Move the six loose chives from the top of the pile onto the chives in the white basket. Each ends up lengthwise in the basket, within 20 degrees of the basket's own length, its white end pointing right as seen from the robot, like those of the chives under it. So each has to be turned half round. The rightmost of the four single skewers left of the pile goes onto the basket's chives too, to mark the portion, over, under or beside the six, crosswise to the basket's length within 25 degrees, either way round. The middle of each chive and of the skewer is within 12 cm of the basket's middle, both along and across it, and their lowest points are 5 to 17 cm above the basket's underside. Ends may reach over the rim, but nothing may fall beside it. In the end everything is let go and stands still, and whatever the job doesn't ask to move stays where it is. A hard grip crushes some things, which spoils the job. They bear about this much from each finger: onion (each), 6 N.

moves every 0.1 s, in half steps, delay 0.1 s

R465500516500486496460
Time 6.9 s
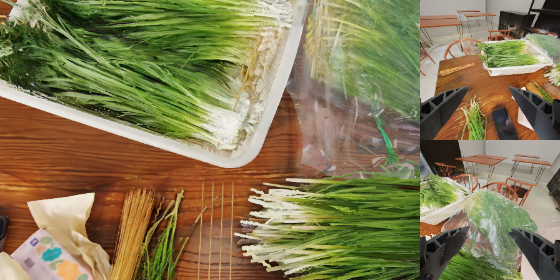C568 R599629319472558576593498536079e600622202 L400631302536559572590499456079e405625189

R428500531501474492460
R394504537501460488460
R376506537501454484468e550446551
R367516525496450478480e552430559
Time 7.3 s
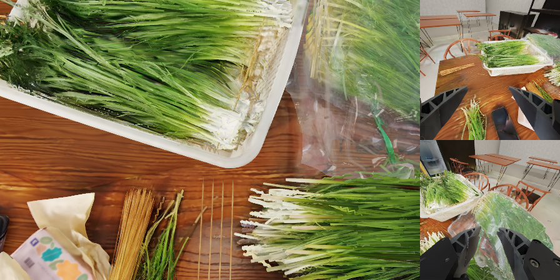C568 R584629325461560570584492554029e605618207 L400631302536559572590499456079e405625189

R364528509494446474492
R375540489492444472500
R388550474492444470500
R417562456488448467500
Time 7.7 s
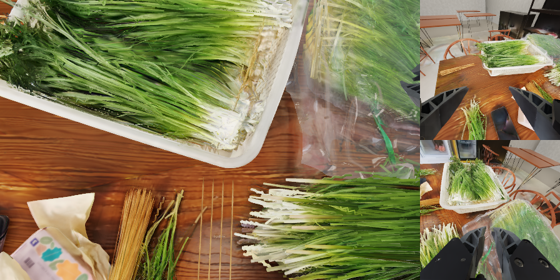C568 R558635326449570551556482581016e614603220 L400631302536559572590499456079e405625189

R440568442484452465500
R475572430482460465500
R501576422480464465500
R525568420478472469500
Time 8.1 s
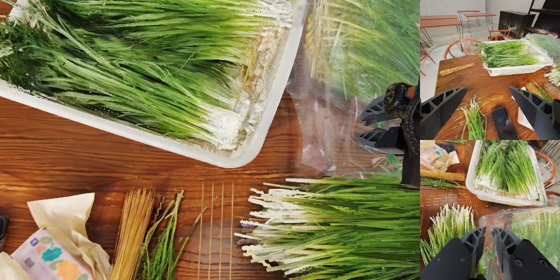C568 R549649314456586527523482596016e617588230 L400631302536559572590499456079e405625189

R543560421478478471500
R551546426480486477500
R555538430483490479500
R550524442487496485500
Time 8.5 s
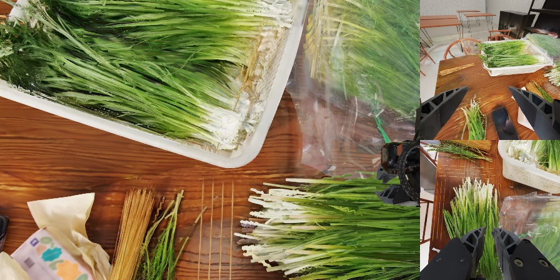C568 R559660299472596508506494600016e617590228 L400631302536559572590499456079e405625189

R545518449487498489500
R524508472494500494500
R505502492
Re502490502
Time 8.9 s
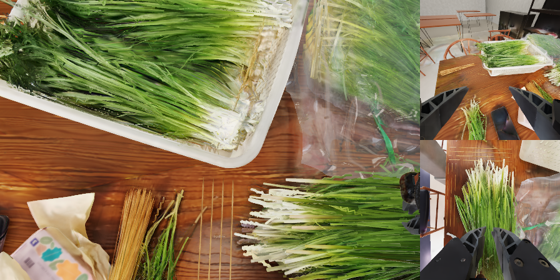C568 R566663291479598501504500600016e616597222 L400631302536559572590499456079e405625189

Re502490502
hold
hold
hold
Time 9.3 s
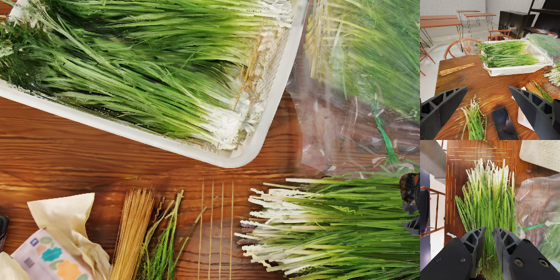C568 R566663291479598501504500600016e616596222 L400631302536559572590499456079e405625189

hold
R482526477499500484511
R467550454498500470511
R464558444496496470508
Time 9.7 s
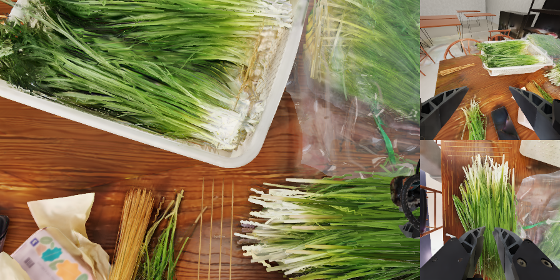C568 R564666289487599502507499600022e617593225 L400631302536559572590499456079e405625189

R475554454496496476500
R488532471495496486500
R497514482496496494500
R500504498
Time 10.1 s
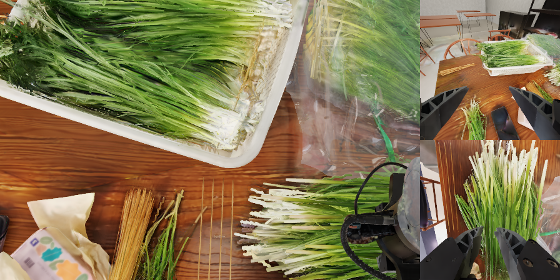C568 R560674282500600501505499600027e617583237 L400631302536559572590499456079e405625189

hold
hold
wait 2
R500502500
R502506500
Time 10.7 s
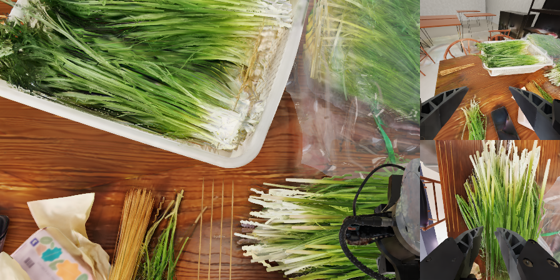C568 R560674282500600500505500600027e617582237 L400631302536559572590499456079e405625189

R502508500
R502508500
R500506498
R500506498
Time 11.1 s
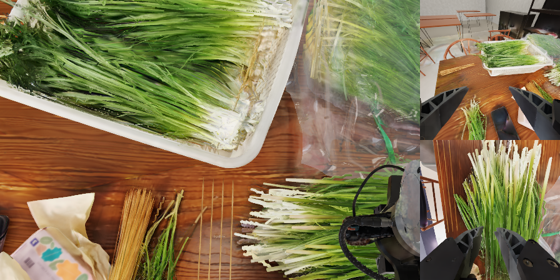C568 R560676282500600501505499600027e617582238 L400631302536559572590499456079e405625189

R500506500
R502506500
R502506500
R500506500
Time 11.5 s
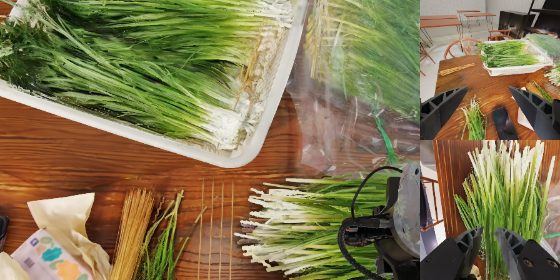C568 R560676282500600501505499600027e617582239 L400631302536559572590499456079e405625189

R500506500
R502506500
R502506500
R500506500
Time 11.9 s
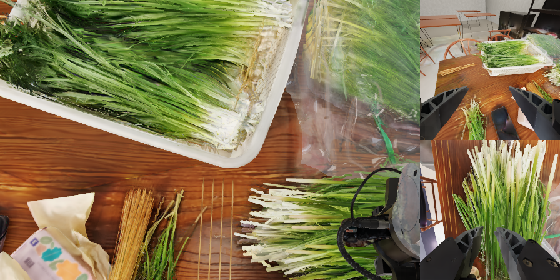C568 R560677282500600500505499600027e617582239 L400631302536559572590499456079e405625189

R500506500
R500506500
R500506500
R500506500
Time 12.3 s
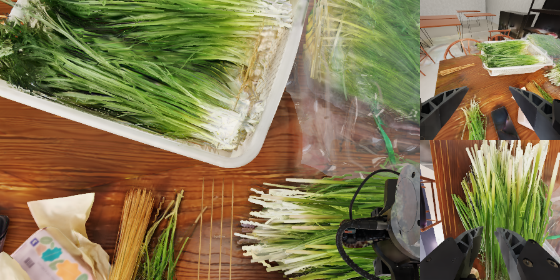C568 R560679282500600500505500600027e617582240 L400631302536559572590499456079e405625189

R500506502
R502506502
R502506500
R500506500e499490508
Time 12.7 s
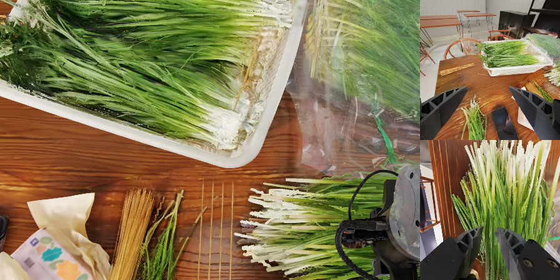C568 R560680282500600500505500600027e616581241 L400631302536559572590499456079e405625189

R500506500e497488510
R502504502
R502504502
R502506500
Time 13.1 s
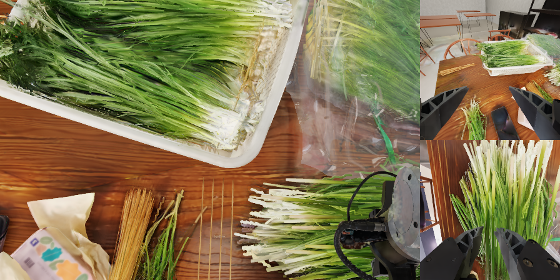C568 R560680282500600501505499600027e616580242 L400631302536559572590499456079e405625189

R502508498
R500508498
R500506498
R500500500
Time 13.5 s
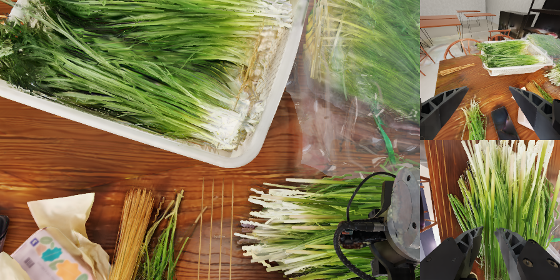C568 R560681282500600501505499600027e616580243 L400631302536559572590499456079e405625189

hold
R500498500
R502496500
hold
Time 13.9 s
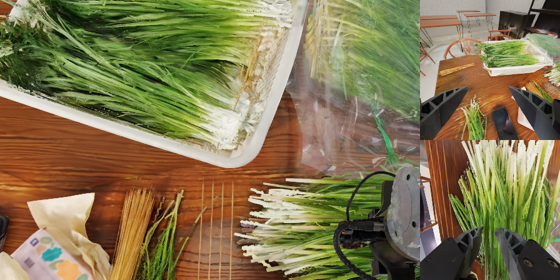C568 R560681282500600500505500600027e616580243 L400631302536559572590499456079e405625189

hold
hold
hold
R500500500500500500484
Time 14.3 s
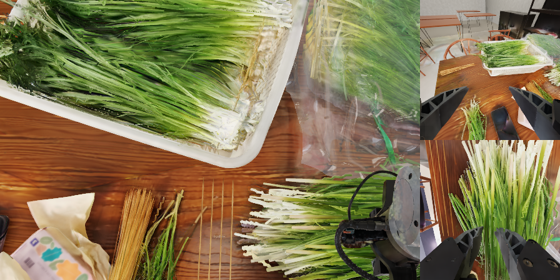C568 R560681282500600500505500600027e616580243 L400631302536559572590499456079e405625189

R498500500500500500484
R498500500500500500490
R500500500
hold
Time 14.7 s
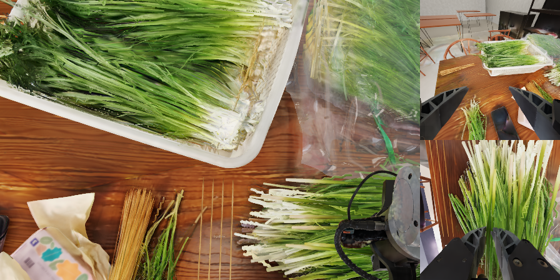C568 R560681282500600500505500600014e616580243 L400631302536559572590499456079e405625189

hold
R500500500500500500507
hold
R500492502
R500484504
R501472510
R501464514
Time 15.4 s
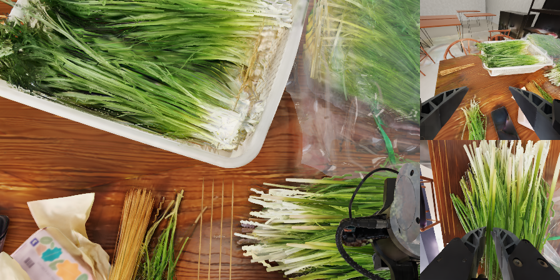C568 R560679283500600500505500600014e616580242 L400631302536559572590499456079e405625189

R501476512
R501490508
hold
hold
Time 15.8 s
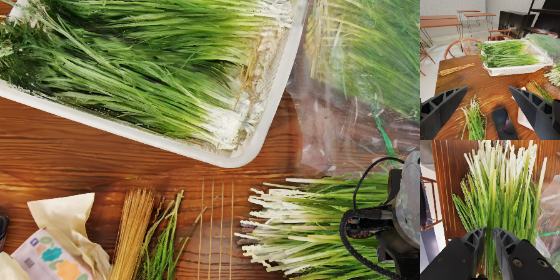C568 R560675284500600500505500600014e616579240 L400631302536559572590499456079e405625189

hold
R493464511500472500500
R486426523500442500500
R460410559504414498500
R440412582506400496500
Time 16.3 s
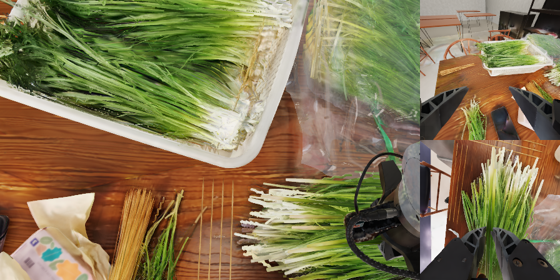C568 R557666286499600498476501597014e614574244 L400631302536559572590499456079e405625189

R423432598508396493500
R411452600506400494500
R403468601506400496500
R401474603506400498500
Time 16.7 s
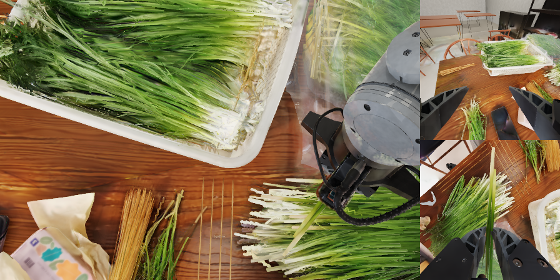C568 R541653305502600503417500555014e600556265 L400631302536559572590499456079e405625189

R399482603504404498500
R397486605504406500500
R397494603504406500500
R399500603504408502500
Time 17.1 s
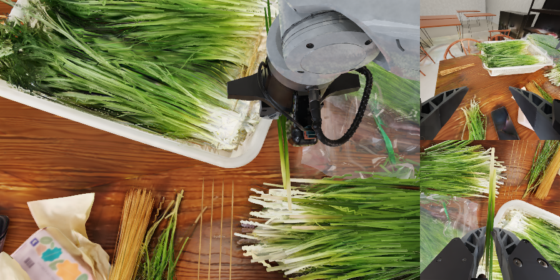C568 R521649326499600507401500486014e582553281 L400631302536559572590499456079e405625189

R397506601502408502500
R395508600500410502500
R400516587498418504500
R413514600502406498500e332484528
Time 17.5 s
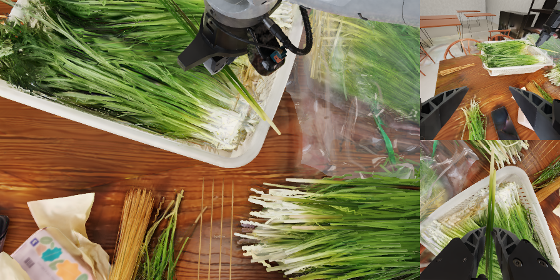C568 R502651343492599508424498435014e567560293 L400631302536559572590499456079e405625189

R427530597502410494500e332512528
R434552583499414490500e331538526
R454568557497428486500e351552522
R471576538495444484500e377560517
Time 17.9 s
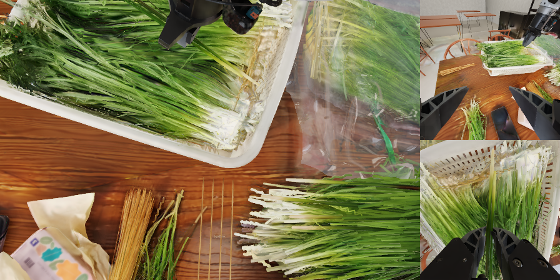C568 R490655357485599508450499413014e549559296 L400631302536559572590499456079e405625189

R487552519495470488500e426544509
R498522506500494494500
R502502504
hold
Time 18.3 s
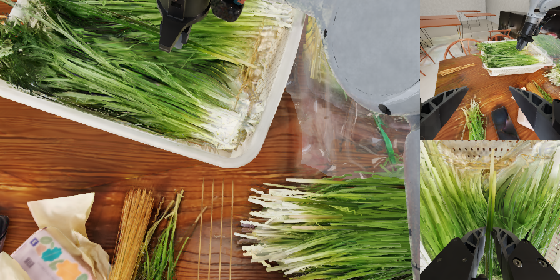C568 R487663360490599504467500406014e536566298 L400631302536559572590499456079e405625189

hold
hold
R500500498500500500514
R500498500500500500509
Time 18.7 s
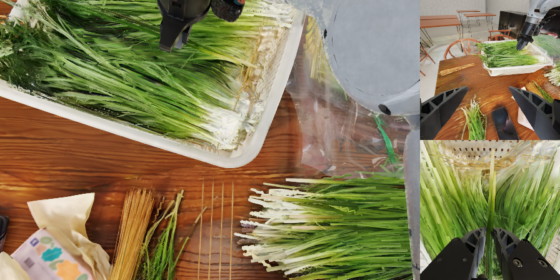C568 R487663360491599504467500406016e536566298 L400631302536559572590499456079e405625189

R505474492500506500505
R513448487500512500500
R539434459500540500491e544410469
R564434433500566500491e563388452
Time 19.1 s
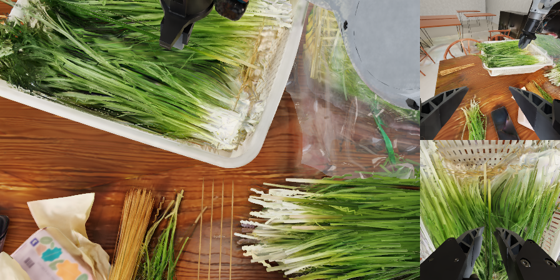C568 R489657358490599504458500409022e539560296 L400631302536559572590499456079e405625189

R598456405498586494494e553378432
R611472392498600494500e528378416
R624488377495614492500e509382405
R643492366493630490500e507388397
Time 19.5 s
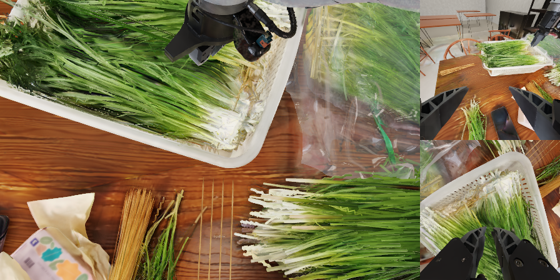C568 R500651344491599507422497438015e546542287 L400631302536559572590499456079e405625189

R654500357491640491500e511402399
R660508353489646491500e522420406
R658520351489644493500e537440421
R645530358490636495500e550462440
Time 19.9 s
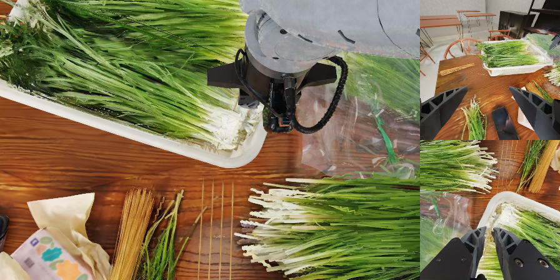C568 R521652324498600506401497511015e549529274 L400631302536559572590499456079e405625189

R619542371490614499500
R597548393494600502500
R576552415496588502500
R561554430496576502500e571528513
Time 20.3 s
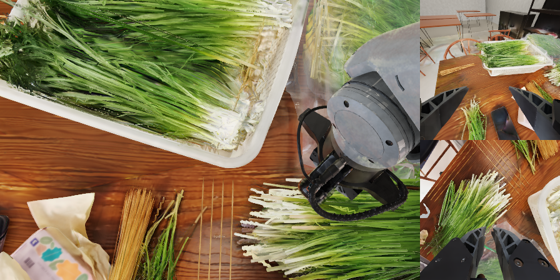C568 R543660301501600502441499580015e559526267 L400631302536559572590499456079e405625189

R541562449496566502500e570544529
R525568456496562504500
R516564469496550502500
R512558475494542500500
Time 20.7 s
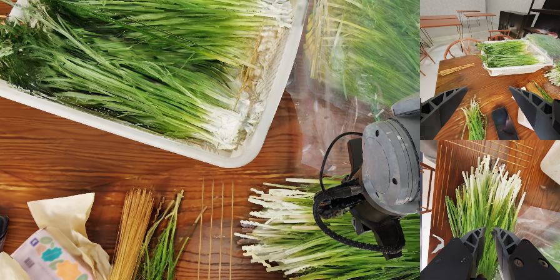C568 R551672293500600502484498599015e570533272 L400631302536559572590499456079e405625189

R505534488496522500500
R500514494e515516507
Re510506499
hold
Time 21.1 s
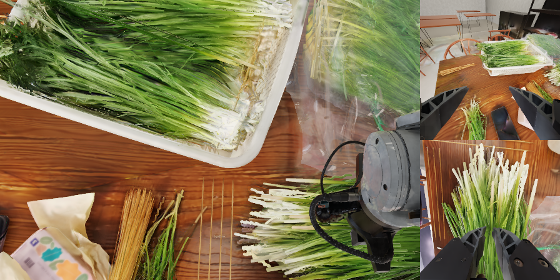C568 R552678291500600500498500600015e574539276 L400631302536559572590499456079e405625189

hold
hold
R502504500500502500500
R502506500500504500500
R502508500502506500500
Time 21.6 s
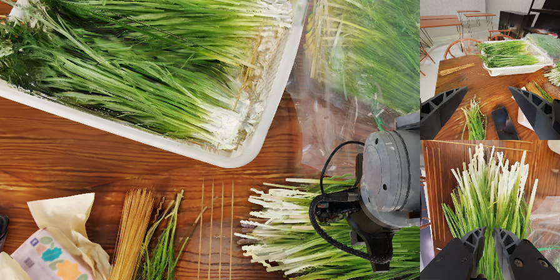C568 R552678291500600500498500600015e575539276 L400631302536559572590499456079e405625189

R502506500
R500506496
R500506496
R500506496
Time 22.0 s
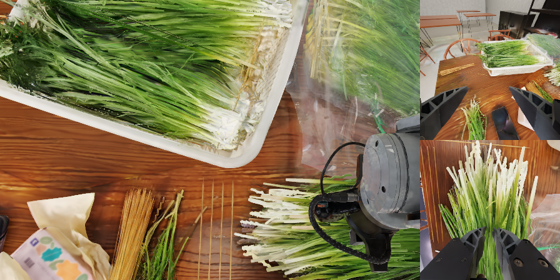C568 R553679291500600501500499600015e575540277 L400631302536559572590499456079e405625189

R500506498
R500506500
R500504500
R500504500
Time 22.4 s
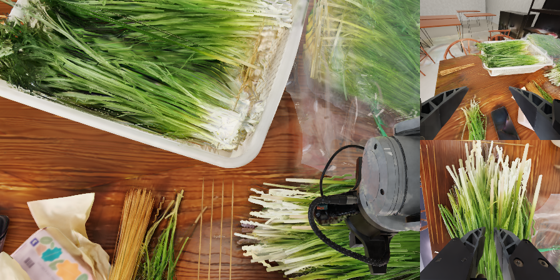C568 R553680290500600501500499600015e575541278 L400631302536559572590499456079e405625189

R500504500
R500500500
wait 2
R500496500
R500494500
R500496500
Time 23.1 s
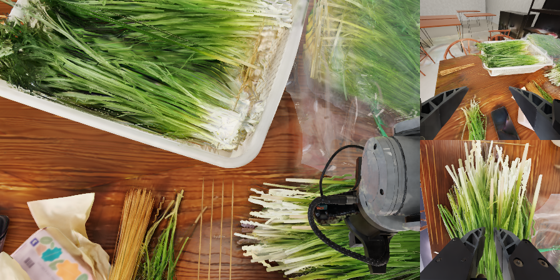C568 R553680291500600501500499600015e575541278 L400631302536559572590499456079e405625189

hold
hold
hold
R500500496500500500492
R500500498500500500492
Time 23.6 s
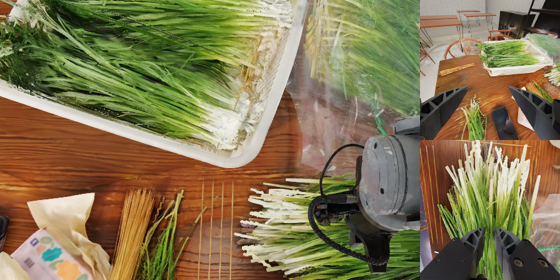C568 R552680291500600501500499600013e575541278 L400631302536559572590499456079e405625189

hold
hold
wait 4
R500490500
R500482502
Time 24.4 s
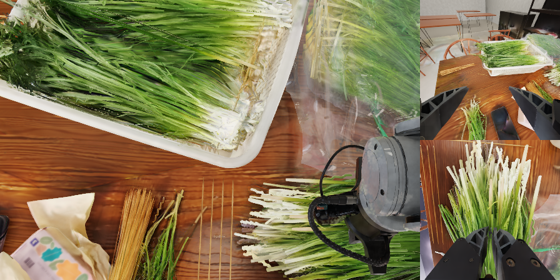C568 R552680290500600501500499600006e575540277 L400631302536559572590499456079e405625189

R500472504
R500464504
R498476504
R498490502
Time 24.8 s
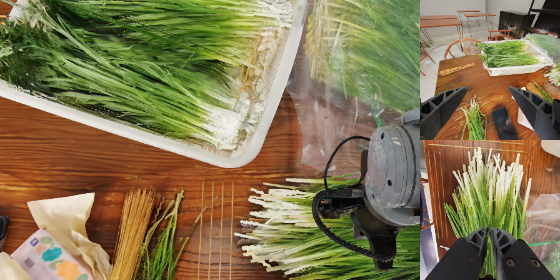C568 R553675291500600501501499600006e575537273 L400631302536559572590499456079e405625189

hold
hold
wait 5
R493464509498470500500
R485428517498438500500
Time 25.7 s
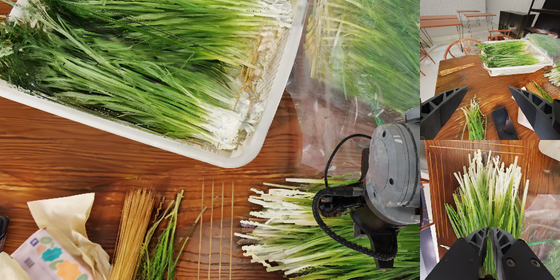C568 R552673291499600500496500600006e574535271 L400631302536559572590499456079e405625189

R463412551504412498500
R443414570506398498500
R424432591508392497500e474488498
R413448598508392497500e482508523
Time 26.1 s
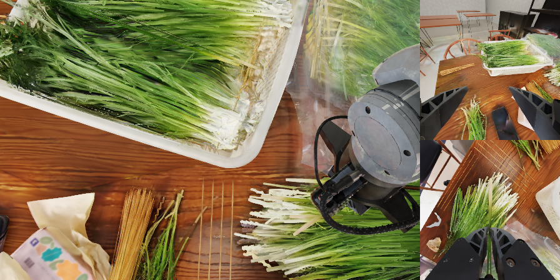C568 R544657299501600499436501577006e566526265 L400631302536559572590499456079e405625189

R401464599506392502500
R401474599506392500500
R399484599506394502500
R396492597504394504500e491560573
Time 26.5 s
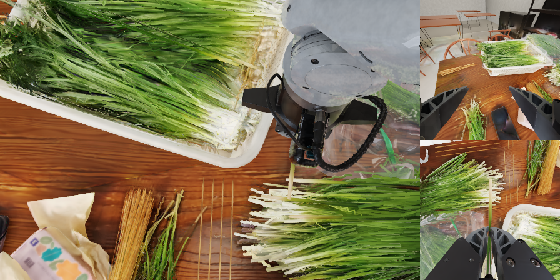C568 R526650319501600504400501508006e561530272 L400631302536559572590499456079e405625189

R396500597502396504500e502582582
R392506598500396506500
R394514592500400506500
R396520591498400506500e453600571
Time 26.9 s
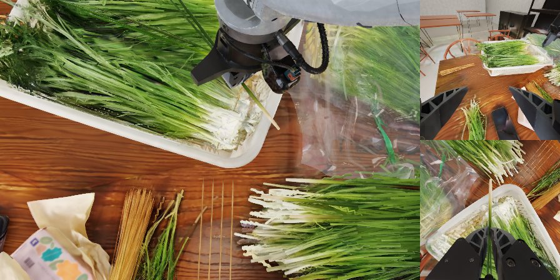C568 R508649337497600506422501438006e559544286 L400631302536559572590499456079e405625189

R411538578498414504500e424580555
R427556569498422500500e401568545
R447570550498442498500e406560533
R472574530498464496500e423550523
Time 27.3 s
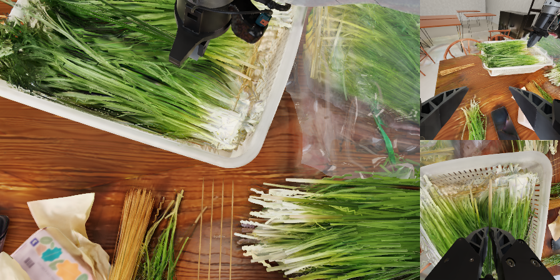C568 R493655350491599504457500410006e550555294 L400631302536559572590499456079e405625189

R493546513498488496500
R500514506
hold
hold
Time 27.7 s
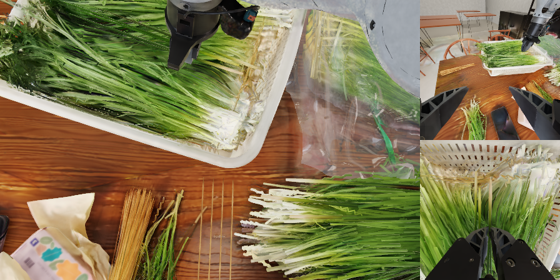C568 R491662352492600502467499406006e542561297 L400631302536559572590499456079e405625189

hold
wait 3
R500500500500500500509
R500500500500500500509
R509472491500508500506
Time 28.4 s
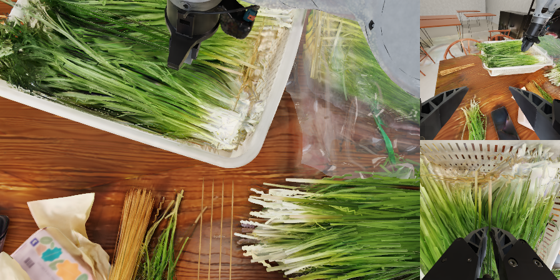C568 R491662353492600502467499406011e542560296 L400631302536559572590499456079e405625189

R519444483500516500500e510440475
R551432456502552500500e543410457
R590438434502584494500
R617460402496608494500e536382415
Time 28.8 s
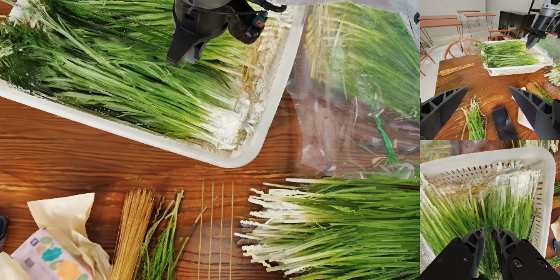C568 R496654348492600504446499416013e545550292 L400631302536559572590499456079e405625189

R628474387496624494500e505376399
R650488377495642492500e495384392
R669494368493658490500e500398390
R681508359491668489500e515416401
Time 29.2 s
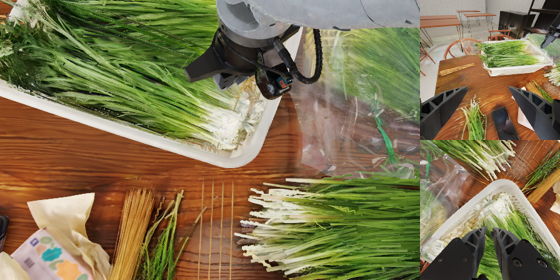C568 R510651333493600505408496461013e550535280 L400631302536559572590499456079e405625189

R684518353489672491500e532438414
R676538351487670493500e552462438
R658550357488658497500e571486461
R616560384490624501500
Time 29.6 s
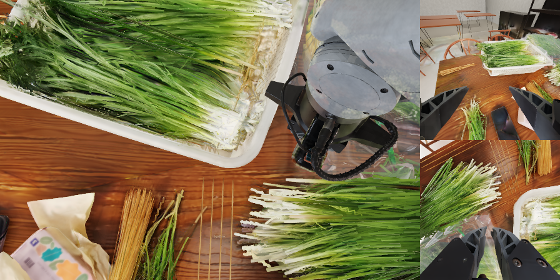C568 R538656312500600504419498558013e555526269 L400631302536559572590499456079e405625189

R578562416494598504500
R552566442494580504500
R535568453494570502500e564550534
R520566469496556502500e559556536
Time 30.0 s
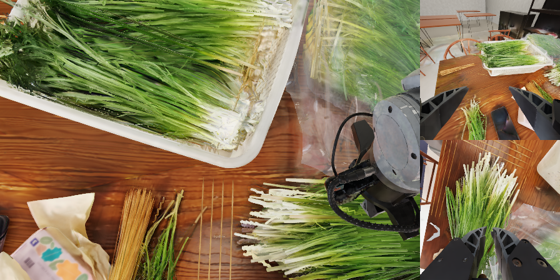C568 R554668298501600502476499597013e567530270 L400631302536559572590499456079e405625189

R506562474496546502500
R503536486498526500500
R497512492498506502500
R496502498
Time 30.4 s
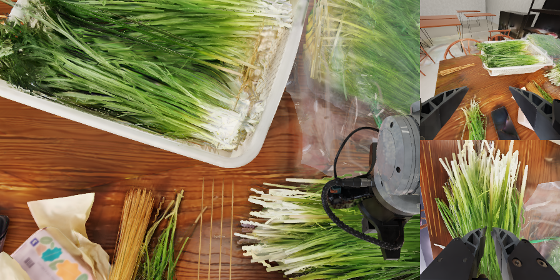C568 R557677294501600500502500600013e574538276 L400631302536559572590499456079e405625189

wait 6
R498502502
R498506502
R498508502
R500506500
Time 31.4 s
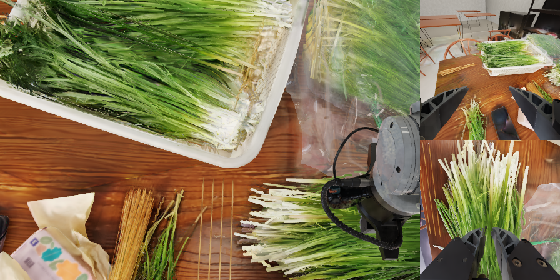C568 R556678294500600500502500600013e575539276 L400631302536559572590499456079e405625189

R500506500
R500506500
R500506500
R498504502
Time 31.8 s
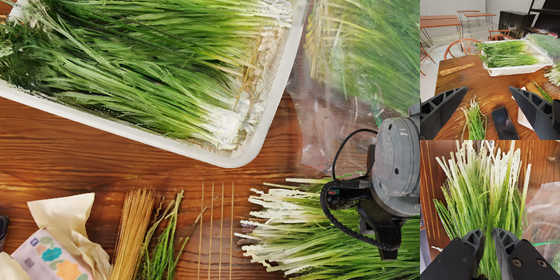C568 R556679294500600500502500600013e575540277 L400631302536559572590499456079e405625189

R498504502
R498504502
R500504500
R500504500
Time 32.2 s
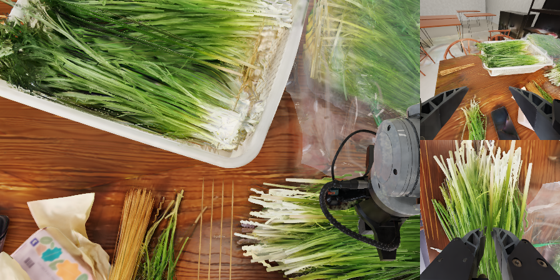C568 R556680294500600500502500600013e575541278 L400631302536559572590499456079e405625189

R500504500
R500500500
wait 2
R500496500
R500494500
R500496500
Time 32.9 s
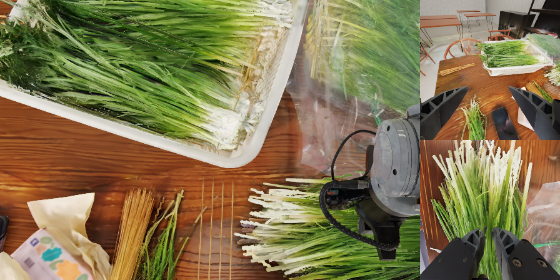C568 R556680294500600500502500600013e575541278 L400631302536559572590499456079e405625189

hold
hold
hold
R500498496500500500493
R500498498500500500493
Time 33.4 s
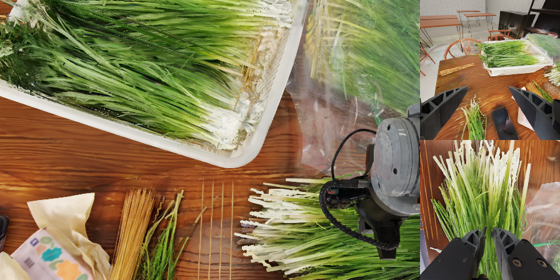C568 R556680294500600500502500600012e575540277 L400631302536559572590499456079e405625189

hold
hold
hold
hold
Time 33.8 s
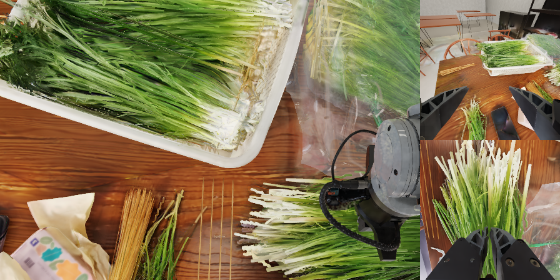C568 R556680294500600500502500600005e575540277 L400631302536559572590499456079e405625189

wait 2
R500492500
R500484502
R500472502
R500464504
R498476504
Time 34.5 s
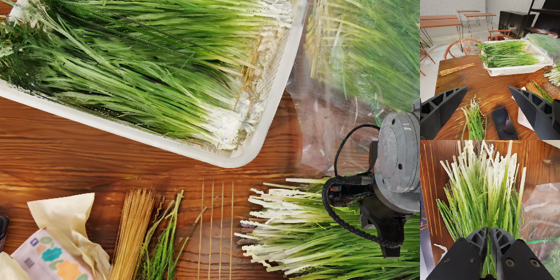C568 R556676295500600500502500600005e575538275 L400631302536559572590499456079e405625189

R498492502
hold
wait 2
R490464507500470500500
R483426515500438500500
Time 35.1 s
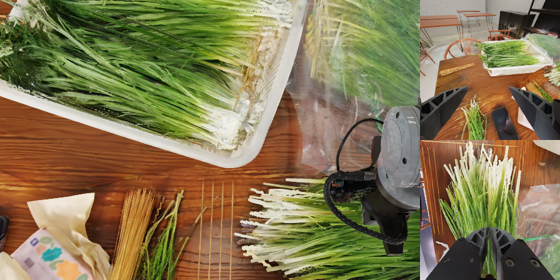C568 R556673295500600499498501600005e573535272 L400631302536559572590499456079e405625189

R459412545504412498500
R436416563504398498500
R413432580506392498500e474488498
R402448587506392498500e481506521
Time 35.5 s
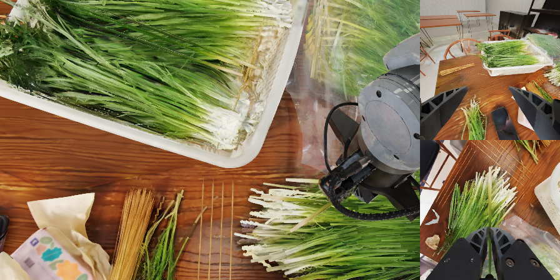C568 R546658302501600499438501578005e565527266 L400631302536559572590499456079e405625189

R386464588504392502500
R388474588504392502500
R386484586504394502500
R386492586504394502500
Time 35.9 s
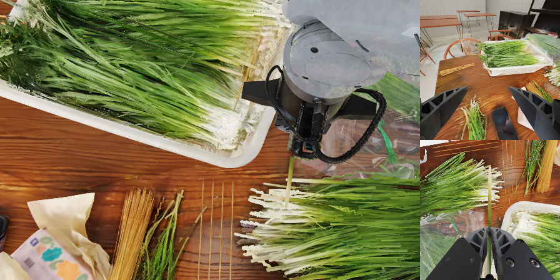C568 R526650320501600503400500510005e560530273 L400631302536559572590499456079e405625189

R384502586502394502500e492578581
R382506586502394504500e498602588
R379514581499400508500
R383516580498400506500e442594566
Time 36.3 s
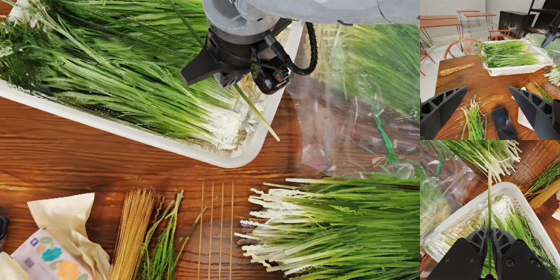C568 R505649337498600505421502439005e556543287 L400631302536559572590499456079e405625189

R401534569498414504500e417580552
R416550562498424498500e398568539
R439562544498442496500e404560529
R464568529498464496500e419550518
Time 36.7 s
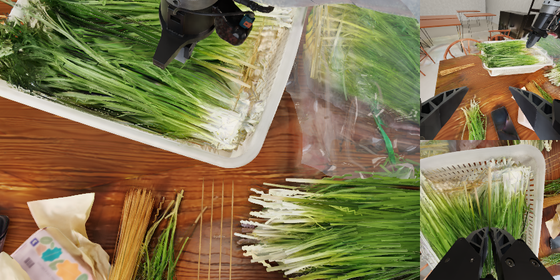C568 R489654348492600503457500410005e546555294 L400631302536559572590499456079e405625189

R487542511498488498500
R500514504
hold
hold
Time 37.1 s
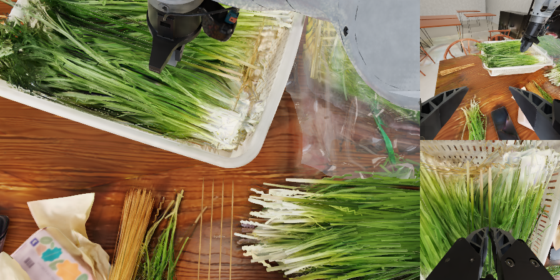C568 R485661350493600501467499406005e537560296 L400631302536559572590499456079e405625189

hold
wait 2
R500500500500500500510
R500500500500500500510
R510476493500508500507
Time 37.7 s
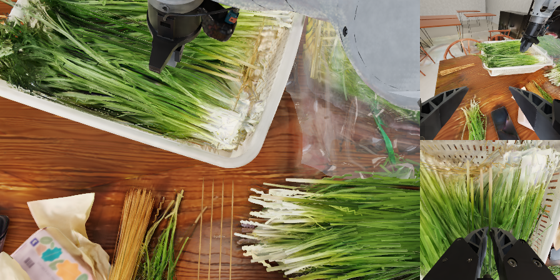C568 R485661350493600501467499406010e537559296 L400631302536559572590499456079e405625189

R517454487500516500500e500446476
R544440465502550498500e525416460
R577444449504580494500
R597462423498598494500
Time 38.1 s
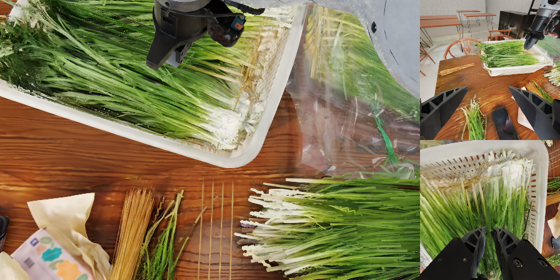C568 R490654346493600503446499416014e539550291 L400631302536559572590499456079e405625189

R608474414496612494500e488390413
R622486407495626492500e473396404
R636492404497638490500e473406404
R645500400495646490500e484422413
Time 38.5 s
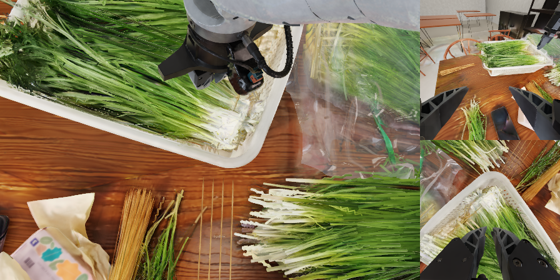C568 R502651334494600504409496458014e541536281 L400631302536559572590499456079e405625189

R647508396493648490500e501438424
R641520396493646492500e518456445
R627530399494636494500e536474465
R608542408492618499500
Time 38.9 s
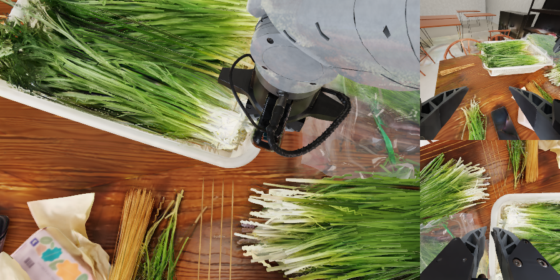C568 R524654319500600504411498546014e542527271 L400631302536559572590499456079e405625189

R587550422494604502500
R564554439496588502500
R551556448496574502500e558526528
R533558462496564502500e559534536
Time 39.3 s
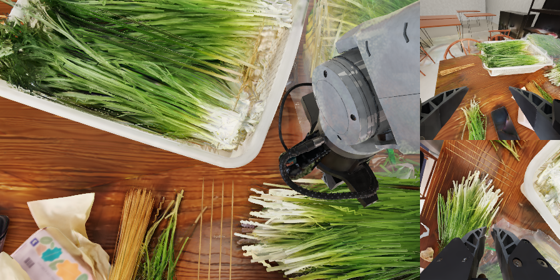C568 R541663306501600502464499593014e550528272 L400631302536559572590499456079e405625189

R522560464496560502500
R514556473496550500500
R508552477496542502500
R503532488498522502500e525528520
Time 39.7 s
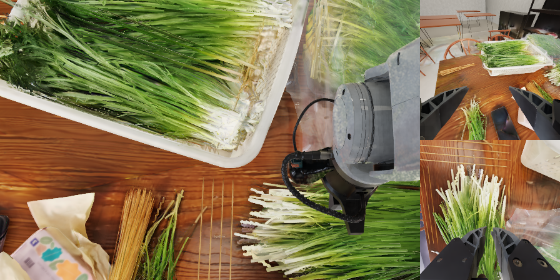C568 R545674301501600501504499600014e558534278 L400631302536559572590499456079e405625189

R501512492498506500500e517512507
R496500498
R494500500
R496500500
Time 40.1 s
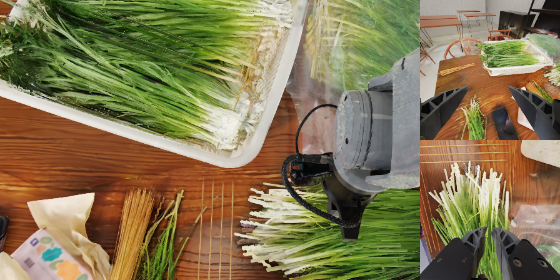C568 R546677300501600500510500600014e560537281 L400631302536559572590499456079e405625189

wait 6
R500502500
R500506500
R500510500
R500508500
R500506500
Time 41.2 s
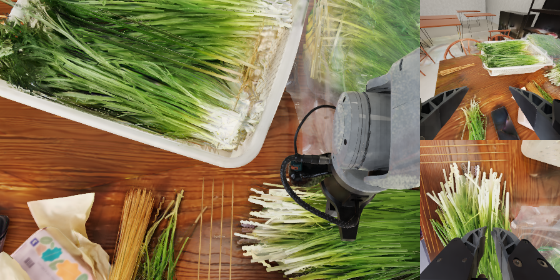C568 R546678300501600500510500600014e560538282 L400631302536559572590499456079e405625189

R500506500
R500506500
R500506500
R500504502
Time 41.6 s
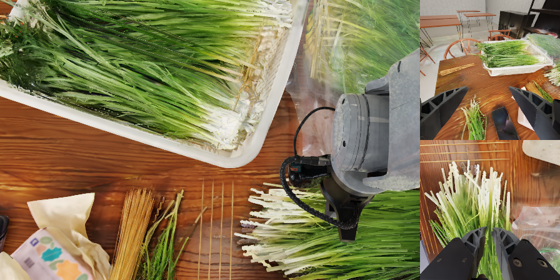C568 R546679300500600500510500599014e560539282 L400631302536559572590499456079e405625189

R500504500
R500504500
R500506500
R500506500
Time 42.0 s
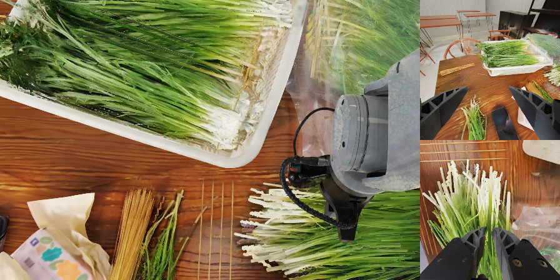C568 R546680300500600500510500599014e560539283 L400631302536559572590499456079e405625189

R500500500
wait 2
R502496500
R502496498
R502496498
hold
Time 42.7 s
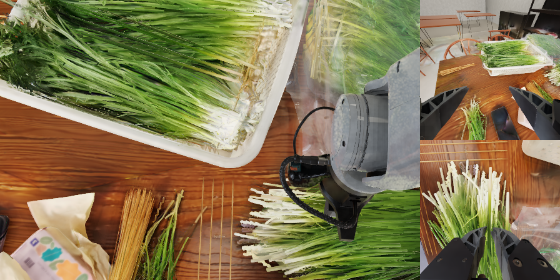C568 R545679300500600500510500599014e560539283 L400631302536559572590499456079e405625189

hold
hold
hold
R502500498500500500493
R500500500500500500493
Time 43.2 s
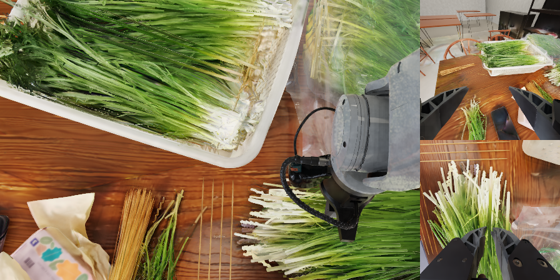C568 R546679300500600500510500600013e560539282 L400631302536559572590499456079e405625189

hold
hold
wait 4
R500492502
R500484502
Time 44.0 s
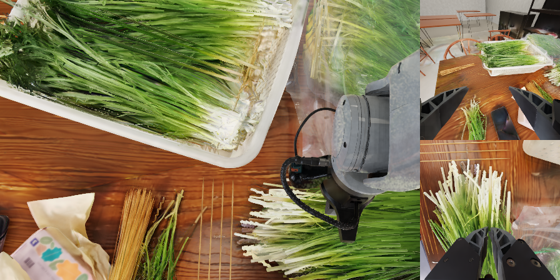C568 R546679300500600500510500600006e561539282 L400631302536559572590499456079e405625189

R500472504
R500464502
R500474504
R500490502
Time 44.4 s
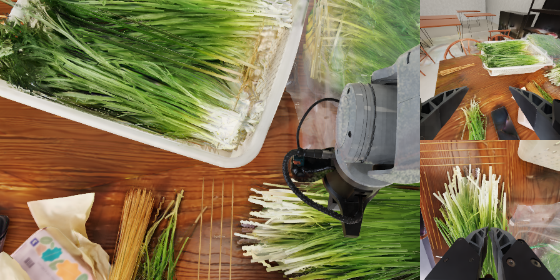C568 R546674300500600500510500600006e560535279 L400631302536559572590499456079e405625189

hold
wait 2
R492466505500470500500
R485432513500438500500
R463416539502412500500
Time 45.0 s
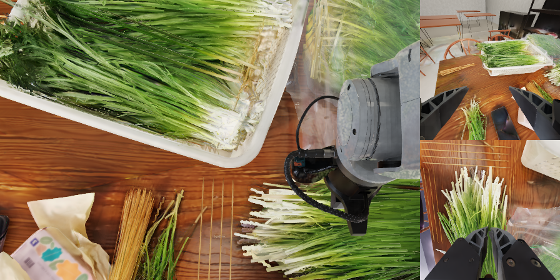C568 R545669301500600499495501600006e560532276 L400631302536559572590499456079e405625189

R445420552502398500500e485468461
R428434567506394500500e489488485
R415448570506394502500
R409464568504394500500
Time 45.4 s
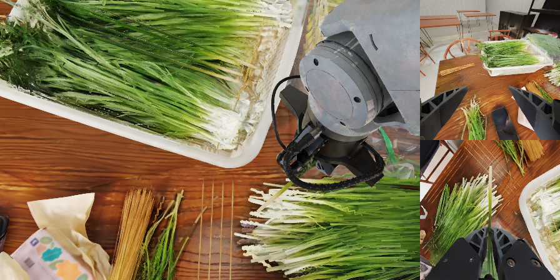C568 R533655310501600500429500570006e556527270 L400631302536559572590499456079e405625189

R409474568504392500500
R407484569502392500500e493538549
R405490571502394502500e504552560
R401500569500396504500
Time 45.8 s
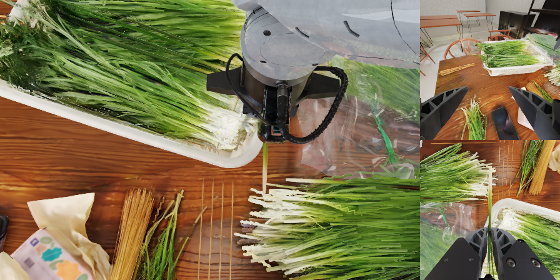C568 R516649324501600503400501497006e551531276 L400631302536559572590499456079e405625189

R400506567500396504500
R400512565498398504500
R400514565498398504500e479598570
R410530558496410504500e452586553
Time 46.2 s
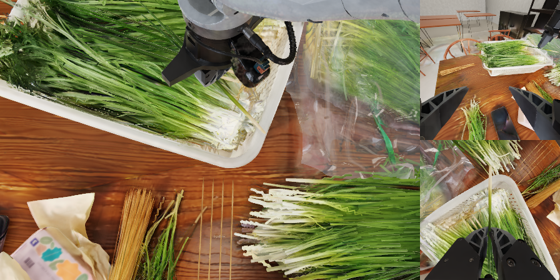C568 R498649338498600504426501432006e551545288 L400631302536559572590499456079e405625189

R422546554498416500500e427576543
R443560540498436498500e422564531
R460570525496454496500e425552521
R487546509498484496500
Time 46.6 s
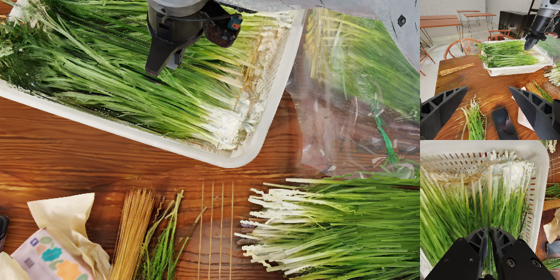C568 R486657346494600502463500407006e542555295 L400631302536559572590499456079e405625189

R502516504
hold
hold
hold
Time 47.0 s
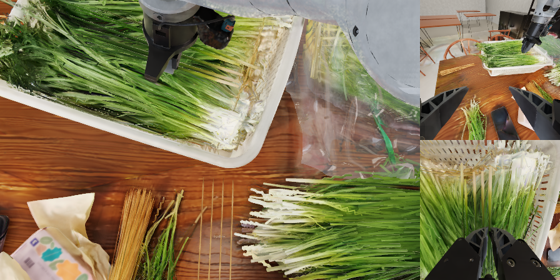C568 R485660347495600502467500406006e538558296 L400631302536559572590499456079e405625189

hold
R500502500500500500509
R500500500500500500509
R513474491498510500506e493466484
R525448484498520498500e500440472
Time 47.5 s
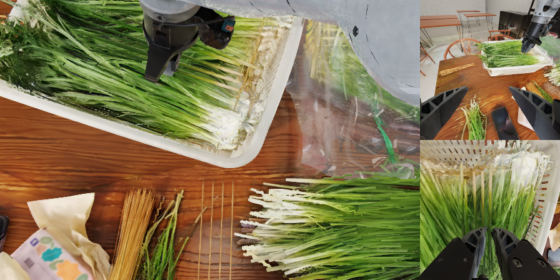C568 R485660346494600501465499406014e539557295 L400631302536559572590499456079e405625189

R568442475504558494500
R599452453502594496500
R625468429498614496500e512388417
R645476422498632494500e487384401
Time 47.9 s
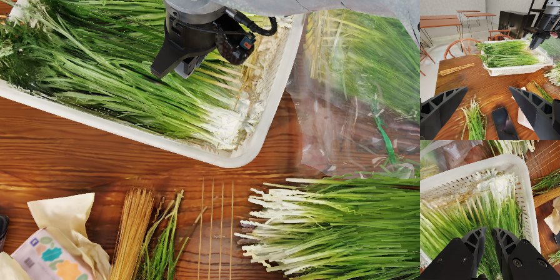C568 R494652341494600502433497425014e543545289 L400631302536559572590499456079e405625189

R669486420497648490500e481396401
R685492417497662490500e492412406
R690506413495670490500e505432421
R690518409495670490500e522450440
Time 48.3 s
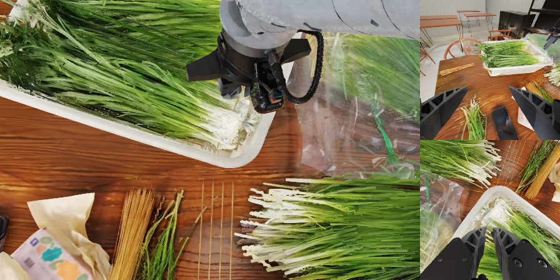C568 R513651330496600503401496486014e543532277 L400631302536559572590499456079e405625189

R680536407493666492500e542472465
R662548409492654497500e561492488
R621558425494622498500
R583560448496594500500
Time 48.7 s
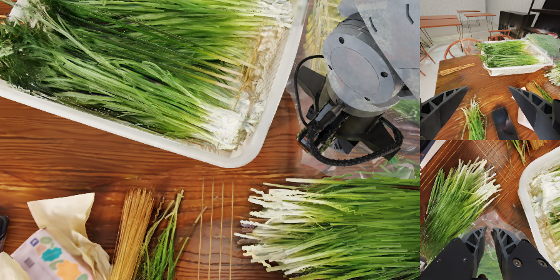C568 R544659315501600501439499579014e550528272 L400631302536559572590499456079e405625189

R554562464498576502500e558532530
R540564471498568502500e560540532
R518560477498554502500
R513558483498546500500
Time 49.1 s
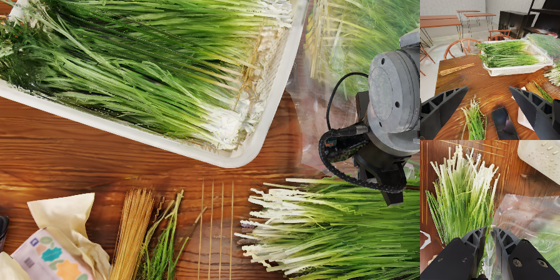C568 R554671309500600501490499600014e560533277 L400631302536559572590499456079e405625189

R505534492498524500500
R500512498
R498500504
R498500504
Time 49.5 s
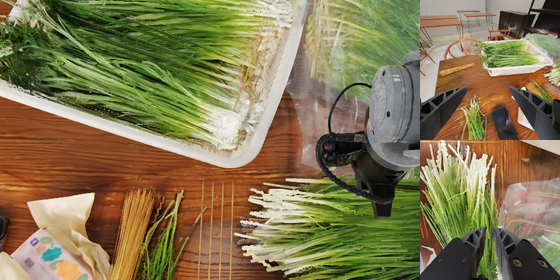C568 R556677307500600499505501600014e563538281 L400631302536559572590499456079e405625189

R496498504
R498498504
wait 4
R498504502
R498506504
R498510502
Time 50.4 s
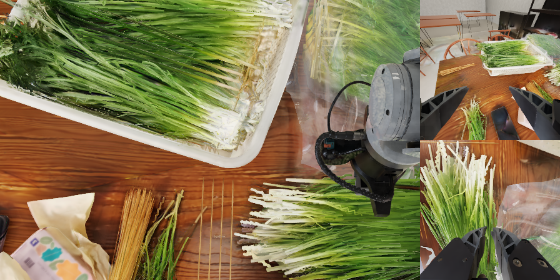C568 R556677307500600500505500600014e563538281 L400631302536559572590499456079e405625189

R498508502
R500508500
R500508500
R500508498
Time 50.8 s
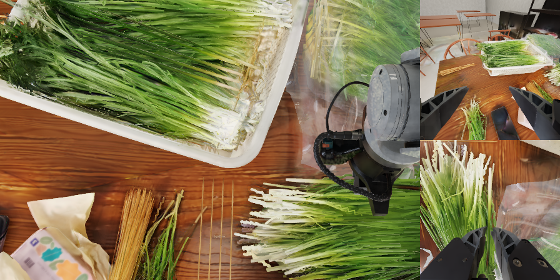C568 R555678308500600500505500600014e563539282 L400631302536559572590499456079e405625189

R500506498
R498506500
R498506500
R500506500
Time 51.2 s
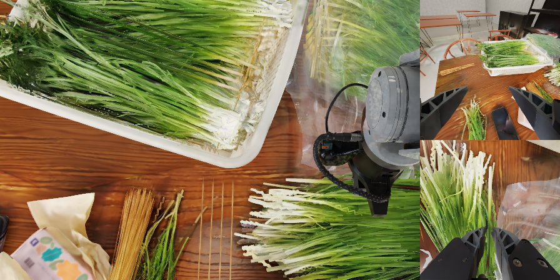C568 R555679308500600499505500600014e563540283 L400631302536559572590499456079e405625189

R500506498
R500506498
R500506498
R500506498
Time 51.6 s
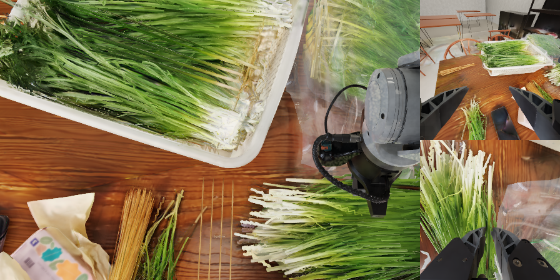C568 R555680308500600500505500600014e563540283 L400631302536559572590499456079e405625189

R500500500
hold
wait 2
R500498500500500500492
R500498500500500500492
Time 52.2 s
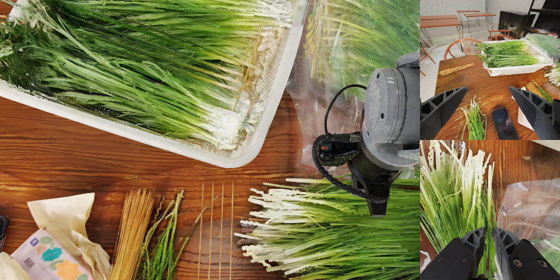C568 R555680308500600500505500600013e563541283 L400631302536559572590499456079e405625189

R500498500500500500495
R500500496
R500492496
R500484498
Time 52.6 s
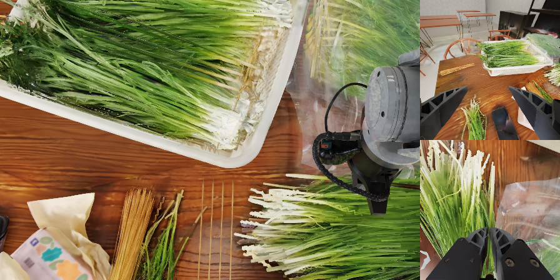C568 R555679308500600500505500600005e563540283 L400631302536559572590499456079e405625189

R500472504
R500464506
R500474504
R500490502
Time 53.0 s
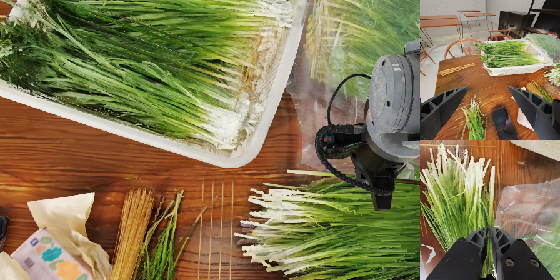C568 R555674309500600499505500600005e562537280 L400631302536559572590499456079e405625189

hold
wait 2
R492466505500470500500
R483434511500440500500
R458418531504414500500
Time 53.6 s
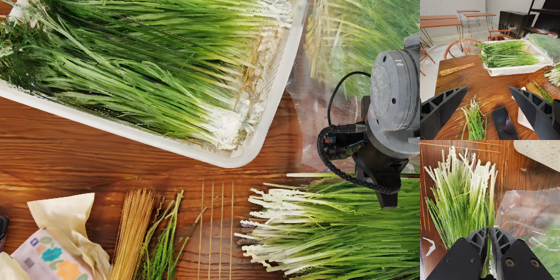C568 R554670309500600499490501599005e561534277 L400631302536559572590499456079e405625189

R437420540504400500500e483464461
R413434548504394500500e487482481
R396448555504396502500
R389462554504394500500
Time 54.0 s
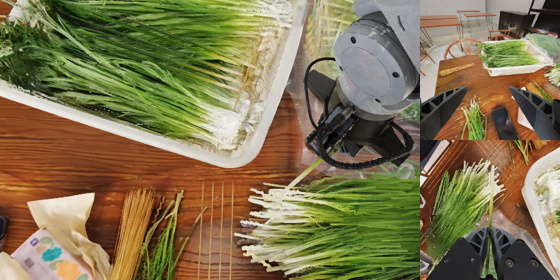C568 R541656316501600500427501568005e556528271 L400631302536559572590499456079e405625189

R389470554504394500500
R385482552502394502500e493532541
R383490554502396502500e504546552
R379498552500396506500
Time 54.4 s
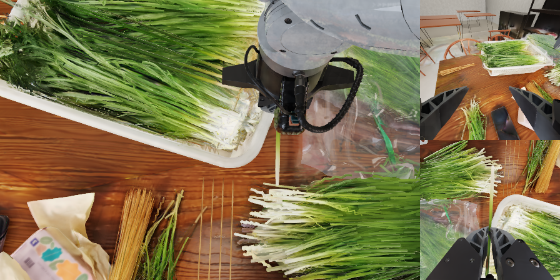C568 R520650326502600502400502496005e551532277 L400631302536559572590499456079e405625189

R377502551500396506500
R381508548498400504500
R381512548498400504500
R397528541496416504500
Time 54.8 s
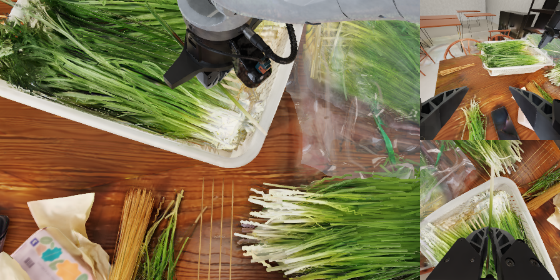C568 R499650337499600503428502430005e550545288 L400631302536559572590499456079e405625189

R408540536498424502500e431570539
R432552527498444500500e428556527
R453558515498464500500e433542515
R482538507498486498500
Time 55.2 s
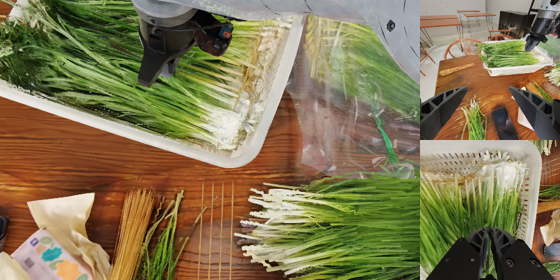C568 R484657343496600502464500407005e541555294 L400631302536559572590499456079e405625189

R500512504
hold
hold
hold
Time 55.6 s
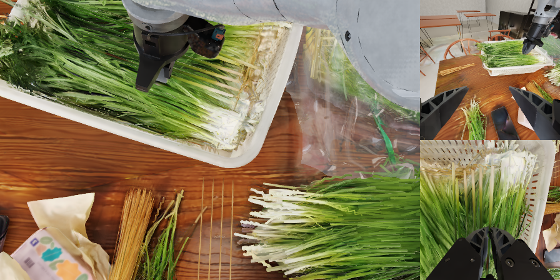C568 R483660343497600501467500406005e537557295 L400631302536559572590499456079e405625189

R500500502500500502510
R500500502500500502510
R505480486500510500507e493466482
R510462471500520500500e494442470
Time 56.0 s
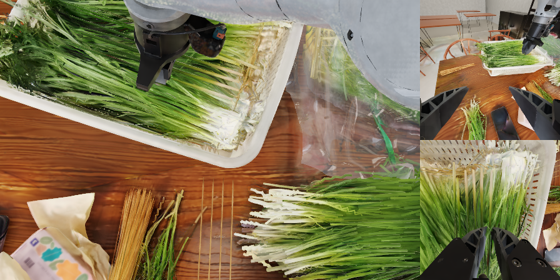C568 R483660343496600500465499406013e537556294 L400631302536559572590499456079e405625189

R530460438502536496509
R543470403502552496509
R549486374498558496506e501402426
R553494370500560496500e484404413
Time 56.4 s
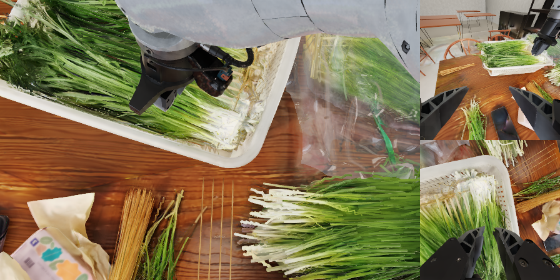C568 R487654328496600501439498420022e539543286 L400631302536559572590499456079e405625189

R565500371501562492500e484418413
R563500371499560492500
R556504376500558496500
R554508376500558496500
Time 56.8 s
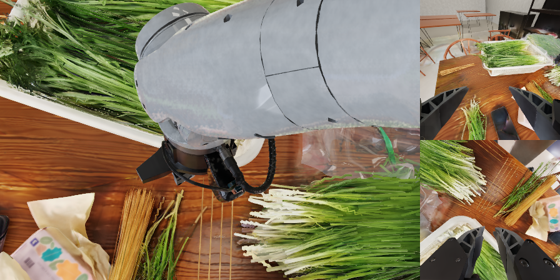C568 R497655302498600501410499456022e536528272 L400631302536559572590499456079e405625189

R547532395498550496490
R536556415498540498490e493512519
R522580444498530498494e484542559
R513594459496520498500
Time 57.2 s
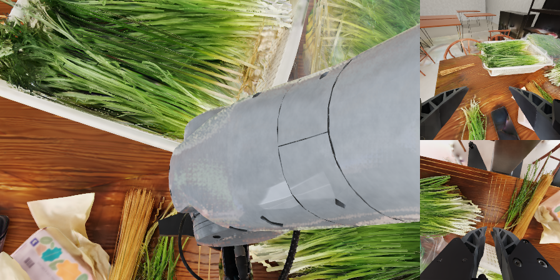C568 R505663285499600502401499489014e534526268 L400631302536559572590499456079e405625189

R508600473496516498500
R507602479496516498500e480594586
R505584486496512498500e501586576
R503566482494510500500
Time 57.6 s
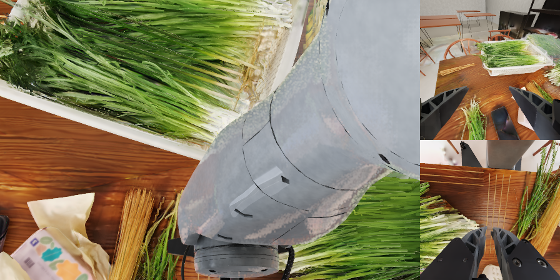C568 R506681281500600502400500501013e529540282 L400631302536559572590499456079e405625189

R501534492498506500500
R502512496e507516512
Re508504505
hold
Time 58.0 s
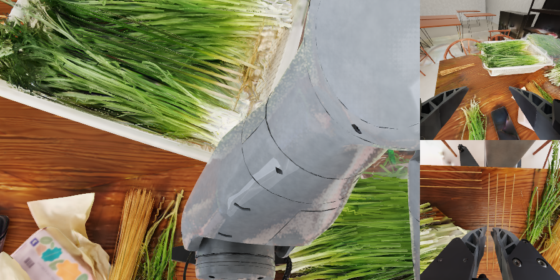C568 R507688280500600500400500504013e529548288 L400631302536559572590499456079e405625189

hold
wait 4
R500502500
R502506502
R504508502
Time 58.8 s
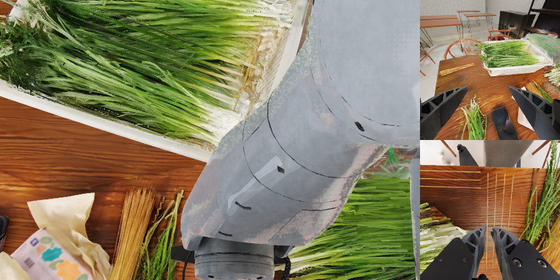C568 R506688280500600500400500505013e530548289 L400631302536559572590499456079e405625189

R506508502e523516514
R506508502e527516516
R502508500
R504508500
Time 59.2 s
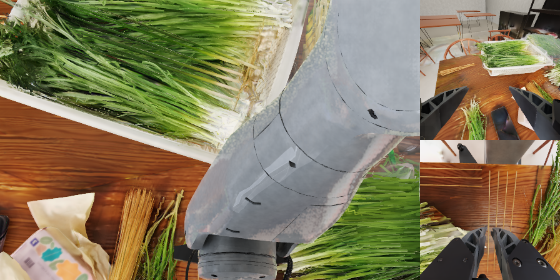C568 R507689280500600500400500505013e532551291 L400631302536559572590499456079e405625189

R506508502
R504508502
R502510502e513514509
R504510502500502500500e515516511
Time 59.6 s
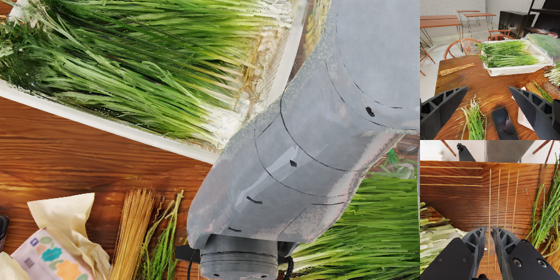C568 R508691280500600500400500505013e533552292 L400631302536559572590499456079e405625189

R502506498
R502506500
R502508500
R502508500
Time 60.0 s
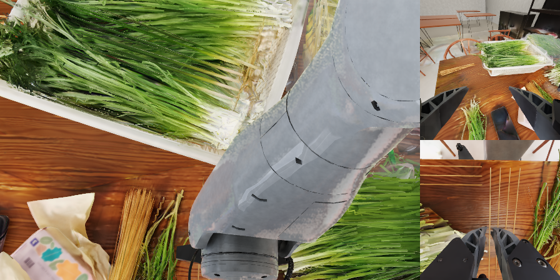C568 R508692280500600500400500506013e534554293 L400631302536559572590499456079e405625189

R502506500
R500504502
R500504502e510510505
R502506500e511510507
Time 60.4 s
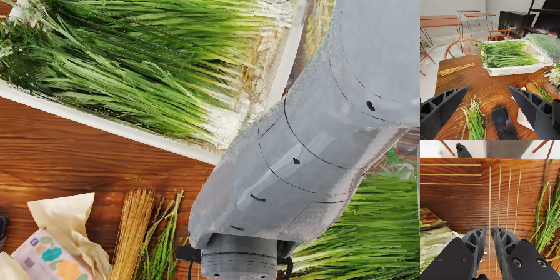C568 R508693281500600500400500506013e534555294 L400631302536559572590499456079e405625189

R500504498
R500500500
hold
R500498500
hold
R500500500
R500504500
R502504500500500500495
R502502498500500500495
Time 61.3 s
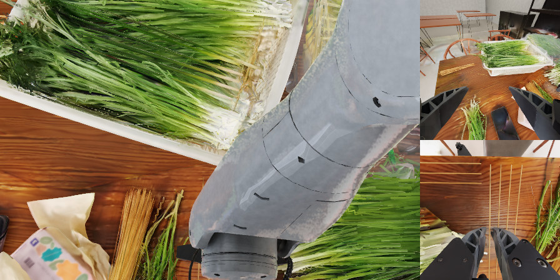C568 R508693281500600500400500506012e536556294 L400631302536559572590499456079e405625189

R502500498500500500495
R502498498500500500495
R502498500500500500495
hold
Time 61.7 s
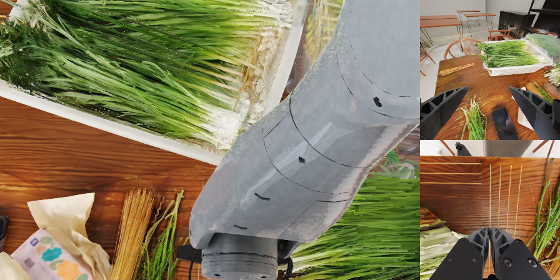C568 R508693281500600500400500506001e536556294 L400631302536559572590499456079e405625189

hold
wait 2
R502492498500500500508
R502486496
R500474494
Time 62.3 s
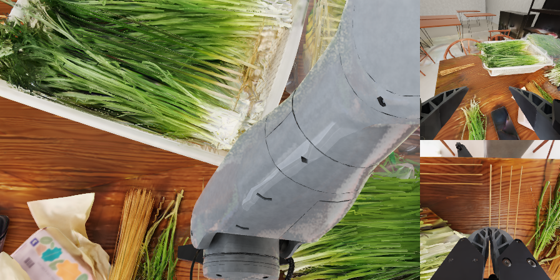C568 R508692280499600500400499506001e536555294 L400631302536559572590499456079e405625189

R499464492
R498476496
R498492498
hold
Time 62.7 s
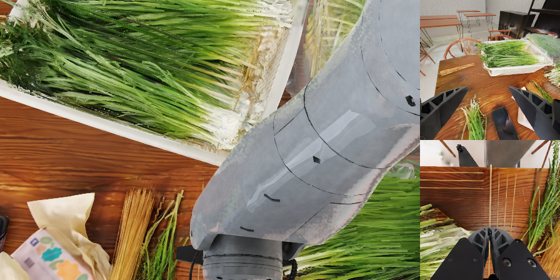C568 R508688279499600500400499506001e538550292 L400631302536559572590499456079e405625189

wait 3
R498470476484500499500
R499440452468500500500
R493402456472502504500
R493382460480504503500
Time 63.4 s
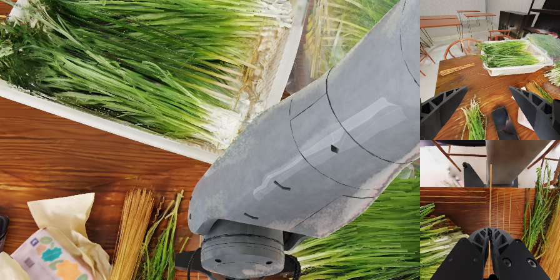C568 R508679272500599485400501506001e544545288 L400631302536559572590499456079e405625189

R493368482498504502500
R494364500514504501500e584422404
R481392539520504501500e555450430
R460424585524508502500
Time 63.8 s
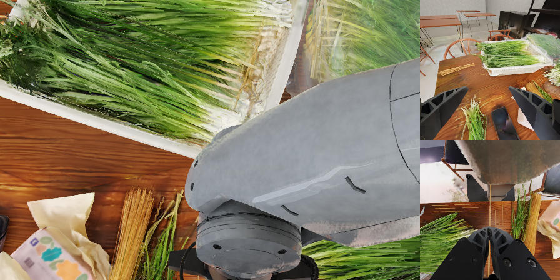C568 R508655269500599484401502510001e556531275 L400631302536559572590499456079e405625189

R448464618522510500500
R445490628520510499500
R447504630516512497500
R449506630516512497500e451536547
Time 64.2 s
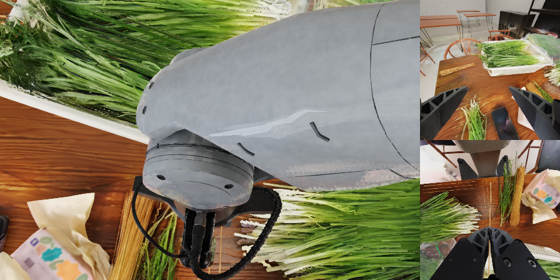C568 R498648291500600499401500517001e553529274 L400631302536559572590499456079e405625189

R447506632518512497500e451542549
R445508628516512497500
R445508628516510497500
R447508630516510497500
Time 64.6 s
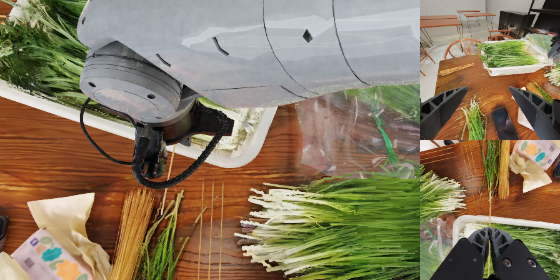C568 R488648317503599510403500525001e542537282 L400631302536559572590499456079e405625189

R450508624516510495500
R452510618514510495500
R460516593510508497500e458568533
R471522574508506499500e472566532
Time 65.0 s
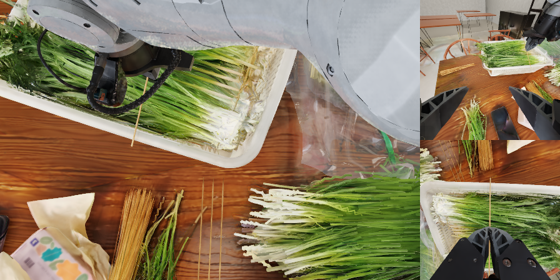C568 R478649341507598520405501531001e529547288 L400631302536559572590499456079e405625189

R475532550
R479536538
R491524521
R498510506
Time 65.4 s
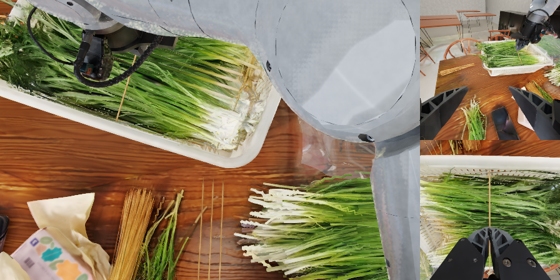C568 R474655351507597522406500533001e525557292 L400631302536559572590499456079e405625189

hold
hold
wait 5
R500500502502500498529
R500500502502500498529
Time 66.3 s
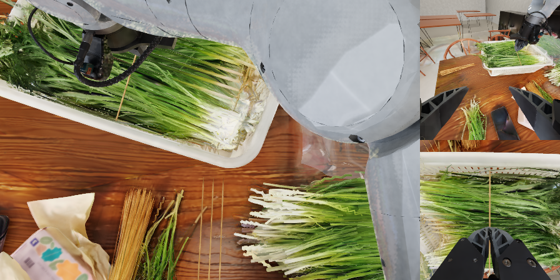C568 R474655351508597523406500533006e524558292 L400631302536559572590499456079e405625189

R498476496504500498519
R500452494508500497500e516476495
R488420477514500497500e519452483
R481406459516500497500
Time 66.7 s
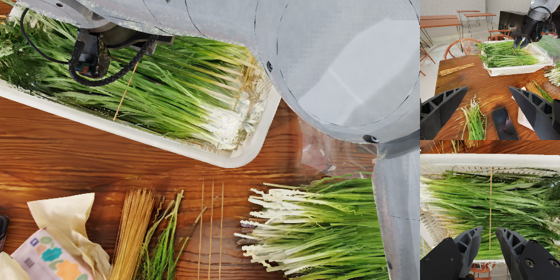C568 R474649350510596527406501534029e525555291 L400631302536559572590499456079e405625189

R479418461516498495500
R486440471512498495500
R493472482e505486492
R495490492e506498502
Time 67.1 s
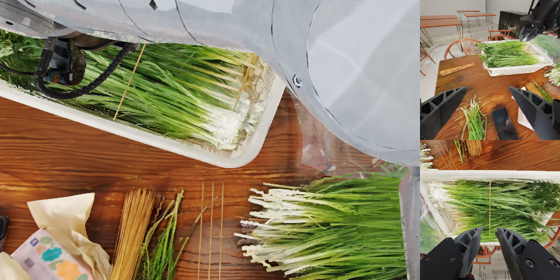C568 R471636344513593535406501533029e525546286 L400631302536559572590499456079e405625189

hold
hold
hold
hold
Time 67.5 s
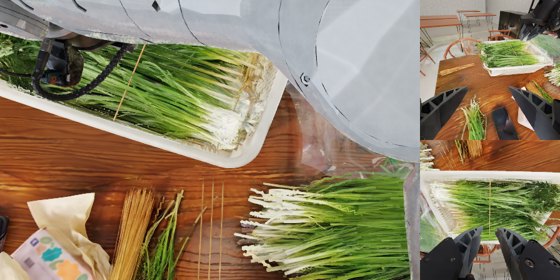C568 R471635344513593535406501533029e526545286 L400631302536559572590499456079e405625189

hold
hold
hold
hold
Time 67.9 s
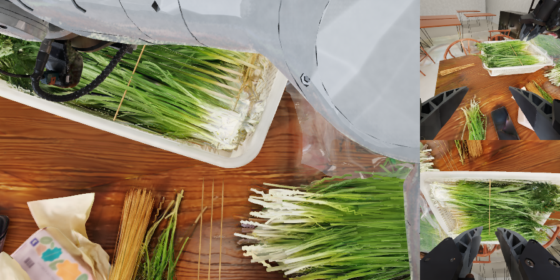C568 R471635344513593535406501533029e526545286 L400631302536559572590499456079e405625189

hold
hold
hold
hold
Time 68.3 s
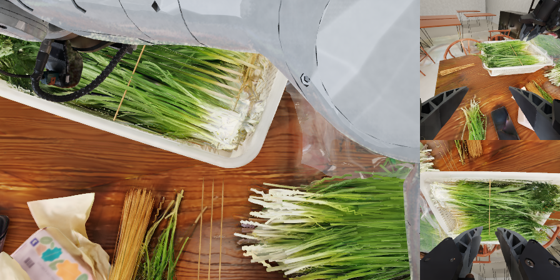C568 R471635344513593535406501533029e526545286 L400631302536559572590499456079e405625189

hold
hold
hold
hold
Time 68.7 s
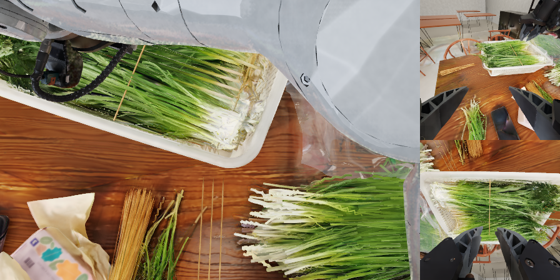C568 R471635344513593535406501533029e526545286 L400631302536559572590499456079e405625189

done
